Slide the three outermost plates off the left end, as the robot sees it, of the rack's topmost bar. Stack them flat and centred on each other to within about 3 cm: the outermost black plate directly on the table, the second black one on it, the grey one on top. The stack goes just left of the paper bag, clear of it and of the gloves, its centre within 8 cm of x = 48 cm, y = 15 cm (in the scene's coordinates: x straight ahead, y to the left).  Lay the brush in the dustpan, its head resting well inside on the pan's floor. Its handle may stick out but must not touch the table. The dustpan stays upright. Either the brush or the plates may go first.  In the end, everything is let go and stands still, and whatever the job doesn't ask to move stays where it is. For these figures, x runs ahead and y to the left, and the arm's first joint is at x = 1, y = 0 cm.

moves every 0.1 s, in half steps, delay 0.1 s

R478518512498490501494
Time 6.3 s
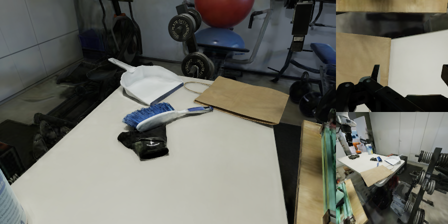C533 R576538381520598507454516412088e681469359

R458534523497478503494
R440548534494470505500
R431558542494464505495
R426560547494462505495
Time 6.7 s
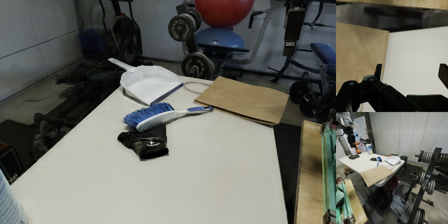C533 R572541382518598507460513409082e679468360

R426560547494462505500
R426558545494460505494
R426558545494460505494
R427556543494460505495
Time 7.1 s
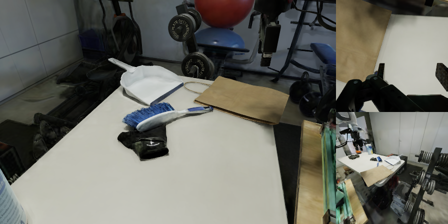C533 R562550388513599506476509403076e670465364

R425556542494460505494
R422554544496460505494
R420552543496460505500
R418552544496460505495
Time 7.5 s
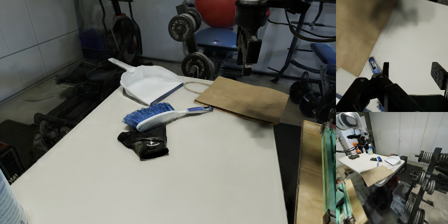C533 R551560394509600505496505400064e660464369

R416552544494460505495
R413552545495462503500
R413554545497464503500
R411556546497464503500
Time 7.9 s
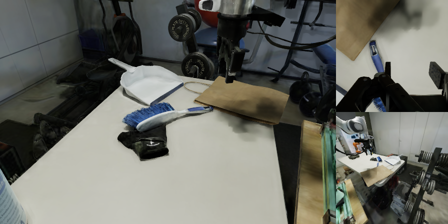C533 R541568400505600503514502401059e650464374

R413554545496466505500
R430542538497474503500
R437536535499478504500
R445528531499480502500
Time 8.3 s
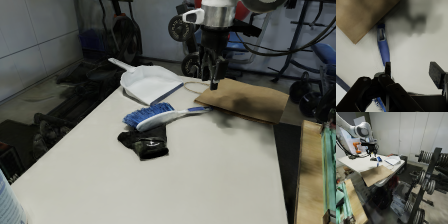C533 R532577405503600501527500404059e639465379

R450524529499480504500
R454520528499484502500
R458516527499486502500
R463514525501488502500
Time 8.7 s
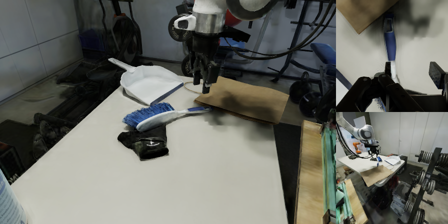C533 R527581407502600500534500406059e633467382

R466510523501490502500
R470510522501490502500
R472508523501490502500
R472508525501490502500
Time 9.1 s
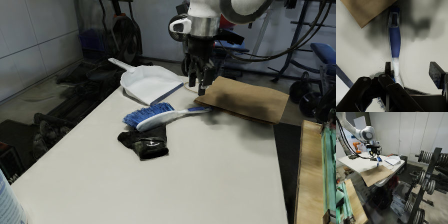C533 R524583408501600500538499407059e630468383

R475506522501492502500
R479502521501494502500
R482500518
R487498517
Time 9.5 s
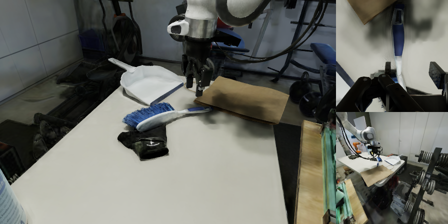C533 R522585409501600499540499408059e628469384

R487496517
R487496517
R487496517
R487496517
R487496517
R489498516
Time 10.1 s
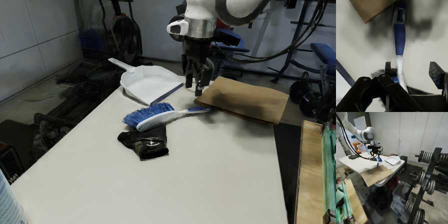C533 R522585409500600499540499409059e628469384

R493500510
R496500505
hold
hold
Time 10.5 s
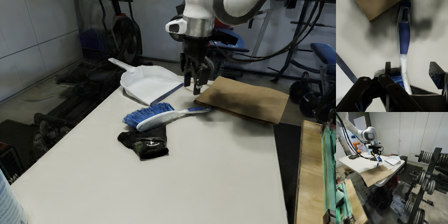C533 R521584411500600500541500409059e627469385

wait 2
R504530501
R506560502500496500500
R508564500
R511578499
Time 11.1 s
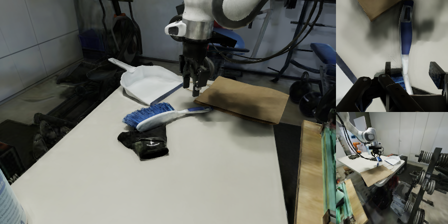C533 R520588411500600500542500409059e625470385

R513580500
R513578500
R513576500
R511560499
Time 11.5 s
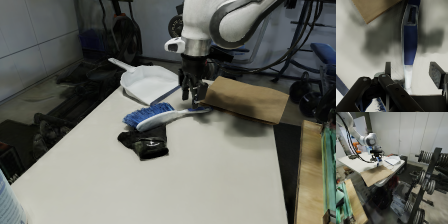C533 R520599411500600500543500410059e620473388

R510544501
R508524500
R509510498
R509502498502500501460
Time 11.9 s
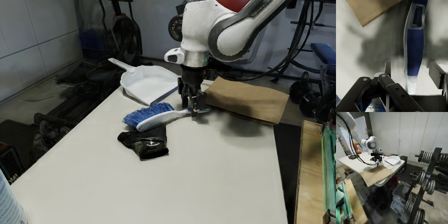C533 R521606411500600499544499410059e617475389

R509498498502500501460
R511498499500500500460
R509498497500502500460
R509498497500502500463
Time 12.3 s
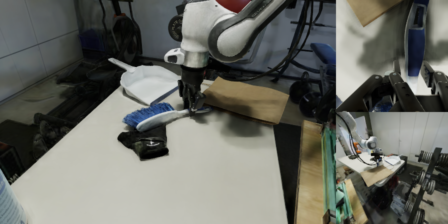C533 R521606411500600500544500410031e617475389

R509498497500502500473
R509498497500502500478
R509498497500502500478
R509498497500502500478
R509498497
R509498497
R509498497
R509498497
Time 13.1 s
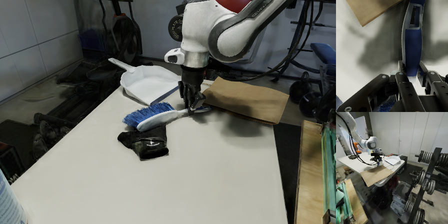C533 R521606411500600500544500410022e617475389

R507458498
R504416499500504500490
R499404504501514498490
R494402507499526498490
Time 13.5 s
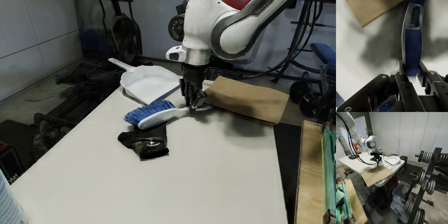C533 R522603412500600501543501410022e619473388

R487422509497536495490
R482442511497542495490
R477460514496546493490
R475470515496548493490
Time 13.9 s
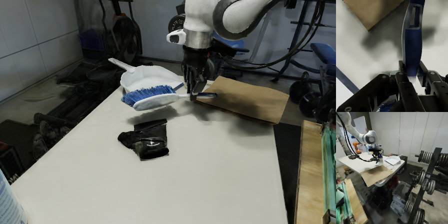C533 R522592413501600502528502404022e624471386

R471474514496550493490
R466480515496552493490
R464484514496552493490
R462488514494554492490
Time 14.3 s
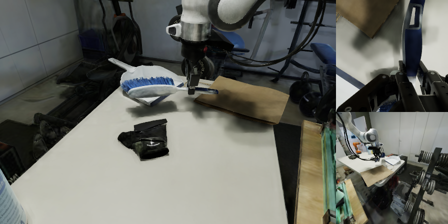C533 R521588416502600501507501400022e624471387

R461490513495554490490
R459492513495554490490
R457492510494554492490
R457492510494554492490
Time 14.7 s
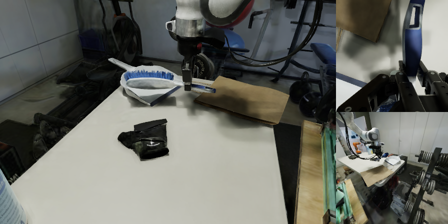C533 R519587419505600500480501402022e621472388

R457494510496554493490
R457496510497554491490
R457500510495554490490
R455504510494554492490
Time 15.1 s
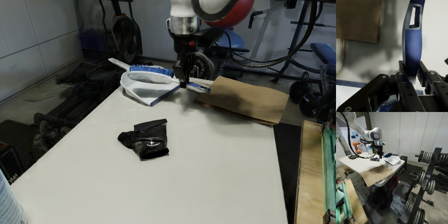C533 R516586422507600499455502411022e618474390

R457512510494544492490
R460518507496534493490
R464520502495524494490
R467520498495520494490
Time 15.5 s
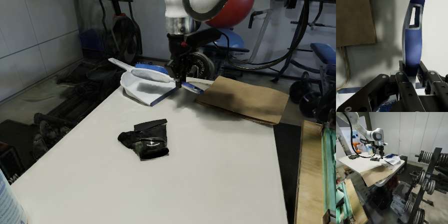C533 R513587425508600496436502423022e614477391

R468516497495518494490
R470514497495516494490
R470514497495514494490
R472512496495512496490
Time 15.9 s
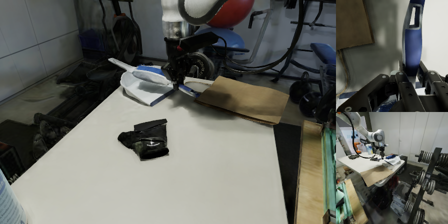C533 R511590426509600495429503429022e611479392

R475508494495508496490
R477502493497506497490
R479498492497504497490
R479498492
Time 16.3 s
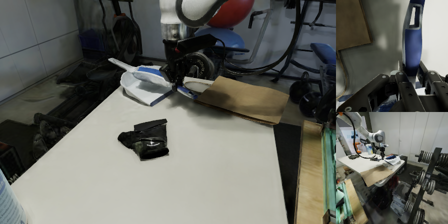C533 R510592427509599495427503432022e609480393

R481498492
R481498492
R481498492
R481498492
R481498492
R481498492
R483498495
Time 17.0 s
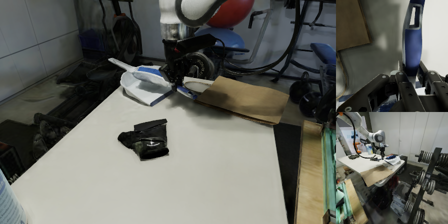C533 R510592427509599494426503432022e609481393

R484498497
R490498499
R496498501
hold
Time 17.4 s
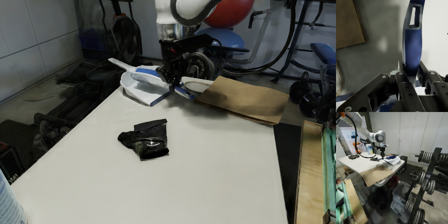C533 R508592426510599493426503433022e607482393

hold
R502496501
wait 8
R498514501
R493530504
R490542505
R488554507
R485552508
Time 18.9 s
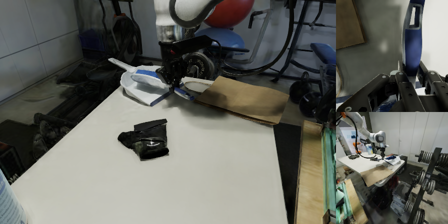C533 R508594426511599493426504433022e606483393

R481546509
R481532509
R481520507
R481512507501502504520
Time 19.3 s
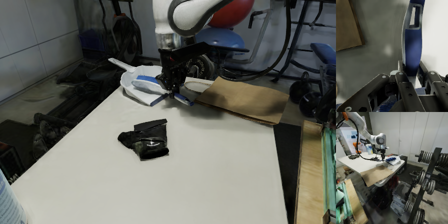C533 R508599426512599492426504433022e604485394

R483510507501502504520
R483510507501502504520
R486512506501500504512
R488514505
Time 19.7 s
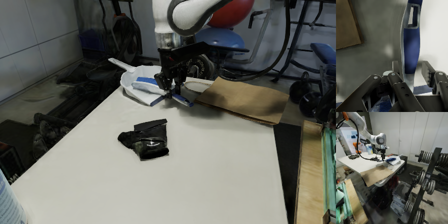C533 R508599426512599492426504433041e604485394

R488516505
R488516505
R488516505
R488516505
R488516505
R490514505
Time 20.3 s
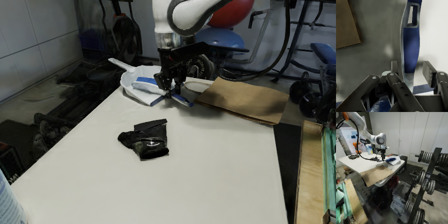C533 R507599426512599492425504433042e604485394

R493512504
R495460503
R498408501
R503368511501500502500
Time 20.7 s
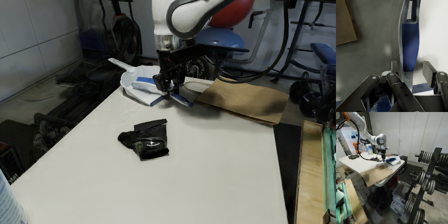C533 R506600427510599493425503433042e603486394

R519346520502498501500
R537350544508496502500
R550366569511492503500
R563388596515488507500
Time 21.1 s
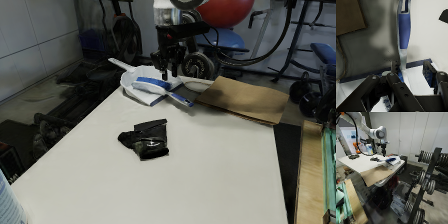C533 R504580431506600495425501434042e608481394

R571404613519486506500
R577412621521484506500
R579418620522484509500
R576418617522482511500
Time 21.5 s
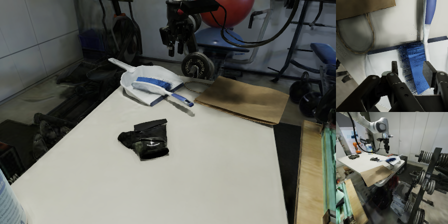C533 R509565449500600503427502431042e616477394

R574418616524482511500
R568428602522484511500
R563440590522484511500
R558450578521484508500
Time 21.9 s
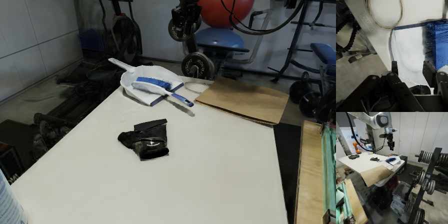C533 R516554467492599512431503428042e623473395

R546468549515486505500
R546472549515488505500
R545472557517486505500
R550468571521486508500
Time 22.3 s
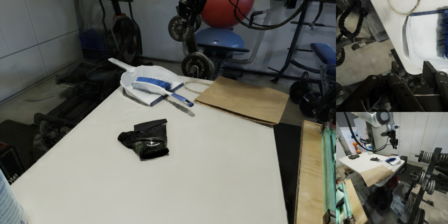C533 R520549478486597518433504426042e626472395

R547474554517488505500
R550474555517488505500
R550476557519486508500
R551474567522484509500
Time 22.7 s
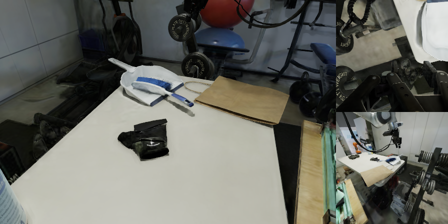C533 R524545488481595524435506424042e629471396

R546482549517486507500
R546484549517486507495
R543486552518484510495
R544484563519482512500
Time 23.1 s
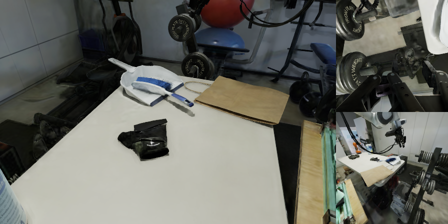C533 R528542499475592532438510422041e631470397

R541488546516486511500
R541490550516486511500
R540490554517484511500
R541490565521482513500
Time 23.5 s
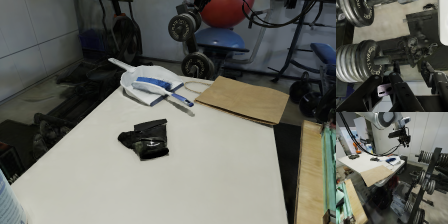C533 R533540511467586539442513420037e633470399

R538494549516486509500
R536496555518486510500
R530496559519486512500
R531496572523484513500
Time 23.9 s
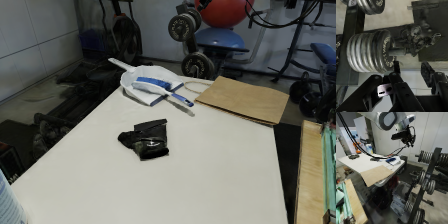C533 R538539521458580544445516418037e634470400

R525500556519486508500
R522504561519486508494
R513502567520484510494
R506498564520486510500
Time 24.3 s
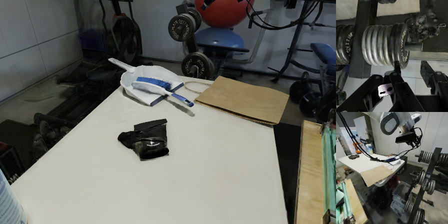C533 R543539531451573548447519417033e633472404

R485516556517488507500
R467528542511492503500
R452534527508492500500
R450532521506494500500
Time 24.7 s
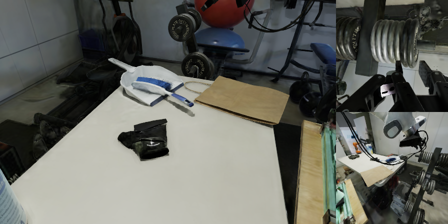C533 R543542539447568550449522417031e632475409

R456526516506494500500
R464518514506496500500
R469510512506496500500
R474506509506496500500
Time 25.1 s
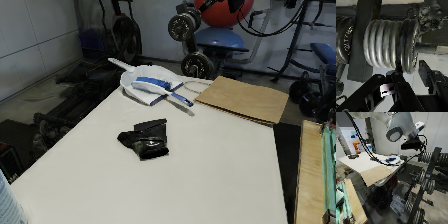C533 R537547541446568550450522416031e628478413

R475504507506496500500
R475504505504496499500
R474506505504496499500
R476504503504496499500
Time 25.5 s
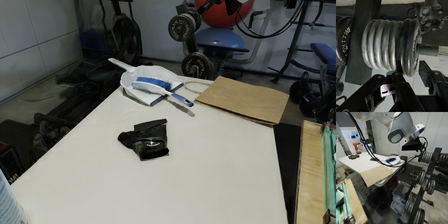C533 R535549542446568550450522416031e626480415

R480500503504496499500
R484496499504496499500
R485494500504496499500
R488492498504496499500
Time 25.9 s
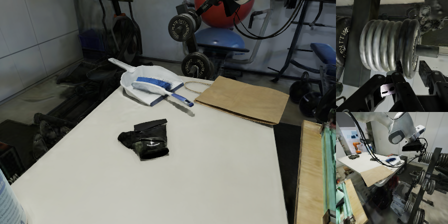C533 R534551542446568550450522416031e625481416

R489492497
R489492497
R489492497
R489492497
R489494497
R489494497
R490494497
R492496498
R494496500
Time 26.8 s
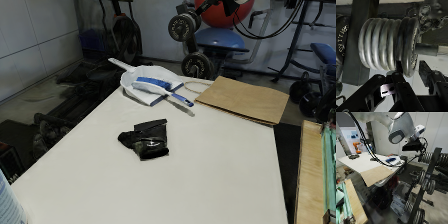C533 R533550542446567550450523416031e625481416

R496496499
R496498501
R496498499
R496498499
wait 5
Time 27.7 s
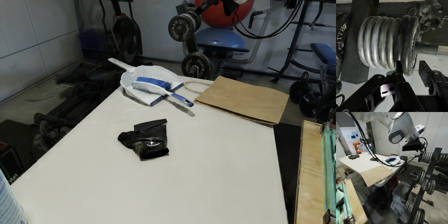C533 R533550542446567550451524416031e625481416

hold
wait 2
R501506504
R500510508
R499510510
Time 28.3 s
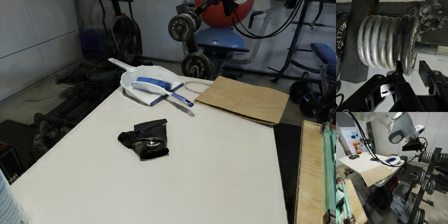C533 R533550542446567551452524416031e625481416

R498512512
R498514514
R498512512
R496512513
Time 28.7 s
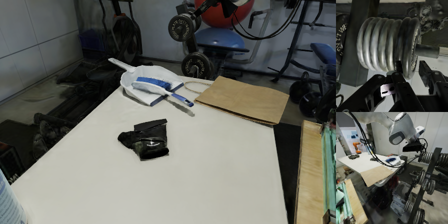C533 R532552543446567551452525416031e624482417

R496512513
R497508511
R495508511
R491510510
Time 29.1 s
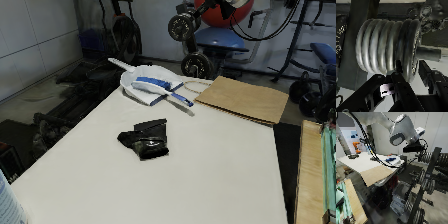C533 R531554544446567551452525416031e623484418

R491508508
R491510508
R489510507
R491508508
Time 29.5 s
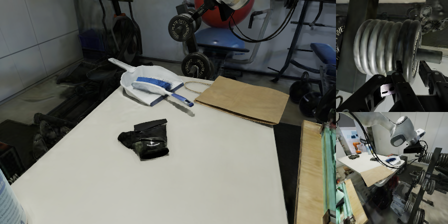C533 R530555545446567551452525416031e623485419

R489508507
R489510507
R489508507
R488510507
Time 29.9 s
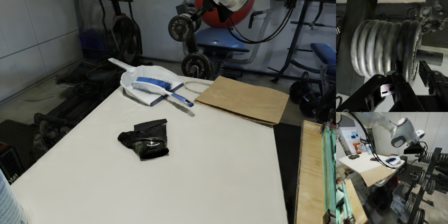C533 R529557545446567551452525416031e622486420

R500500500
R500500500
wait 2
R495504494
R491506489
R489506480
R485508473
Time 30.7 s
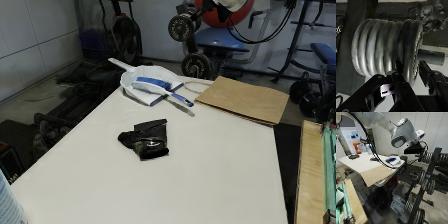C533 R529557546446567551452525416031e621486420

R484510464495498503500
R485512454493496502500
R484514447489494501500
R483516439487492502500
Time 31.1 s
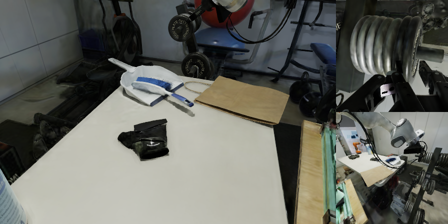C533 R527556545445566552451526417031e621486420

R485516437485490502500
R491516441485490502500
R498514449487492500500
R500514450488492498500
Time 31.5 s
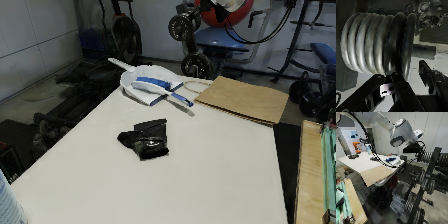C533 R525556543444565551452524416031e622486420

R495518453483486501500
R493522454477480501500
R486526456470474503500
R479528460465470504500
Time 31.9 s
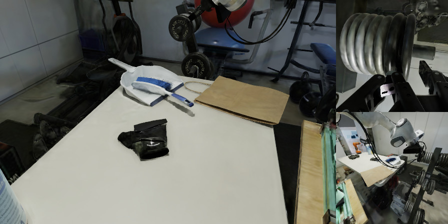C533 R525556543442566547454521414031e623486421

R473528465465468504500
R467530469467468507500
R464528475469468507500
R463524478471470508500
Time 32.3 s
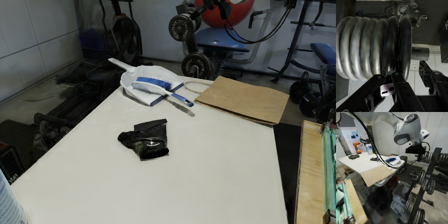C533 R526557542436570532464509407031e626488425

R465518477471470508485
R468514476472472508485
R469510470477476508488
R465510458479478506500
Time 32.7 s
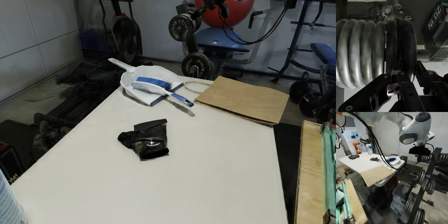C533 R526559544432571519473499404018e627492430

R461512455484482506500
R459514454488486505500
R456520458491490503500
R456524458493494502500
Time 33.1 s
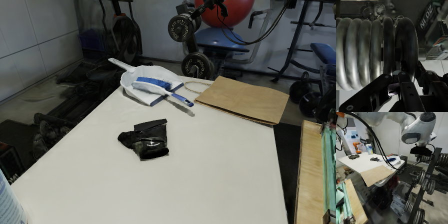C533 R525559544431571514477496403017e627494432

R458526460496496501500
R458528465498498499500
R461530470501502498500
R467528469
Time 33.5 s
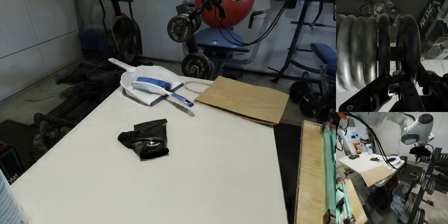C533 R521560543430570514477497403016e626495432

R476522470
R484516470
R490512470
R490512470
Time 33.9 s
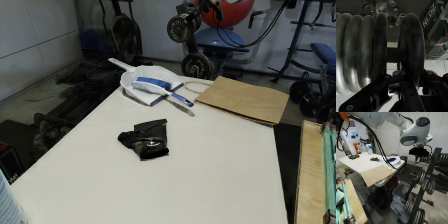C533 R519562542431570516476498403016e624496432

R492512471
R492512471
R492512471
R492512471494498498483
R492512471494498498483
R490512470494498498485
R490512470494498498485
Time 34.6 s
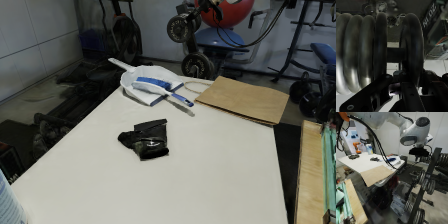C533 R519562542431570516476498403015e624496432

R490512470494498498485
R492512471494498498490
R492512471494498498490
R490512470494498498490
R490512470494498498490
R484496464
R476480455496500499490
R472470448
R466462440
R466464438
R500500500500500500490
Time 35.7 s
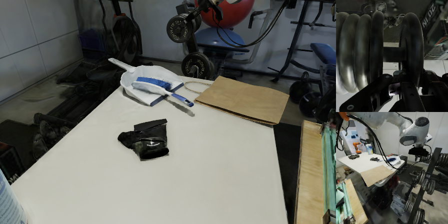C533 R518561541431570516476498403015e624495432

R500500500
R503500505
R503500505
R495484496498500499490
R486468490496502501490
R483460480
R477450472
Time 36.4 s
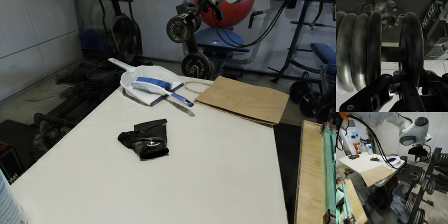C533 R518561541431570516476498403015e624495431

R475450465
R473452457
R473452450
R475454444
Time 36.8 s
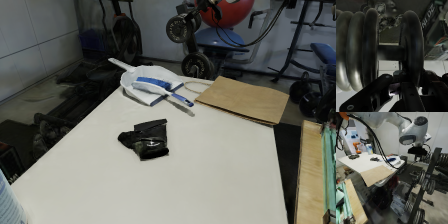C533 R517561540431571516476498403015e624495431

R477456443
R479458444
R485440431
R491422420499506502490
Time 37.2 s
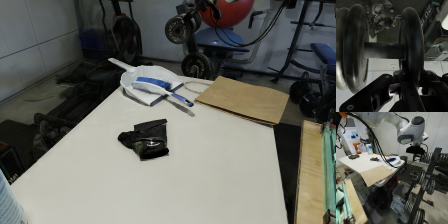C533 R515560535432571515477498403015e623493429

R500416402497508503490
R511406395493512504490
R521408410493512504490
R529422409488514507490
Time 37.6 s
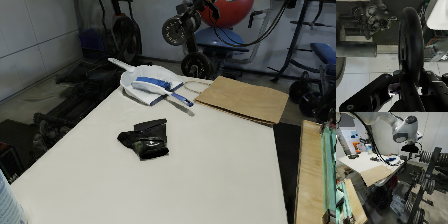C533 R512559523433573512477495403015e624487423

R534436408483514507490
R534448400477516508490
R530448419483514507490
R530448415481514507490
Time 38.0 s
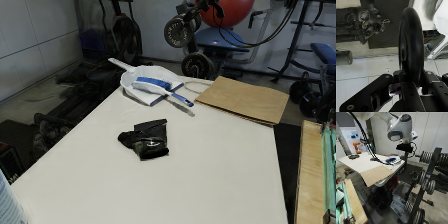C533 R514558511433573508474486404015e627480416

R529446411479514508490
R530446400474514509490
R525444418481512509490
R526444412479512508490
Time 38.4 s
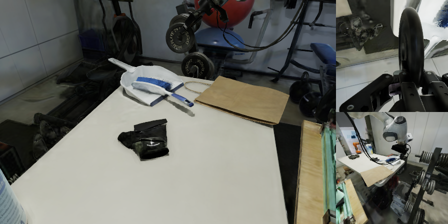C533 R516560500432573503470477407015e630476411

R528444406475512507490
R529446396472512508490
R526442414477510508490
R527442410477510508490
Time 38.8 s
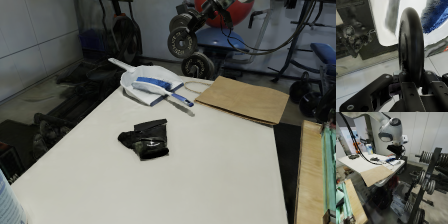C533 R518562490432573499467468411015e632473406

R528444406474512509490
R527446395472512510490
R523444415477510508490
R524444411477510508490
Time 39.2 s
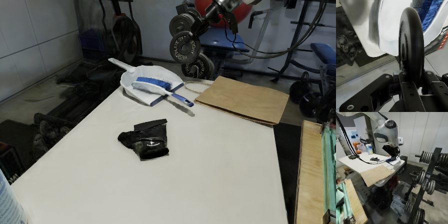C533 R520563477431572492465457417015e635470400

R524444407474512509490
R523446396472514510490
R519444414476512510490
R521444410476512510490
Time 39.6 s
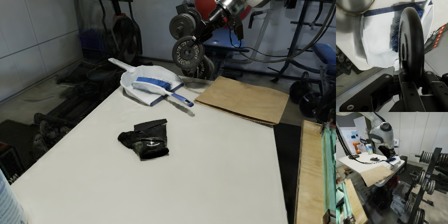C533 R523565465430570486463448423015e638468395

R521444408474512509490
R522446398470512510490
R519444416476510510490
R518446413474510509490
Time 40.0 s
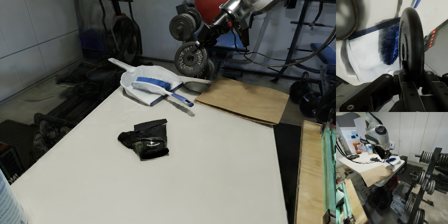C533 R525567455429568482461441430015e640466390

R517448409474512511490
R517450403469512512490
R519456395469512512490
R519460393467512511490
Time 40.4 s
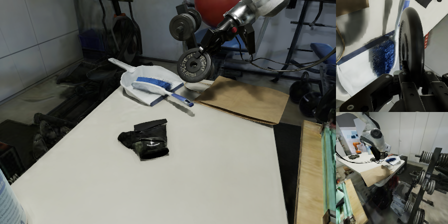C533 R527569444428565477459433438015e642465385

R518460399470514510490
R518462399469514512490
R517466401469512512490
R515464408471512512490
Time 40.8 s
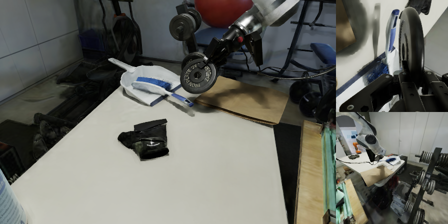C533 R529573430427562471457426448015e644464380

R514470412473510513490
R511474414473512513490
R507472421475510513490
R507476421476508516490
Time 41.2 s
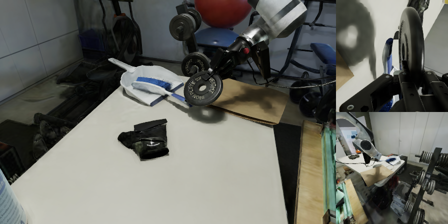C533 R532579415425558467455420461015e646464377

R504476424478508516490
R502474430478508516490
R498464451485506516490
R496460459485506516490
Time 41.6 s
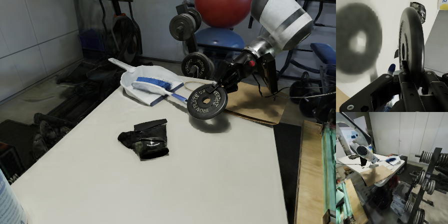C533 R534584406424554464455416469015e645464376

R491458466487506517490
R491458468487506517490
R490458470487506515490
R487458473489504516490
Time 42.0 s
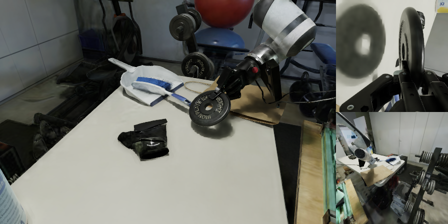C533 R536587400423552463455415474015e645464376

R486456477489504516490
R485456479489504516490
R485458481489504516490
R485458481489504516490
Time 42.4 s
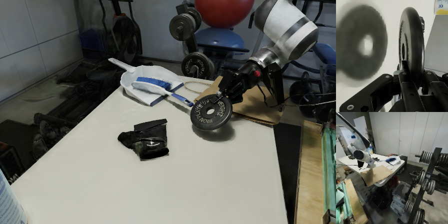C533 R537588397423551462455414476015e645464375

R484456485489504516490
R483454489491504516490
R481452492492504514490
R481450494493504515490
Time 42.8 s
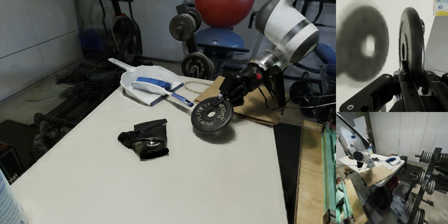C533 R537590395422550462455414478015e645464376

R480448496493504515490
R480448496493502515490
R480448496493502515490
R480448496493502515490
R480448496493502515490
R496462501493502515490
R511474505493502515490
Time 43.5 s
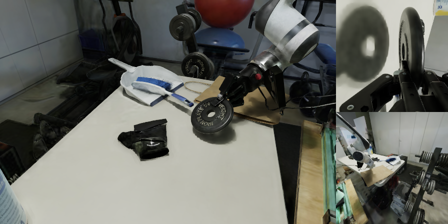C533 R537590395422550462455414478015e645464376

R512494508494504513490
R511512512495504511490
R502520513495504511490
R492526512495504511490
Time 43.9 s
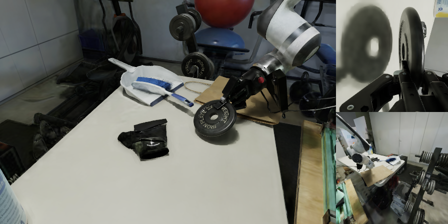C533 R540593394422549461456413478015e644464377

R490514514494504513514
R487502515494504513500
R493500517496504507520
R495498515496504505512
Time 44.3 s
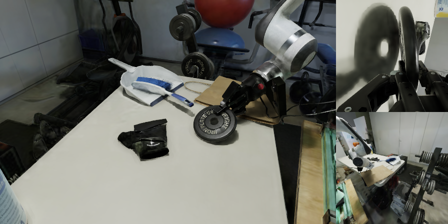C533 R540596394420546461458411480026e640465382

R501500511500504500514
R506504508504502493510
R513512504510502482508
R521520500515502469500
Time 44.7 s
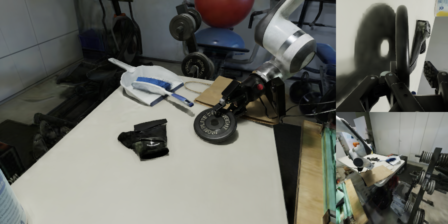C533 R540597395421547462457412479045e640465382

R525518493518502461500
R527512487516502459500
R533500495513502470500
R538492505510502480500
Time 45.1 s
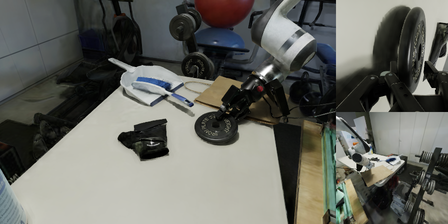C533 R543602394430563466444422473045e640465379

R543468515506502487500
R553448520503502490500
R555416525502504494500
R555388527
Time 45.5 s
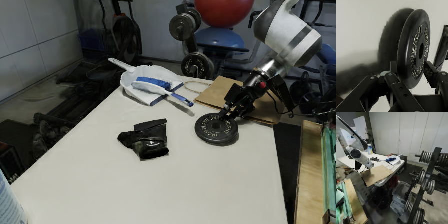C533 R547600395435568467439427470045e646464374

R549376540506502502500
R549380554510500501500
R546412570515500498500
R539442580516498496500
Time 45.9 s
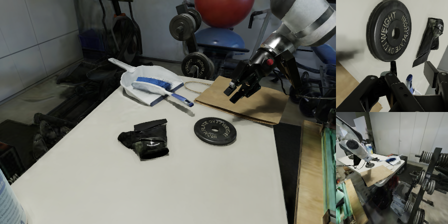C533 R549585401434568469440427467045e658464363

R531464586516498494500
R523482570510498495500
R513482575510496495500
R508478579512496495500
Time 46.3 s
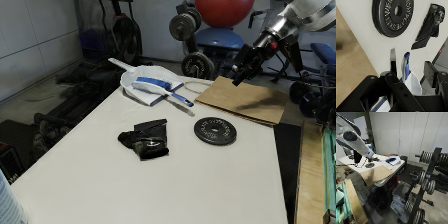C533 R552575414434571476441431458045e663466357

R504476591514494496500
R504484576512494495500
R503486580512494495500
R504486585514492496500
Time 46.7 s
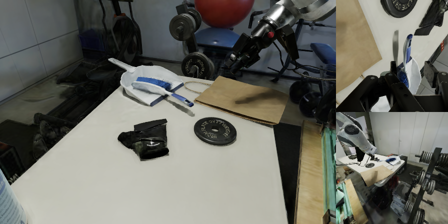C533 R552570424435573481442435451045e662465358

R503482595516490496500
R504488583512492495500
R503490587514492496500
R503490589514490496500
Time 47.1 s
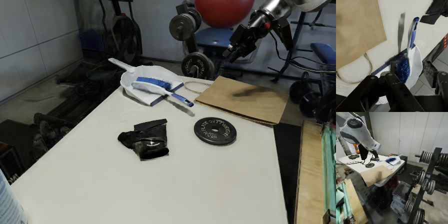C533 R551565435435575486443440445045e659465362

R502486599516490494500
R504492585514492496500
R503492589514492496500
R502494590516490496500
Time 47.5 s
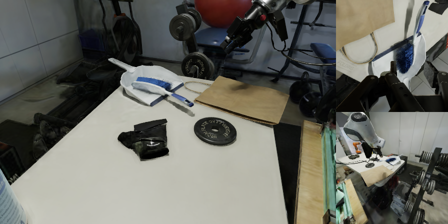C533 R551561446436576489444444439045e657464365

R503490601518490495500
R503496589516492496500
R502496592516492494500
R502498597518492495500
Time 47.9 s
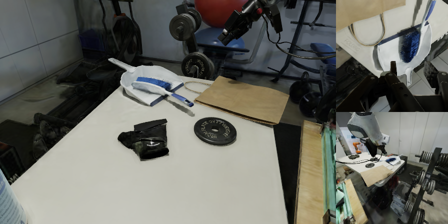C533 R550557458436576494447450432045e654463371

R501496609521492494500
R503500595518494495500
R502502599518494495496
R501502602520494496500
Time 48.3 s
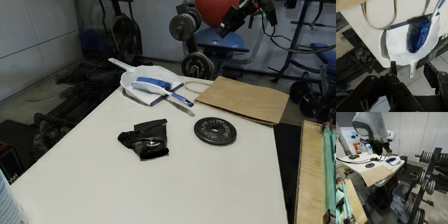C533 R549554469436577498449456426045e651463377

R502498611523492494500
R502502597518494495500
R501502601520494496500
R500502604520494496500
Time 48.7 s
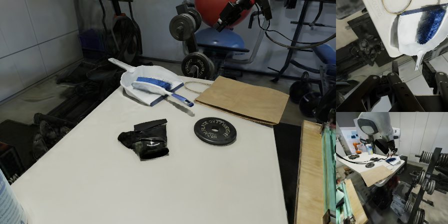C533 R549551481436577503452463421041e648464383

R500500613523492494500
R502502597518494495500
R501502601520494496500
R502502605523494494500
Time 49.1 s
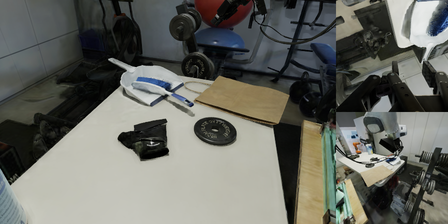C533 R548549493436576508454471416041e645465389

R502498613525492495500
R502502599518494495500
R501502602520494496494
R501502607521492494494
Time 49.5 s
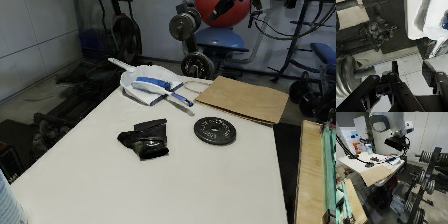C533 R547546504436575513456478413041e643467395

R501500615523492494500
R502502599520494496500
R501502602520494496500
R500502606523494494500
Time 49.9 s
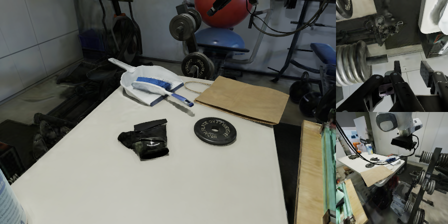C533 R546544517435574518460487409035e640469402

R499498615525492495500
R501502601520494496500
R498504604520494496500
R495506609521494494500
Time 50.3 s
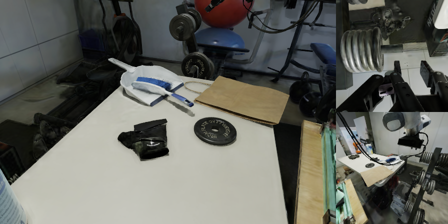C533 R546541528434572523462495408035e638472408

R492506610523494494500
R477528598518496495500
R468546580514498496500
R463556562510498495500
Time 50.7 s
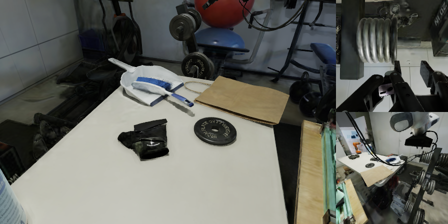C533 R544541540434570527465503406035e635477416

R461556547507498496500
R462548537506500495500
R469540533506500495500
R477532529506500495500
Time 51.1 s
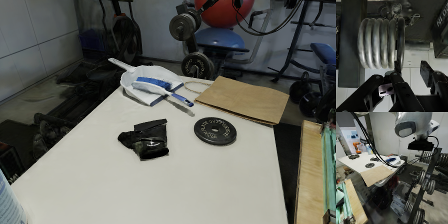C533 R538547544434570527466504406035e632482422

R482528526505502497500
R484526525505502497500
R485528523505502497500
R485528521
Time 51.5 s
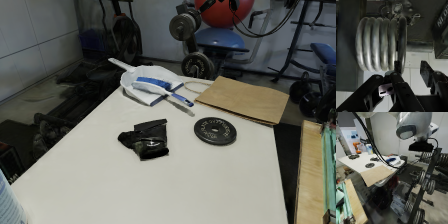C533 R536549546434570527466505406035e630485424

R487526521
R490522520
R494518519
R497516518
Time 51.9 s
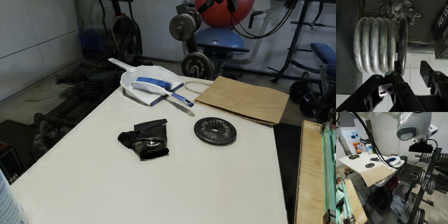C533 R534551546434570528466505406035e629486425

R499514516
R499514516
R498514512
R499512510
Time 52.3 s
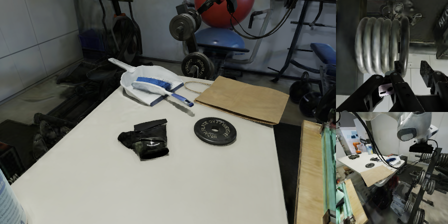C533 R534552547434570528466506406035e629487425

R499510510
R499510510
R499510510
R500510508
R500510508
R500508508
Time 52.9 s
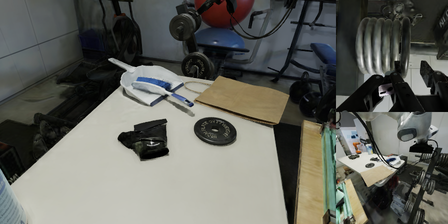C533 R534552548434570529466506406035e628487426

R500506506
R500506506
R500506506
R501506504
R501506504
R501506504
R501506504
R501506504
R501506504
R499504504
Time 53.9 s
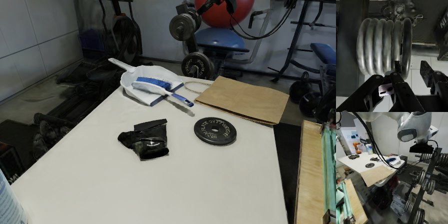C533 R534553548435570529466507406035e628487426

hold
hold
hold
hold
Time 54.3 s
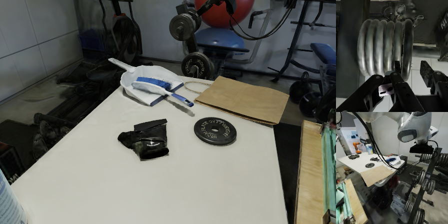C533 R534553549435570529466508406035e628488427

R491506502
R484516506
R479522506498500499500
R477526508496498501500
R479522508
R483518509493496502500
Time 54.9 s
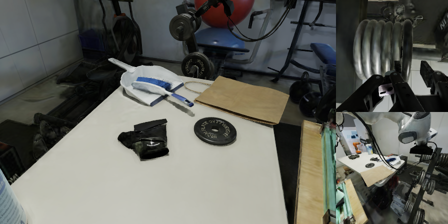C533 R531556549435570529467507406035e627490428

R486512504491494502500
R488508498489492503500
R491506495491492502465
R493508494491492502465
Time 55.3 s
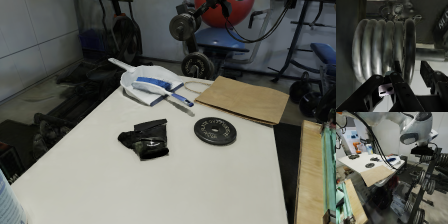C533 R529557550434570527467506406033e626492430

R494510492494494500468
R491512487494494500478
R491514487494494500486
R491514487494494500486
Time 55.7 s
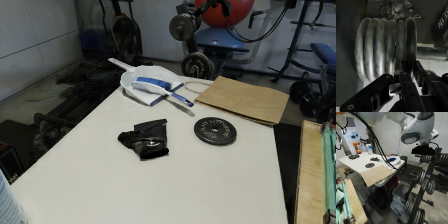C533 R530557551434570526468505405014e626493431

R491514487494494500486
R491514487494494500490
R491514487494494500490
R491514487494494500490
R491514487494494500490
R488514476489490501490
R485514466485486502490
R483514457482484503490
R482514449480482504490
R481514444482482503490
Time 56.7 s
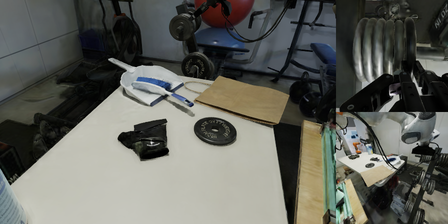C533 R529557551433570524469504405014e626493431

R480514442484484504490
R478514439486486504490
R478514435487486502490
R477514430487486502490
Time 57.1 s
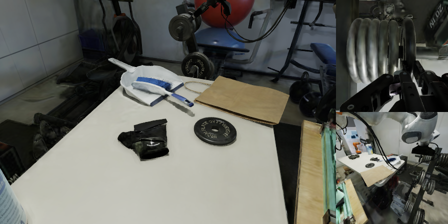C533 R529557549432570520472500404014e627493431

R474514426489488503490
R476514426489488503490
R476514428489488503490
R479516437491490502514
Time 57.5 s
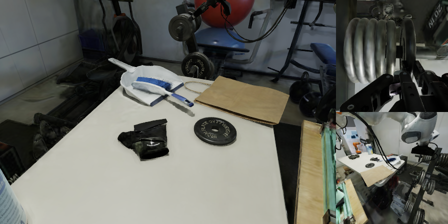C533 R528556548432571520472500404014e627493431

R480516448494494500514
R473522457494494500514
R471522472496496501506
R471520485
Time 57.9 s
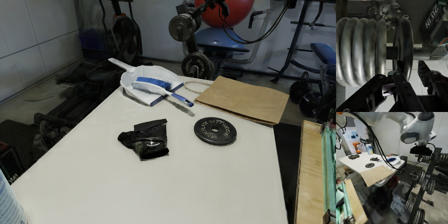C533 R526558545432571518474499403028e626493431

R468522488
R470518487491492503488
R475514486486486504488
R477508479484484504491
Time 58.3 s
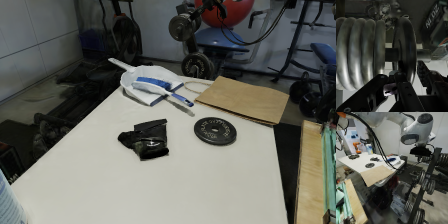C533 R524560545431571518474499404025e625494431

R475508463482484503500
R477506460487488502500
R476508455489490503500
R479508458489490501500
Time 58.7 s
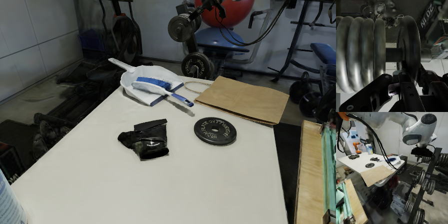C533 R523560545430570514477496403016e625497434

R476510455491492502500
R474514455494494500500
R472516454496496501500
R471518456498500499500
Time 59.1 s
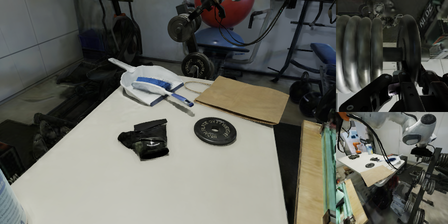C533 R522560545430570513477495403016e624497433

R471522458501502498500
R477520460
R485516460
R494510465
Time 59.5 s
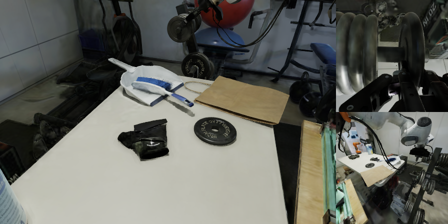C533 R518562544430570516476498403016e623497433

R499508468
R501508469
R501508469
R501508469
R501508469
R501508469
R503506470
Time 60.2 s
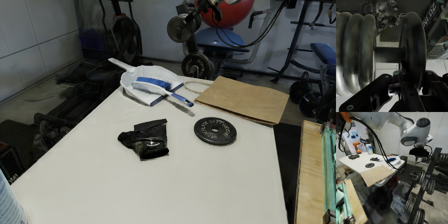C533 R518562543430570516475498403016e623497432

R502504473
R502500478
R503498484
R504498487
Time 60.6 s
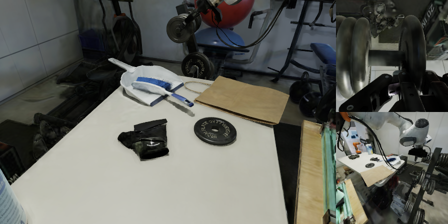C533 R518563541431571515476497403016e623496432

R503498489
R505498491
R505496491
R505496491498500501484
R505496491498500501484
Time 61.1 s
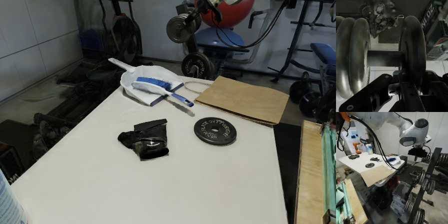C533 R518563540431571515476497403016e623496431

R505496491498498501485
R505496491498498499485
R505496491498498499485
R505496491
R505496491
R505496491
R504496493
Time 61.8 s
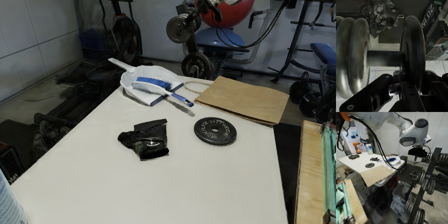C533 R517563540431571515476497403015e623496431

R498480487
R491464481500500500490
R485456475
R481448471
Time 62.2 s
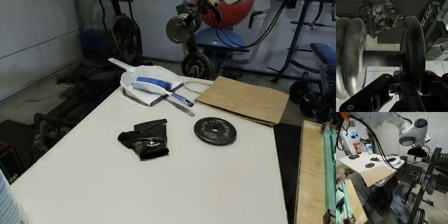C533 R517563538431571514476496403015e623495430

R483448472
R487450475
R489450480503504503490
R491446487505506504490
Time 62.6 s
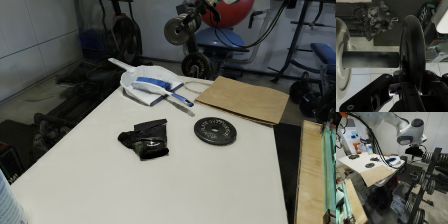C533 R515563532432572512478495403015e622493428

R493436494508506507490
R494430498510508507490
R498410485510508507490
R500392471512510508490
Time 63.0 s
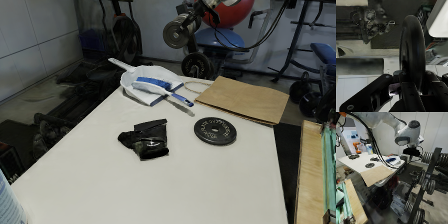C533 R513566526433574510478494403015e622490425

R505386449506512508490
R509386434502514509490
R512400445499512510490
R517418443495512511490
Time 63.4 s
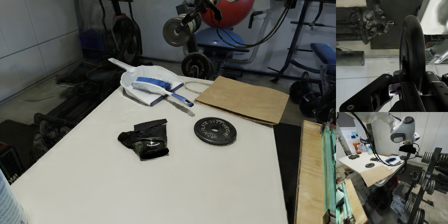C533 R513560517434575510477493403015e624484419

R520432439488514513490
R520440433483516514490
R514440454488514513490
R513436450486512512490
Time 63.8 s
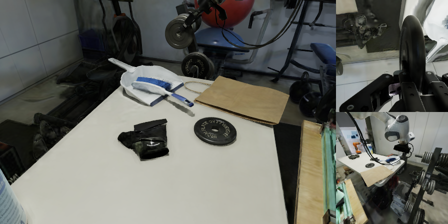C533 R516560505434575506473484405015e628478412

R512434445484512512490
R514434433481514513490
R509432450485510514490
R510430445483510514490
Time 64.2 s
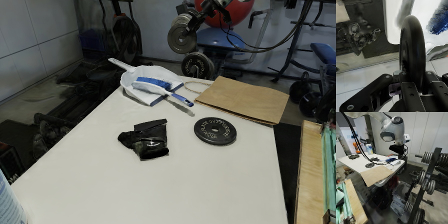C533 R518561496434575502470476408015e631474408

R510430440481510513490
R510432430477512514490
R505430449483510514490
R506430445483510514490
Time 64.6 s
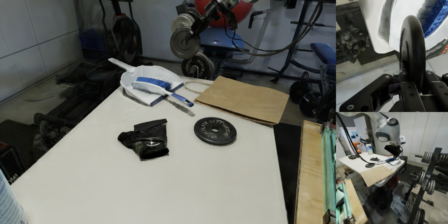C533 R521563482433574495467464413015e634471401

R505430443481512515490
R506432431478512516490
R500430450483510514490
R501430446483510514490
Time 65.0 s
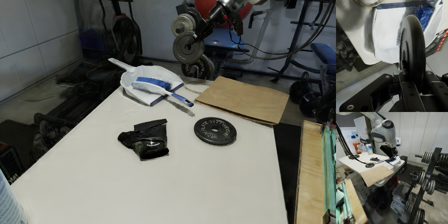C533 R524564471432572489464454419015e637468396

R501428442481512515490
R500430429476512516490
R497428449483510516490
R496428444481510515490
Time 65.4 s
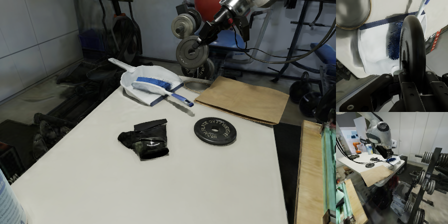C533 R527565460431570483462445426015e640466391

R495428440480512517490
R496430430476512516490
R492428450483510516490
R493430446481510515490
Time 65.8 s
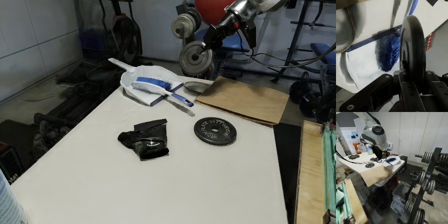C533 R530567448430567478460437433015e643465385

R492430443480512517490
R492434435476512518490
R493440427476512518490
R492444422474512517490
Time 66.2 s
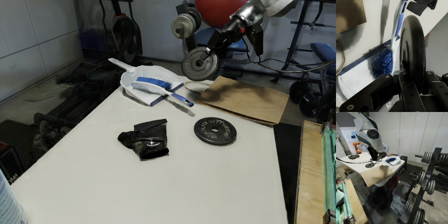C533 R532568437428564473459429442015e646464380

R490444428476512516490
R490446430476512516490
R487450431476512518490
R485448439478510518490
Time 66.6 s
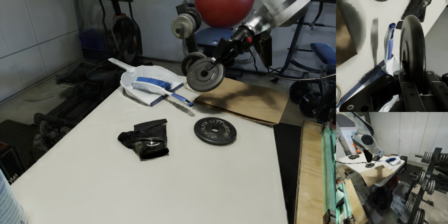C533 R535572425427561469457423452015e649464376

R483454439480510519490
R482460440480510519490
R478458448482510520490
R477462445484508520490
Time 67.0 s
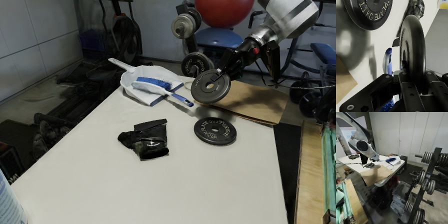C533 R538578412425556465455418465015e651463373

R476462449483508522490
R472460454485506523490
R468450474489506522490
R463448483492504521490
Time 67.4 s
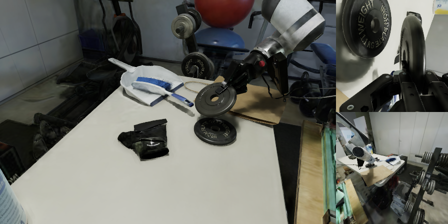C533 R541583402424552462455415473015e651464372

R460444488494506521490
R457444489494504521490
R457444489494504521490
R456444493494504521490
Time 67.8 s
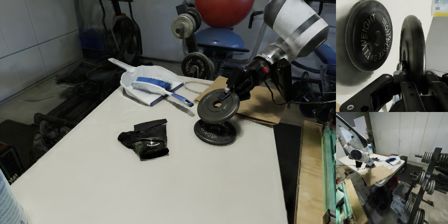C533 R542586397423550461455414478015e651464372

R455444497496504522490
R454444499496504522490
R452444498496504522490
R452444498496504522490
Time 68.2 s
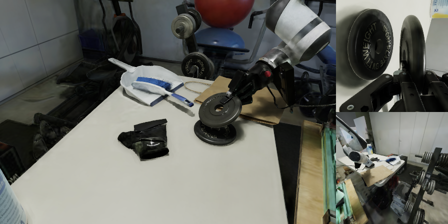C533 R543587394422549461455413480015e651464371

R451444502496502520490
R450442508498502520490
R448440512498502520490
R448438514498502520490
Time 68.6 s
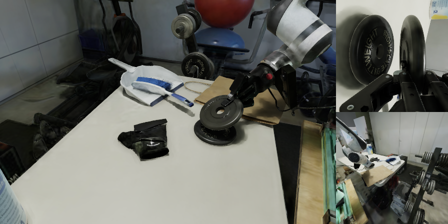C533 R544588392422548460455412482015e651464371

R447438516499502518490
R447438516499502518490
R447438516499502518490
R447438516499502518490
R447438516499502518490
R445456515499502518490
R447478516499502516490
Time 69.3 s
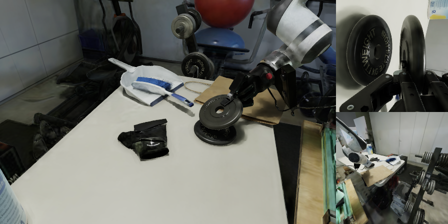C533 R543586392421546460457411482015e651464371

R456508514500502513490
R466536511500500508490
R470548510498500506490
R470550510
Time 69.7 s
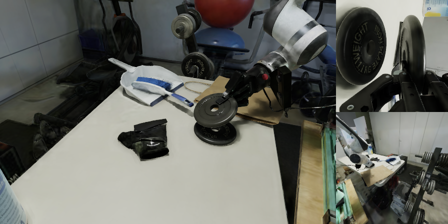C533 R540586392419543461461410482015e648464374

R471534514498502506514
R474518517498502506500
R479504521498502508521
R487500521500502506513
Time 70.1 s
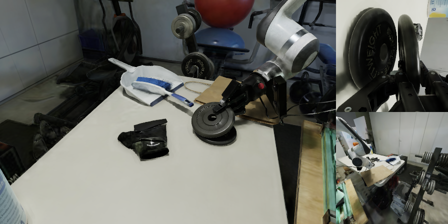C533 R538593391419543460461410482023e641465381

R500510521505502497514
R509518519507502490509
R518526518513502477507
R526532516519500464500
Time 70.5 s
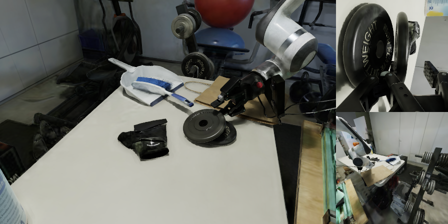C533 R537593393418542461462409482045e641465381

R533528514518500461500
R541526510518498461500
R550522513513498470500
R557520519511500478500
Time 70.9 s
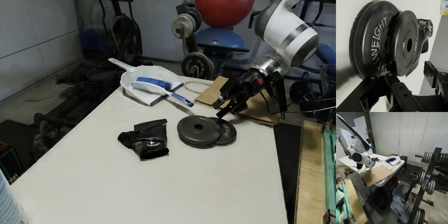C533 R539594394424554464451416477045e644464377

R564490523508500481500
R570462525507500485500
R569432535507502485500
R566414538507502490500
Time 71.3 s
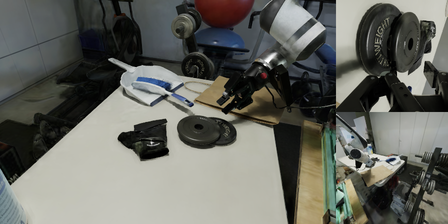C533 R544590396427558464448419474045e650464371

R557416561516502490500
R549428586522500490500
R540452602524500488500
R529472607524500488500
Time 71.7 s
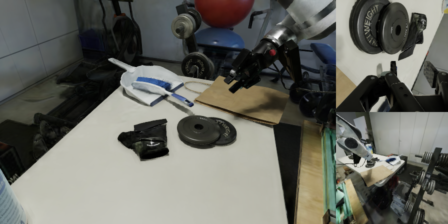C533 R548577403428561468447421469045e663465361

R517484610524498488500
R509496588518498489500
R506498592519498487500
R502500599520498487500
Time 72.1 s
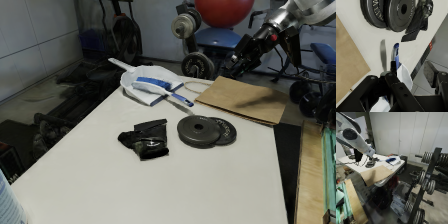C533 R550569417429566475446427458045e665466357

R500498611523498486500
R499504600519500487500
R500504604520500487500
R500506611522500488500
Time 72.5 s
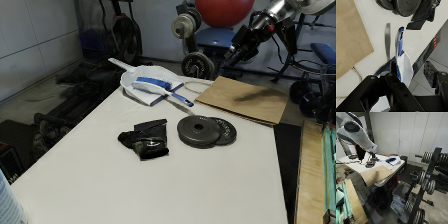C533 R550565426431569480446431451045e663465358

R499502621525500487500
R500506606522500488500
R499506608522498488500
R497508614524498488500
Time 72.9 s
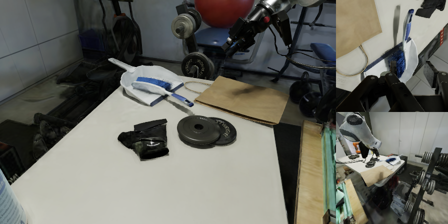C533 R550561437433572486444438445045e660465361

R498504625529496488500
R499510608524496490500
R498510612524496490500
R498510618526496489500
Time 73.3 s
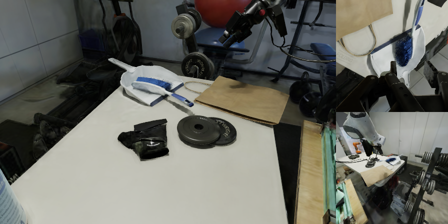C533 R549557448434575493443444439045e657464365

R497508629529496488500
R498512610524496488500
R497512614526496489500
R498512618528496490500
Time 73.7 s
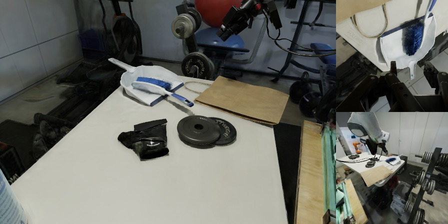C533 R549554461436577500443453433045e654463371

R497510629530494490500
R498512610524496490500
R499514616526496489495
R497514622528496490495
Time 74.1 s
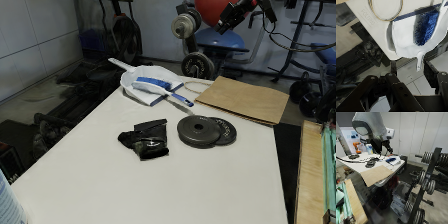C533 R548552473438578507443461427044e651463376

R496512630531494488500
R498516612526494491500
R497516616526496489500
R497516622528496490500
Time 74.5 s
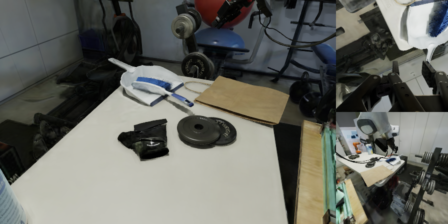C533 R548549483439578514444469423040e649464381

R496512630531494488500
R497514614526494491500
R496516618526496489500
R497514622528496490500
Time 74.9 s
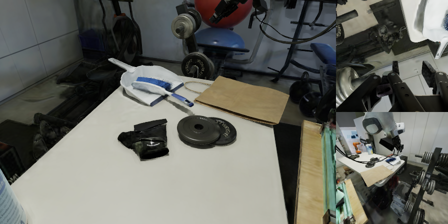C533 R547547496440577522445480419040e645465387

R496512632531494488500
R495516613526496489500
R496516618526496489495
R495514622528496490495
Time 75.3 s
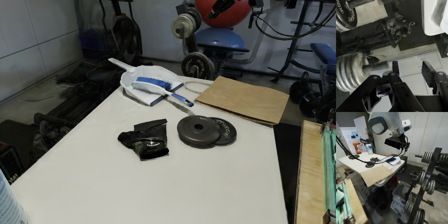C533 R547545509442576529445489417039e643466394

R494512632533494489500
R497516614526494489500
R496516618528494490500
R497514622528496490500
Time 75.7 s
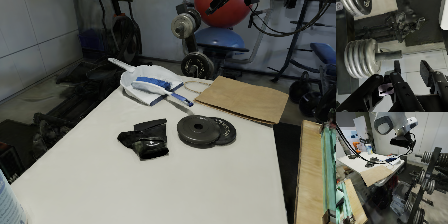C533 R546543520442574536447499415035e640469400

R496510632533496489500
R497516616526496489500
R492520619528496490500
R489522622528494490500
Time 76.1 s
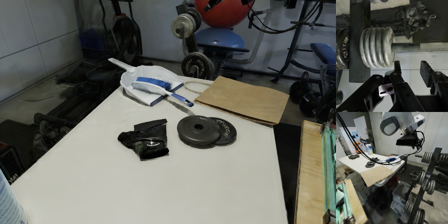C533 R546541531443571542448508415035e637471406

R488522624530496490500
R474542609524496490500
R463560589519498491500
R455568572515498492500
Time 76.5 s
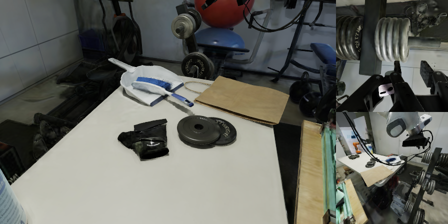C533 R544541544444568547450518415035e634476413

R455568560512498493500
R458560550512498495500
R466552544510500495500
R471546539510500495500
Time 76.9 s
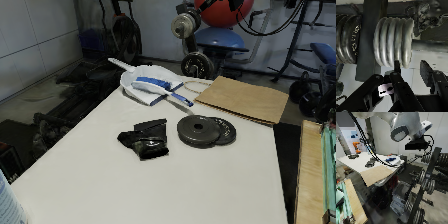C533 R539547548444568548451519415035e630481419

R476542537510500495500
R479542535509502497500
R481542536509502497500
R481542534507502496500
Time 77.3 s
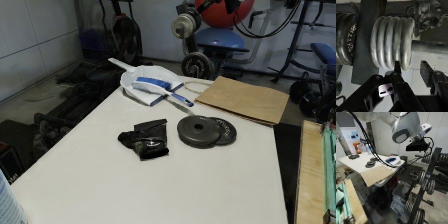C533 R536549549444567548451520415035e628483421

R484542533507502496500
R486536531507502496500
R491532531507502496500
R493530529507502496500
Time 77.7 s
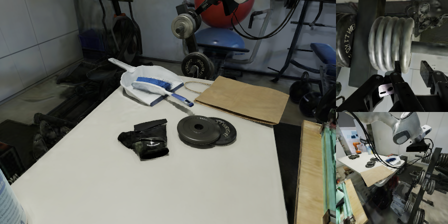C533 R534551550444567548452520415035e627485422

R496530528507502496500
R496530528507502496500
R496530526507502496500
R496530526507502496500
R496530526507502496500
R496530526507502496500
R496530526507502496500
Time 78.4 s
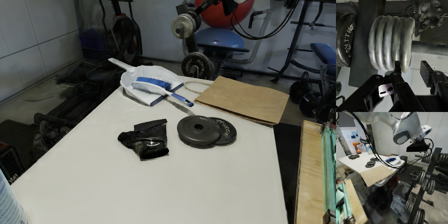C533 R534551550444567548452521415035e626485423

R495528524507502496500
R495520517
R495510509
R496500505
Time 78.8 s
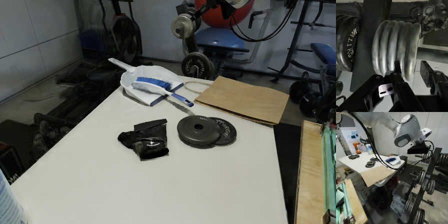C533 R534555553445567551451524416035e625488425

R498494501
R498494499
hold
hold
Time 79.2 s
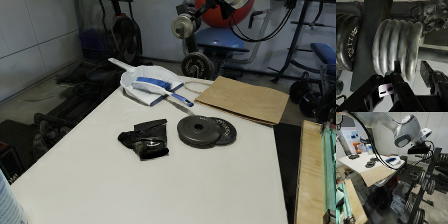C533 R533555553445566551451524416035e625488425

hold
R520474466
R540448435499500498500
R543452404495496494500
R542464379492494491500
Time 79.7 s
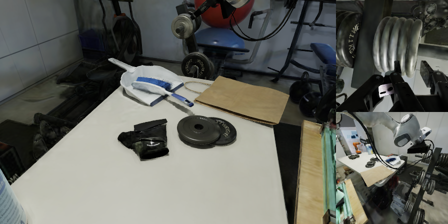C533 R534552552445566552451525416035e626486423

R536486365491492489500
R530508359490490484500
R525520359488490484500
R525526361489490482500
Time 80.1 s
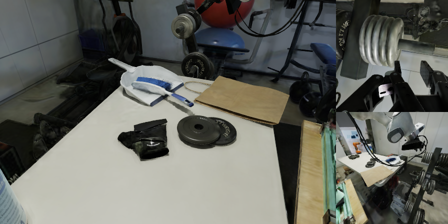C533 R535548538446568549455526414035e630478414

R528522387489492486500
R531520390489492486506
R533520391490492484506
R531520382491492483500
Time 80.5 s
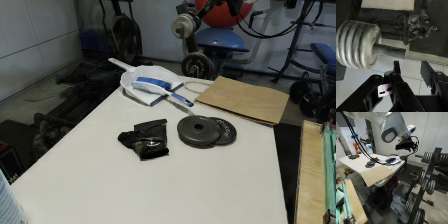C533 R533551524447572545461526412039e632474407

R531516397490494484500
R532516395489494486500
R533518391489492486500
R534520385490492484500
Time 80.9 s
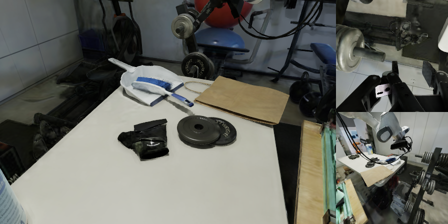C533 R532553512449576541466526410041e634471401

R534518400489494486500
R533518397490494484506
R534518393490492484506
R532520386490492484505
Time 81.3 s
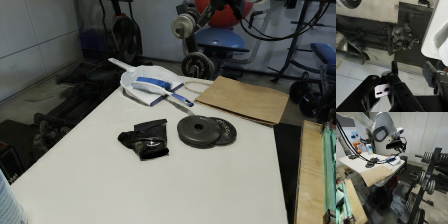C533 R531555500452579537471526408045e636468396

R532516401491494487500
R533516397491494487500
R532518393490494484500
R531520384491492483500
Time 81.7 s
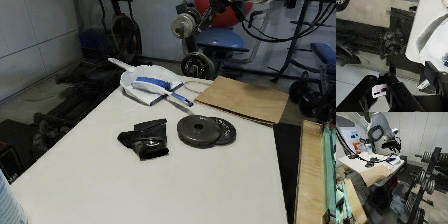C533 R531557489454582534476525406047e639467392

R531516403492494485500
R532516401492494485506
R534518400492494485506
R533520391491492483500
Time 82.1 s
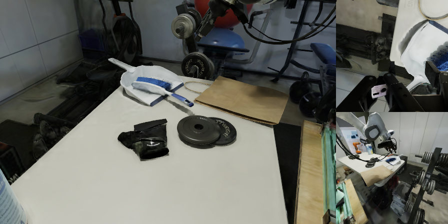C533 R530559475457586529482524405051e641465387

R532518405492494485500
R533516403492494485500
R534518402494494486500
R534520393493494483500
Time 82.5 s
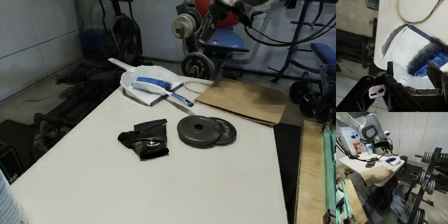C533 R529561462461588525488522403053e643465383

R533516410494496486500
R534516408494494486506
R534516406494494484506
R535520398493494481505
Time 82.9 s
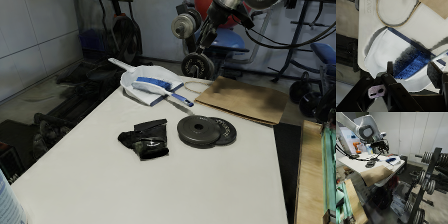C533 R528563450464591521493520402057e645464379

R534518414494496484500
R535516412494494484500
R535518410494494484500
R536520402494494484500
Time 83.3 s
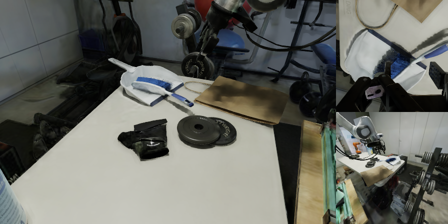C533 R527565439467593518498518402059e646464377

R535516419496496484500
R535518417496494484506
R536518415496494484506
R534520406495494482505
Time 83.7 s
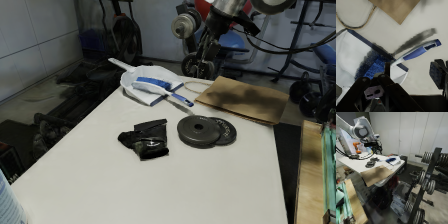C533 R527568425472595514504515401063e647464374

R534516420496496484500
R534516420496496484500
R533516418497494482500
R533518410497494482500
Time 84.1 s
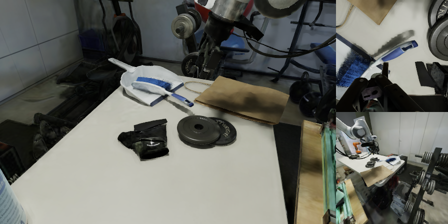C533 R526570412476597510508513401066e647464373

R531514426498496485500
R529514425496494484506
R527514425497494482506
R524516413495494482505
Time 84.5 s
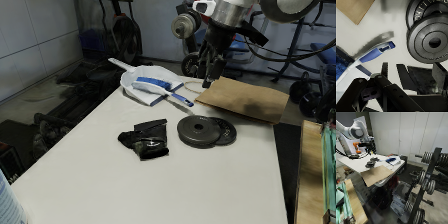C533 R526572401480598508513511401067e647464371

R520514427496496484500
R518520426495494482500
R517526424495494482500
R513532420494492479500
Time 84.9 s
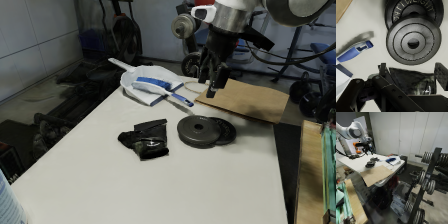C533 R527573389484599506517509402072e647464370

R512552426494492479500
R512564439494492479500
R513564456495494482500
R514564475494496484500
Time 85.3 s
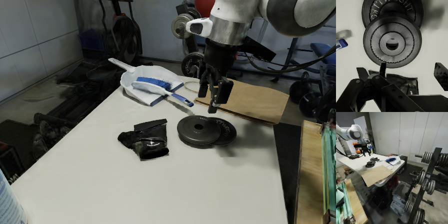C533 R527580377491600503523505403072e641465372

R512556489496496486500
R511550497497498489500
R508542500498498491500
R508536500500498494500
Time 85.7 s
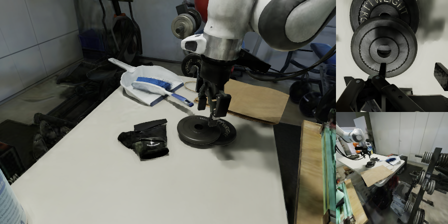C533 R527587374496600501525502403072e636466375

R508530500
R510528501
R510526501499500496500
R512526502
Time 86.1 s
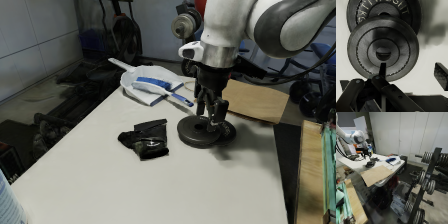C533 R527591374497600500527501404072e632467377

R512522502
R511516503
R513512504
R513508504
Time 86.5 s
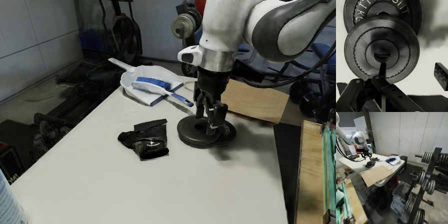C533 R527593374498600500527500404072e631467378

R513506504
R513506504
R513506504
R513506504
R513506504
R511506503
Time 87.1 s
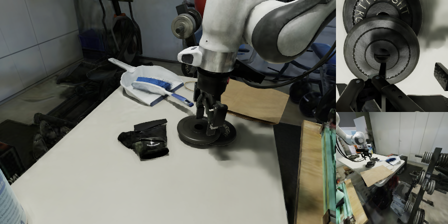C533 R527594374498600500527500404072e631467378

R509502505
R507500504
R505498504
R505498504
R505498504
R505498504
R505498504
R503498503
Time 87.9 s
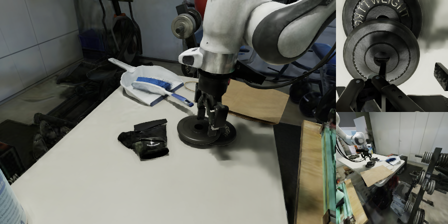C533 R528594374499600500526500404072e631467378

R504498501
R504498501
R502498501
R502496501
R502496501
R502496501
R502496501
R502496501
R501502502
R503508503
R503510505
R501516504
R499520504
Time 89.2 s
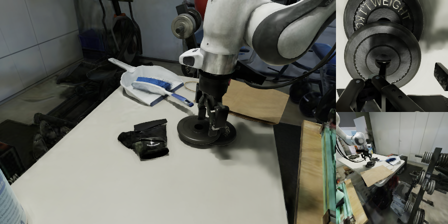C533 R529595375499600500526500404072e631467378

R495520503
R493524502
R491526502
R490524499
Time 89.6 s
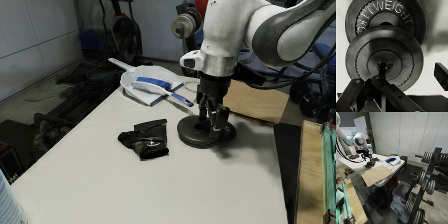C533 R530597376501600501527501404072e630468379

R488526498
R488528498
R488524498
R487524496
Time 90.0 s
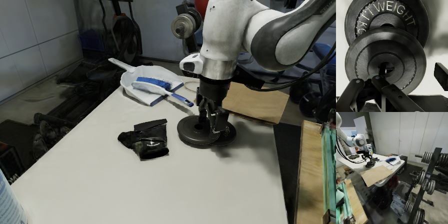C533 R530599376501600501527501404072e629468380

R487524496
R487526494
R487528494
R489530495
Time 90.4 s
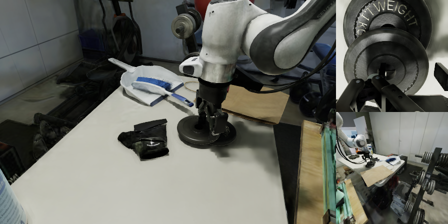C533 R530601377501600501527501404072e627469381

R487530494
R487524494
R488518492
R490518493
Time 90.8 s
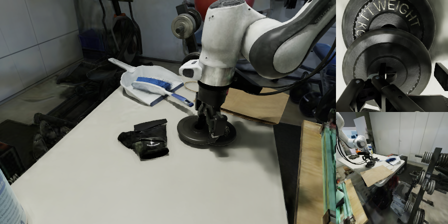C533 R530603377501600501527501404072e626469381

R490518491
R492518491
R494518492
R494518492
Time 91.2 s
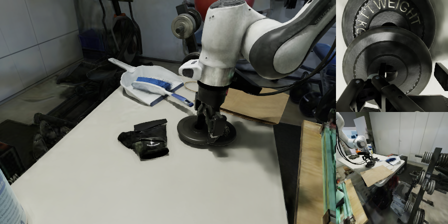C533 R529603377500600502527502404072e626469382

R500500500500500500500
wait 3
R499498498
R497494495496500499500
R494496492
R491498487
R491498487
R491498487
R491498489
R492498491
R492498491
R493498494
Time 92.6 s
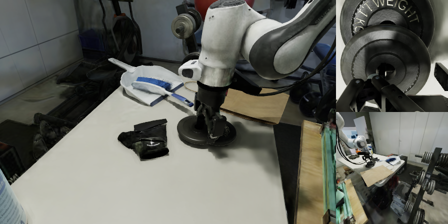C533 R529603376500600501527501404072e626469381

R495498494
R497498495
R497498495
R499496496
R497496495
R499496496
R499498496
R500498494
R499498496
R499498496
R499498496
R499498496
R499498496
R499498496
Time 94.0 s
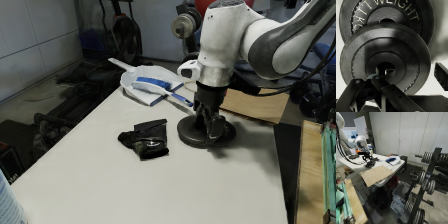C533 R528603376500600501526501404072e625470382

R499498496
hold
hold
hold
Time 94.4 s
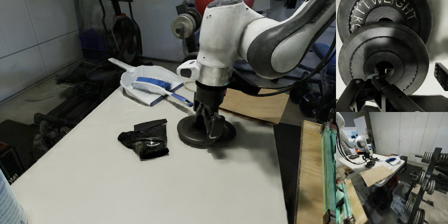C533 R528603375500600500526500403072e625470382

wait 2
R501506502
R501510502
R501516502
R499520502
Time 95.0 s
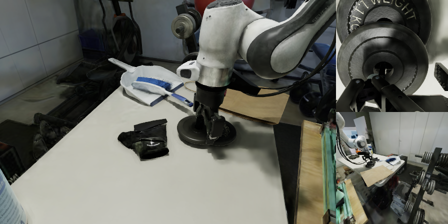C533 R528603375501600500526500403072e625470382

R499516504
R496510505
R496508505
R496506505
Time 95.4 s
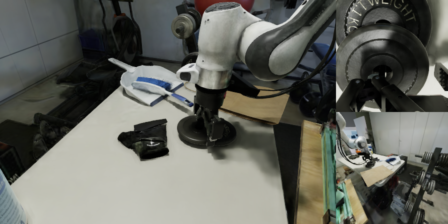C533 R529605375502600499526498403072e624470383

R496504505
R496504505
R496504505
R496504505
R496504505
R496504505
R496504505
R499504504
hold
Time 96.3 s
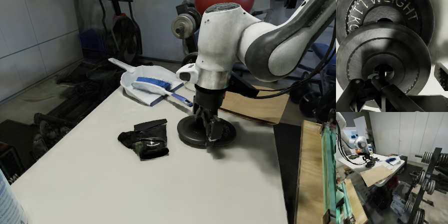C533 R528605375501600499526499404072e623471383

hold
hold
hold
hold
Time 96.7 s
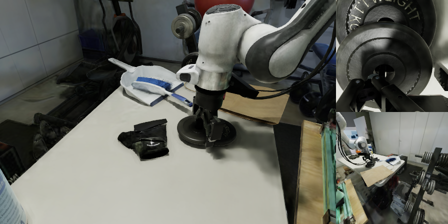C533 R528606375500600500527499404072e623471383

hold
hold
hold
hold
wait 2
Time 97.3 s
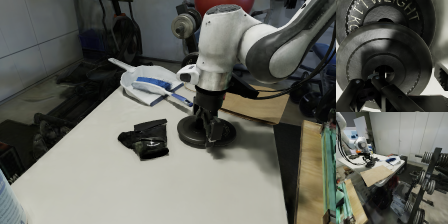C533 R528606375500600500527499404072e623471383

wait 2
R500496500502500501493
R499498502500500500493
R501498502500500500460
R501500502500500500460
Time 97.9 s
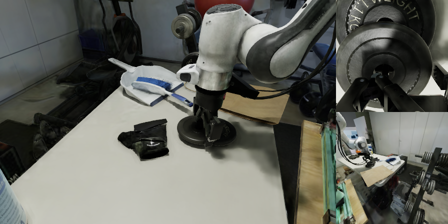C533 R528606375500600500526500404064e623471383

R501500502500500500460
R502500501500498500460
R502500501500498500460
R502500501500498500460
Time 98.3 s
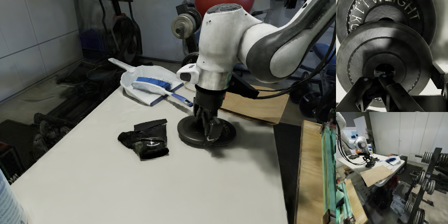C533 R528605376500600500526500404058e624470383

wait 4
R502486501
R502472501
R502458501
R502444501
R502432501
R500420500
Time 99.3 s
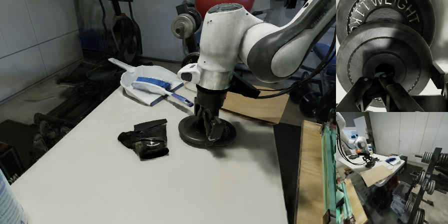C533 R529605376500600500527500404058e624470382

R507420504
R517424505
R529436509
R534444510
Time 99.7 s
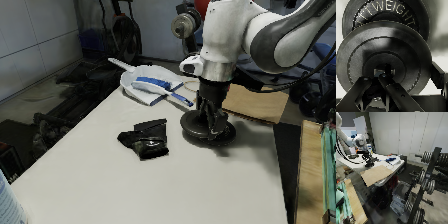C533 R530600376501600500527500404058e628468380

R533452514
R521454513
R515456513
R509456511
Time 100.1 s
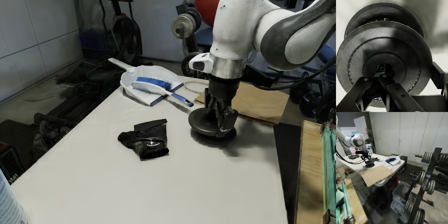C533 R536598377501600501527500404058e634466377

R507456511
R507456512
R507456512
R507456512
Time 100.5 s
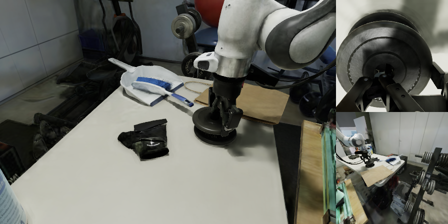C533 R539598378502600501527500404058e637466375

R501456511
R494458507
R490458505
R486460504
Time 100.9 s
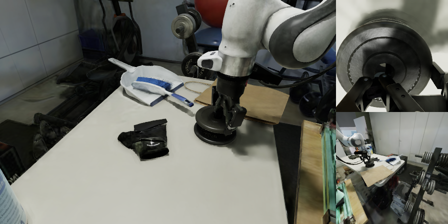C533 R541597379502600501527500404058e639465374

R486460504
R484460504
R484460504
R484460504
R484474504
R484486506
R486500506
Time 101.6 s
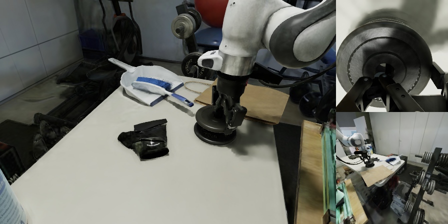C533 R542597379501600501527500404058e639465374

R486514504
R484520504
R482522503
R480522503
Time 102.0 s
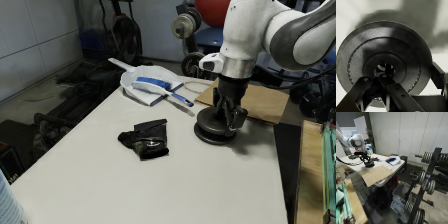C533 R543600379502600500527500404058e638465375

R480518504
R478510504
R478508504
R478508504
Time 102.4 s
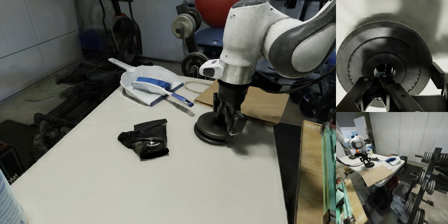C533 R544603379502600500527499404058e636466376

R478506504
R480508504
R480510504
R480508504
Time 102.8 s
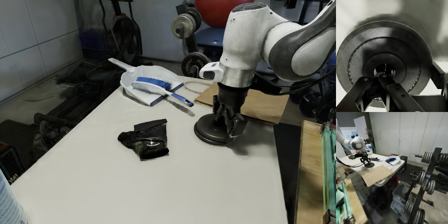C533 R544605379502600500528499404058e635466377

R482508503
R482506503
R482506503
R482506503
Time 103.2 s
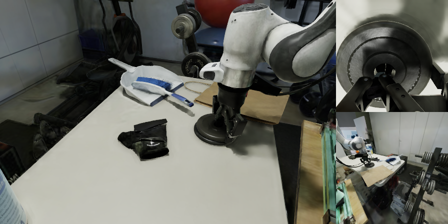C533 R543605379501600500529500404058e635466377

R483506501
R483506501
R485506502
R485506502
R494506500
R502506499
R502506499499504502514
R502504499500504500510
R502504499500504500510
R502504499
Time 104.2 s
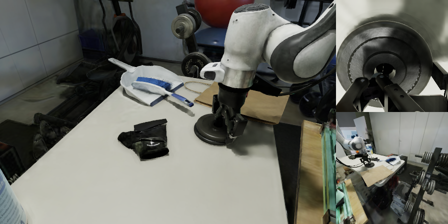C533 R543605379500600500529500404066e635466376

R505508497
R506512495
R506514495
R506514495
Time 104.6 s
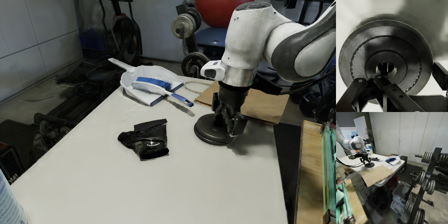C533 R543604379499600501528501404068e636466376

R504512495
R501512496
R501510496
R501496496
R501480496
R501452496
R504430495
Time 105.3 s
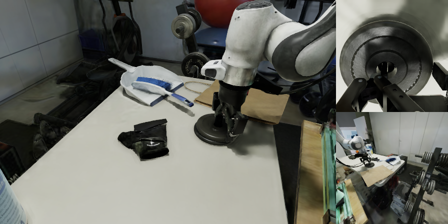C533 R543603380498600501528502404068e637466375

R505396497
R504372501497500497500
R503376530499504502500
R503388559500506508500
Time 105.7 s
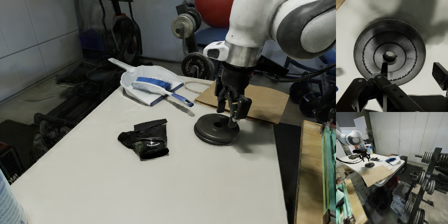C533 R543589381498600502525503403068e646464370

R506422579501508511500
R507450588500510508500
R508472590500510508500
R510490566499506504500
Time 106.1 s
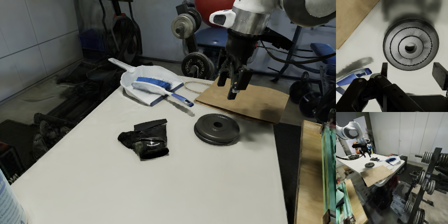C533 R543575393491599506520508402068e656464366

R508492565500506506500
R502488570502506509500
R500484584502508513500
R500488569501506511500
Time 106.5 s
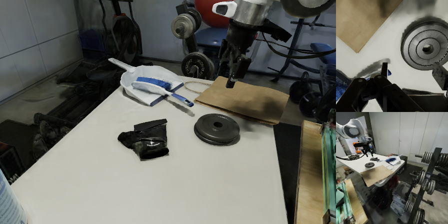C533 R544572402488599507515509402068e658464365

R501488573503506509500
R500488575503506511500
R497484587505508512500
R499490573503504509500
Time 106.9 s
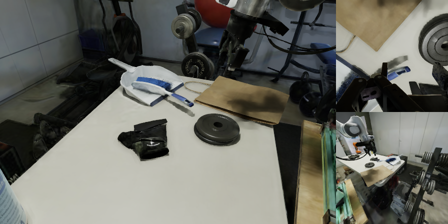C533 R544568415482598510509512401068e659464365

R500490575503506509500
R497490580505506510500
R496486591505508512500
R497492574504504507500
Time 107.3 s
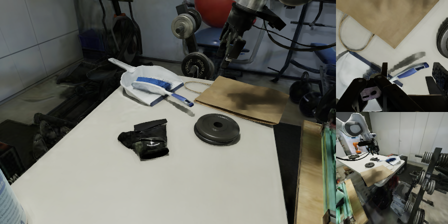C533 R544564426476596513503515401068e660464366

R497490579504504507500
R494488584505506510500
R490486595505506510500
R490492581504504507500
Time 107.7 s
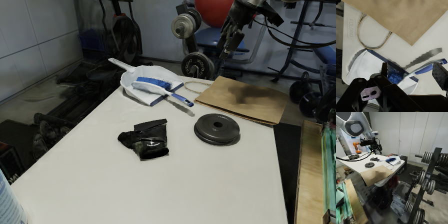C533 R545561437471594517498517402068e660464367

R487494584504504507500
R484496589503506509500
R482496601503506509500
R481504586500504506500
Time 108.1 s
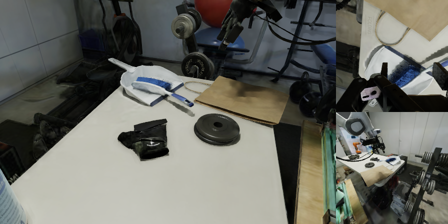C533 R546557448467592522492520402068e660464368

R479506590500504506492
R478506594502506509492
R477502604501506511494
R480508588500504506500
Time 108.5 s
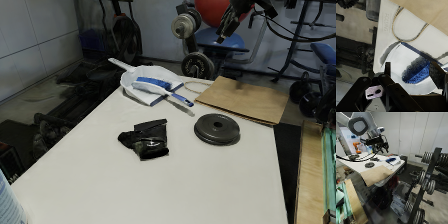C533 R546555457464590525488522403060e658463371

R479508592500504506500
R478508596502506509500
R479506606501506511500
R481510590502504507500
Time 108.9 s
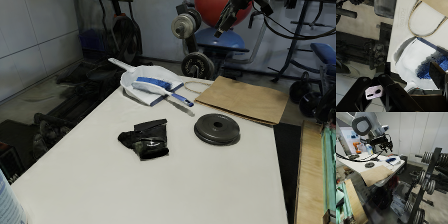C533 R546552470460587529482523404060e655463376

R481512597502506507492
R478510600502506507492
R479508611503506509494
R480512594502504507500
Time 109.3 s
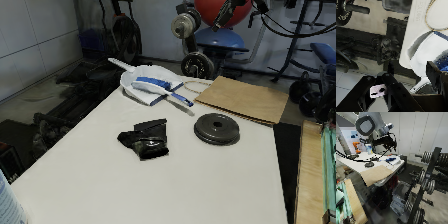C533 R547550482457584532477524406051e651464380

R481514599502506507500
R480514603502506507500
R481510613503506509500
R481514597502504507500
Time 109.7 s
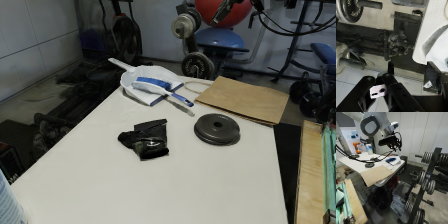C533 R547548493454581535472524407052e648464385

R482516601504506507492
R481514605504506507492
R481512613504508507494
R481516597503506505500
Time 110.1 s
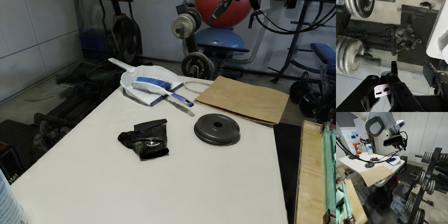C533 R547545505451578538467524409043e644466390

R482516601505506506500
R481516607504506507500
R482514618505506510500
R482518601504504507500
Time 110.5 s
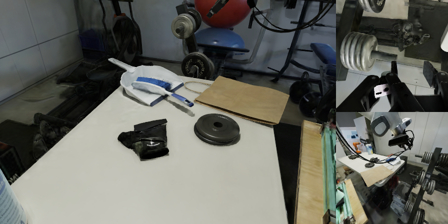C533 R547544515450576542463524410043e640467395

R483520606504506507492
R481520607504506507492
R480516617505508510494
R481520599504506507500
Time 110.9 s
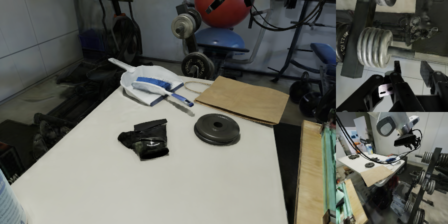C533 R547541528447572546458524413035e636470401

R475524603504506507500
R472528607504506507500
R468528605506506508500
R454548591505504506500
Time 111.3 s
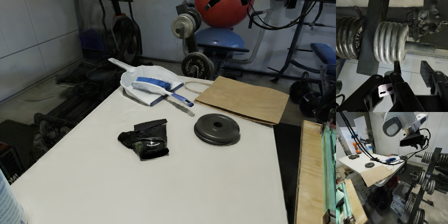C533 R547540540447569549453524415035e633474408

R445566573
R437574556
R440574547
R448566541
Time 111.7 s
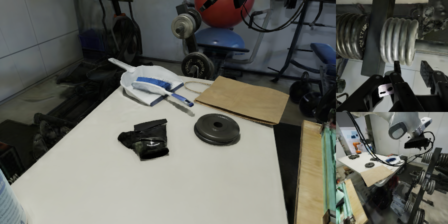C533 R542544547446567551452525416035e628479414

R456558537
R461552532
R464548529
R465548525
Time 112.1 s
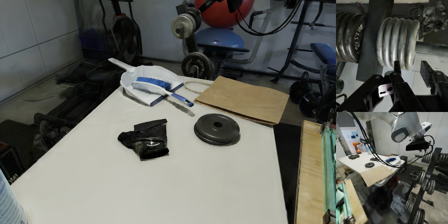C533 R538548549446567551452525416035e625482418

R466548523
R466548521
R468548522
R473544519
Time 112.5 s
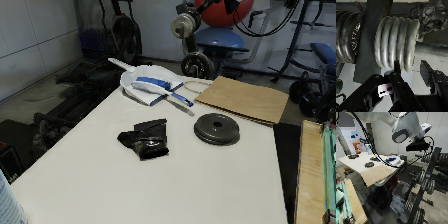C533 R536550550446567551452525416035e624484419

R476540518
R480536517
R480536517
R481536515
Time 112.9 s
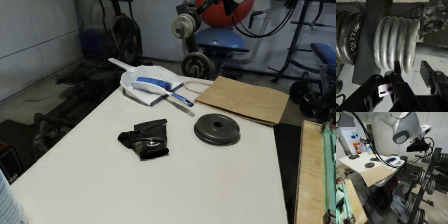C533 R535550551446567551452526416035e623485420

R481536515
R481538515
R481538515
R481538515
R481538515
R481536515
R483534514
R488528511
R491520508
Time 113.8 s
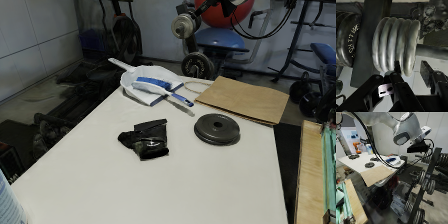C533 R534552552446567551452525416035e622486421

R494514505
R494512505
R495512503
R495514503
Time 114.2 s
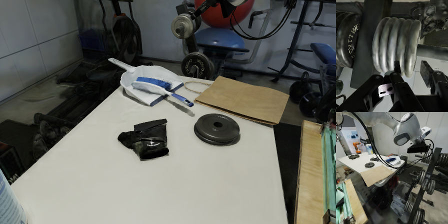C533 R533553552446567551452525416035e622487422

R497516503
R497516503
R497516503
R497516503
R497516503
R497514503
R498510501
R498504501
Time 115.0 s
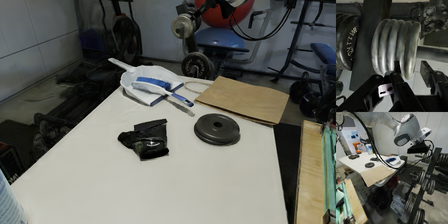C533 R533554553446567551451525416035e621488422

hold
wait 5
R496504499
R494508500
R491510502
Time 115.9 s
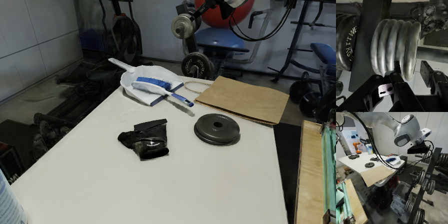C533 R533555553446567551451525416035e621488423

R489512503
R488514505
R488512507
R486514506
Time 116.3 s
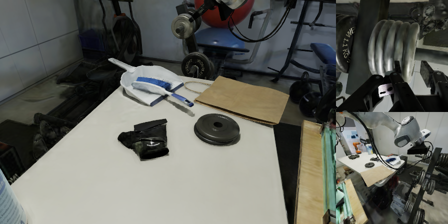C533 R531557553446567551451524416035e620489423

R484514506
R486512506
R486512506
R486512506
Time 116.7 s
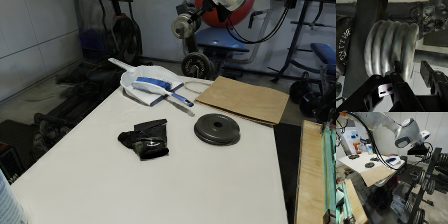C533 R530558553446567551451524416035e619491424

R500500500
R500500500
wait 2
R495504494
R491506489
R489506480498498499500
R485508473
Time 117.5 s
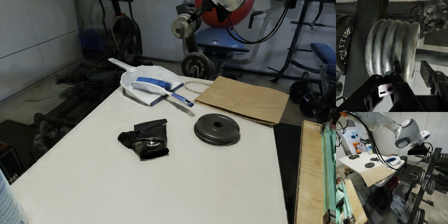C533 R529558554446566551451524416035e619491424

R484510462496496501500
R483512453494494500500
R483514445492492500500
R485516439490490499500
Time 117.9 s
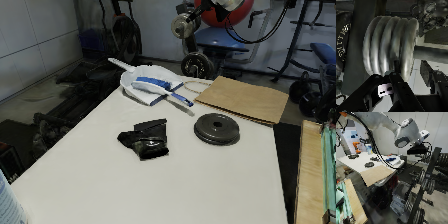C533 R528557553445566552450524417036e619491424

R491516441488488498500
R494516442488488498500
R499516448489488497500
R501516448489488497500
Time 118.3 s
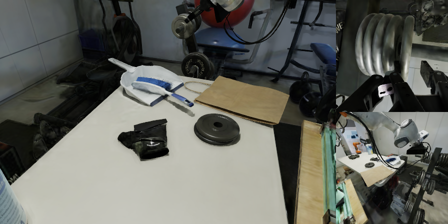C533 R526557551444565551450522416036e619491424

R497520449484482497500
R492526450480476498500
R485528454473470500500
R479530458470466502500
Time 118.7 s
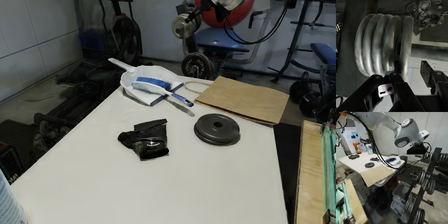C533 R526557551442566549451521415036e620491424

R472532462468462503500
R466534467470462503500
R465532471472462504500
R464530475474464505500
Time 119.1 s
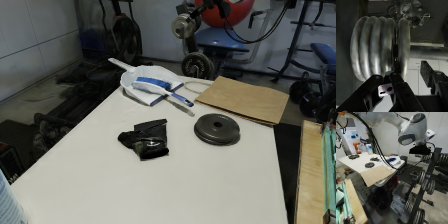C533 R527558551436570532462508408036e623493429

R464526475475466507481
R466522473475466507481
R465518458479470506483
R456518437482472505494
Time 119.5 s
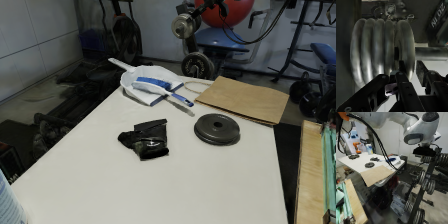C533 R527559553432571519471498404019e624498434

R449520420487476502500
R445522411489480501500
R452522417492482500500
R464524426494486498500
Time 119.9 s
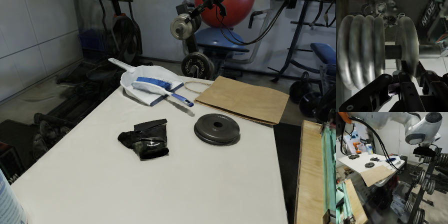C533 R524559550430570514475494403016e624500436

R479520437499490498500
R488518444501494496500
R489518445501496496500
R492518443501496496500
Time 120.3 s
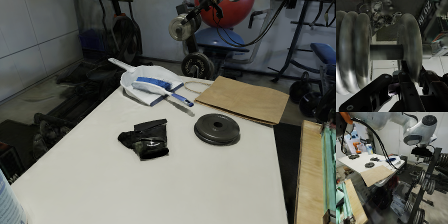C533 R519560545429569512477493403016e623499435

R493518448502496494500
R495518453504498493500
R498516458504498495500
R502512459502496494500
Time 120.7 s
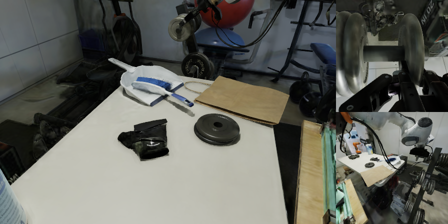C533 R517561544429569514475495403016e622498433

R506510460500494494500
R507508462499494496500
R507508462499494496500
R507508462499494496500
R507508462499494496500
R507508462499492496500
R507508462499492496500
R507508462499492496500
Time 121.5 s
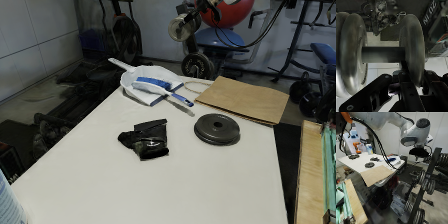C533 R517562543430569516474496404016e622497432

R507508462499492496500
R507508462499492496500
R506508464497494495500
R507508471497496497500
R506508479
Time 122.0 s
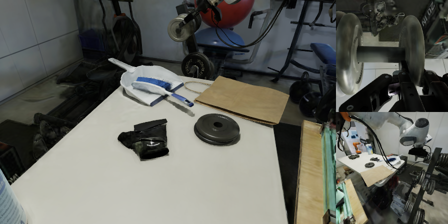C533 R517562541430570515476497403016e622496431

R506510487
R507510492
R506512493
R506512495
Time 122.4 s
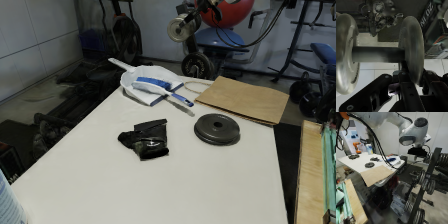C533 R517562539430570515476497403016e623495430

R506512495
R506512495
R506512495
R506512495
R506512495
R506512495
R505510497499498498484
R505510497499498498484
R505508497499500498485
R505508497499500498485
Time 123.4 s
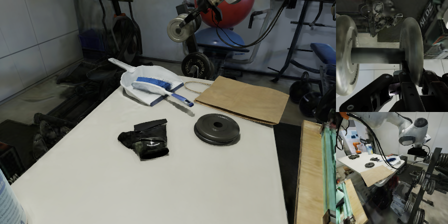C533 R517562539430570515476497403015e623494430

R505508497499500498485
R505508497
R505508497
R505508497
R505508497
R496492493
R489476486
R485468479
R482458476
R482460476
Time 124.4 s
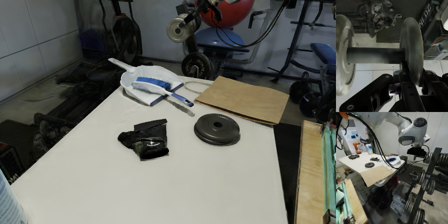C533 R517562537430571514477496403015e623494429

R484460478
R485460481
R486458485502506501490
R488444492505508504490
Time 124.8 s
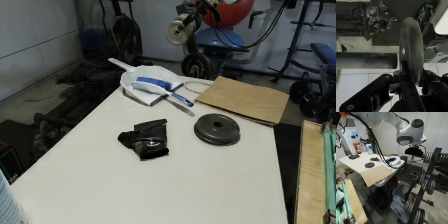C533 R515565531432572510480494402015e622492427

R488432498507510504490
R491408487509512505490
R494388471511514505490
R500384452505514506490
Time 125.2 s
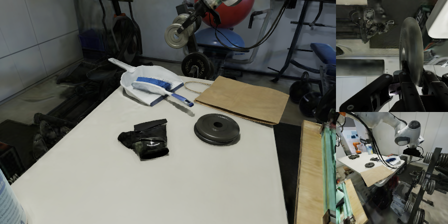C533 R514566527433573509480494402015e622490426

R505386435500516508490
R508398444498514508490
R511414441493516510490
R511426436486518511490
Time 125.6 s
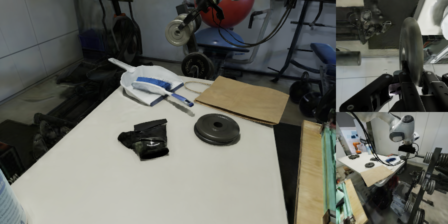C533 R515559515434574509478492403015e625482417

R511434428482518511490
R505434449486516511490
R504432445484514512490
R501430440481516513490
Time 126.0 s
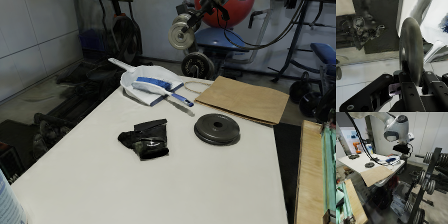C533 R518560503434575504474483405015e629476411

R503430428477516514490
R500428446484512512490
R499428439482512511490
R500426437480514513490
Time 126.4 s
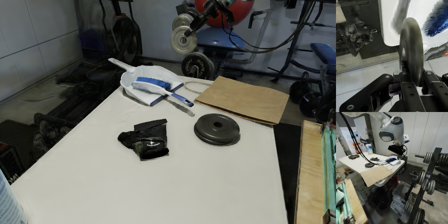C533 R521561492433574499471472408015e632473405

R501428427475514513490
R496426444481512513490
R497426441481512513490
R496426438480514513490
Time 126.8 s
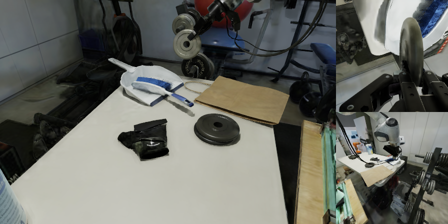C533 R524562480432573493468462413015e635470400

R497428426475514513490
R494426444482512511490
R494426442480512511490
R494426438478514512490
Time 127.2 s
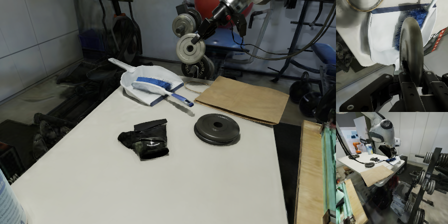C533 R526563470431571487466453419015e638468395

R493426427475514513490
R489426445480512513490
R491426441480512513490
R490426436478512512490
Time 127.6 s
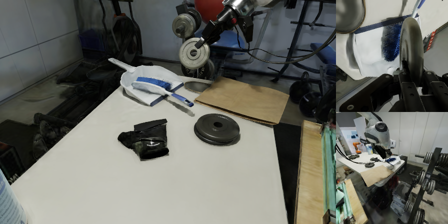C533 R529564457429568481464443426015e642466388

R491426426473514513490
R487426446480512513490
R488428442480512513490
R487430438477512514490
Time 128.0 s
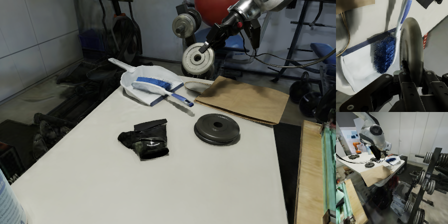C533 R531565446428565476462435434015e645464383

R488432430475512513490
R488438421473512513490
R489442417471512512490
R487442423473512513490
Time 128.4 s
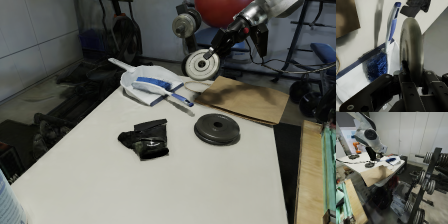C533 R534567433426561472461427444015e649464377

R487446425473512515490
R486450427473512515490
R482448434475512513490
R482454434475510513490
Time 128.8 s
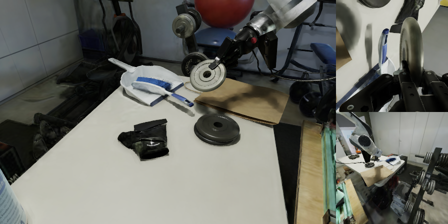C533 R537571420424556467460420455015e652463373

R478458433475510513490
R476458441477508514490
R474464440478508516490
R474464442480508517490
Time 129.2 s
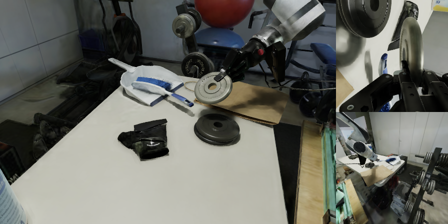C533 R540576408423552464458416466015e654463370

R472462448482506518490
R466452467487504517490
R464446475489504517490
R460444482489504517490
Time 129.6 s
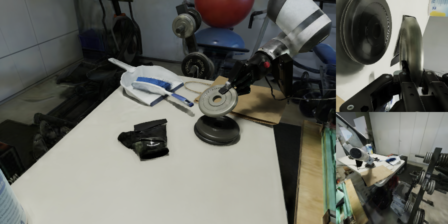C533 R543582399422549462458413474015e654463370

R458444481489504517490
R457444483489504516490
R455444484491502516490
R453442488491502516490
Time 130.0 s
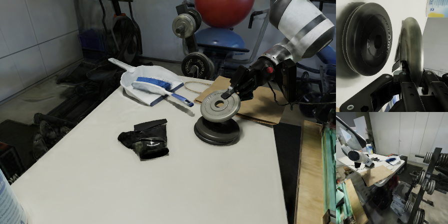C533 R544583395421547462458412478015e654463370

R453442490491502516490
R452442492491502516490
R452444492493502517490
R449442495493500517490
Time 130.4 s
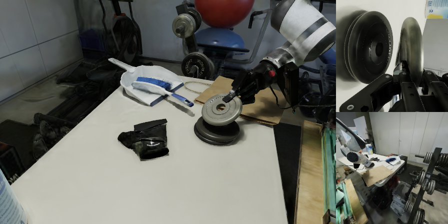C533 R545585393420546461458411480015e654464369

R448440499493500515490
R447438503495500515490
R446436507495500515490
R446436507495500515490
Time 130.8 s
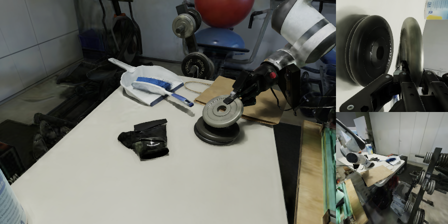C533 R545585391420545461459411481015e654464369

R446436507495500515490
R446436507495500515490
R448436507495500515490
R452442508496502513490
R464456510497502510490
R475470507496502505490
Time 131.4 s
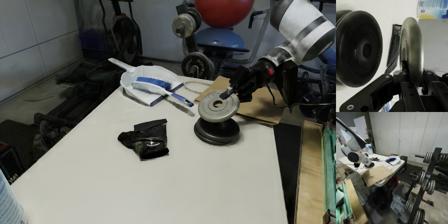C533 R541581391418541460463409482015e654464369

R482476505
R482476505
R482476505
R494490507
R505506510
R505522510
R501536511
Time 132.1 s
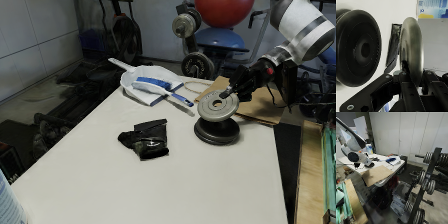C533 R541581391418541460463409482015e653464370

R493544515
R489548517496502505490
R488538519496502505490
R485524521496502505490
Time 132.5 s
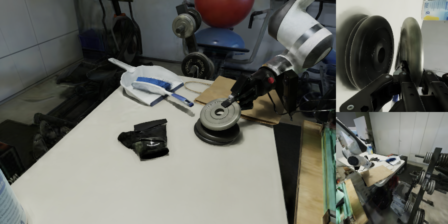C533 R544589390418541460463409482015e649464374

R483510522496502505516
R482500524498502506516
R487502521499502502530
R496508520501502498522
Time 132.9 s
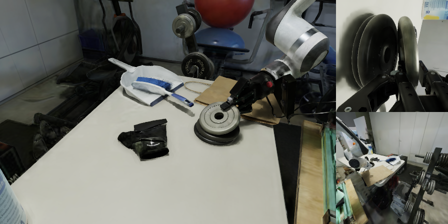C533 R543590391417539460465408483027e646464377

R504518514507502483513
R512526510512502472500
R521528508515500463500
R523524501516500461500
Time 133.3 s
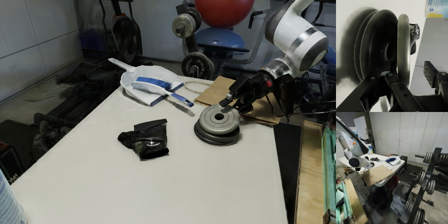C533 R543592392418544462461410480045e646464376

R532514505512498468500
R538508511509500476500
R544482520507500483500
R551460524505502485500
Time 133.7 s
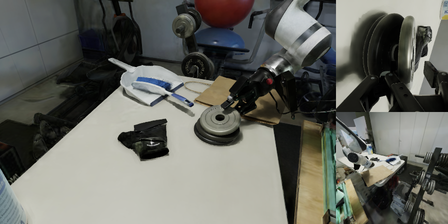C533 R546593392424554463452416476045e651464371

R555430527503502489500
R554406529505502491500
R549384525504504495500
R544372520504504495500
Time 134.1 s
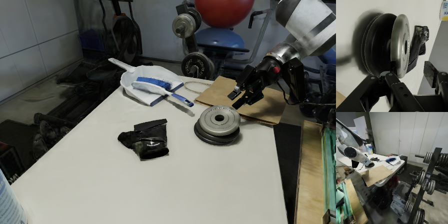C533 R550586394426557463449418475045e659464365

R544368513502504492500
R539368508503504490500
R534414510503504490500
R530460513503506490500
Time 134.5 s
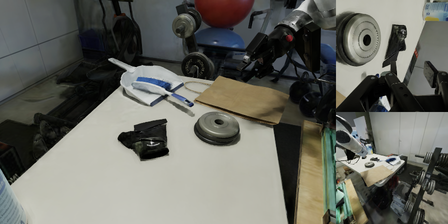C533 R552563395426555463451417474045e678471349

R524500518501506490500
R521526521500504487500
R518532522500504487500
R516530524500504487500
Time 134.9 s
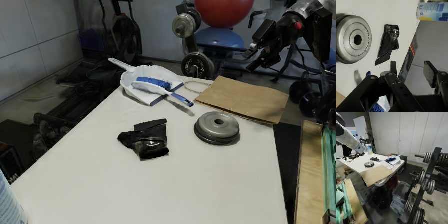C533 R554554394425555464452416474045e685476342

R513528525502504488500
R512526524502504488500
R512526524502504488500
R512526524502504488500
R512526524502504488500
R512526524502504488500
R508522521501504490500
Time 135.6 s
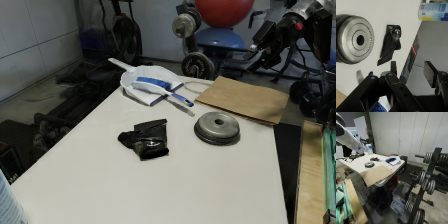C533 R555555394425556464451417474045e685476342

R504518516500502494500
R501512511
R498506508
R498504506
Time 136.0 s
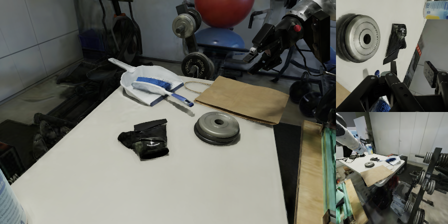C533 R556558396427558465448419475045e684475343

R496502505
R496502505
R496502505
R496502505
R496502505
R496502505
R496500505
R496500505
R496498505
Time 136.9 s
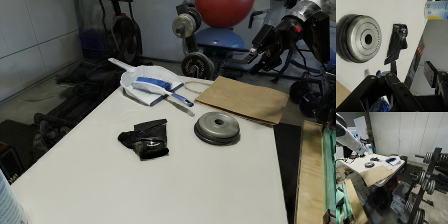C533 R556558396427558464447419475045e683475343

R497498503
R497498503
R497498503
R497498503
R497498503
R497498503
R498498501
hold
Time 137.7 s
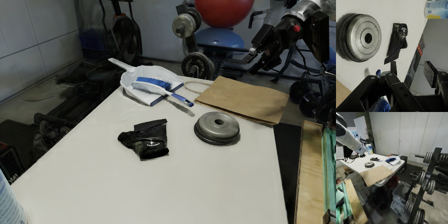C533 R556558397427559465447419475045e683475343

hold
hold
hold
hold
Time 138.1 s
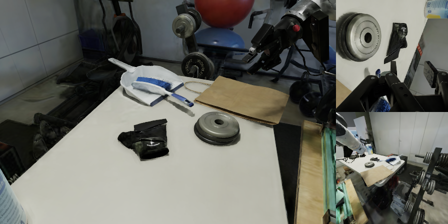C533 R556558397427559465447419475045e683475343

hold
hold
hold
hold
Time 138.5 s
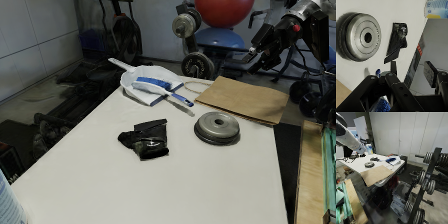C533 R556558397427559465447419475045e683475343

done
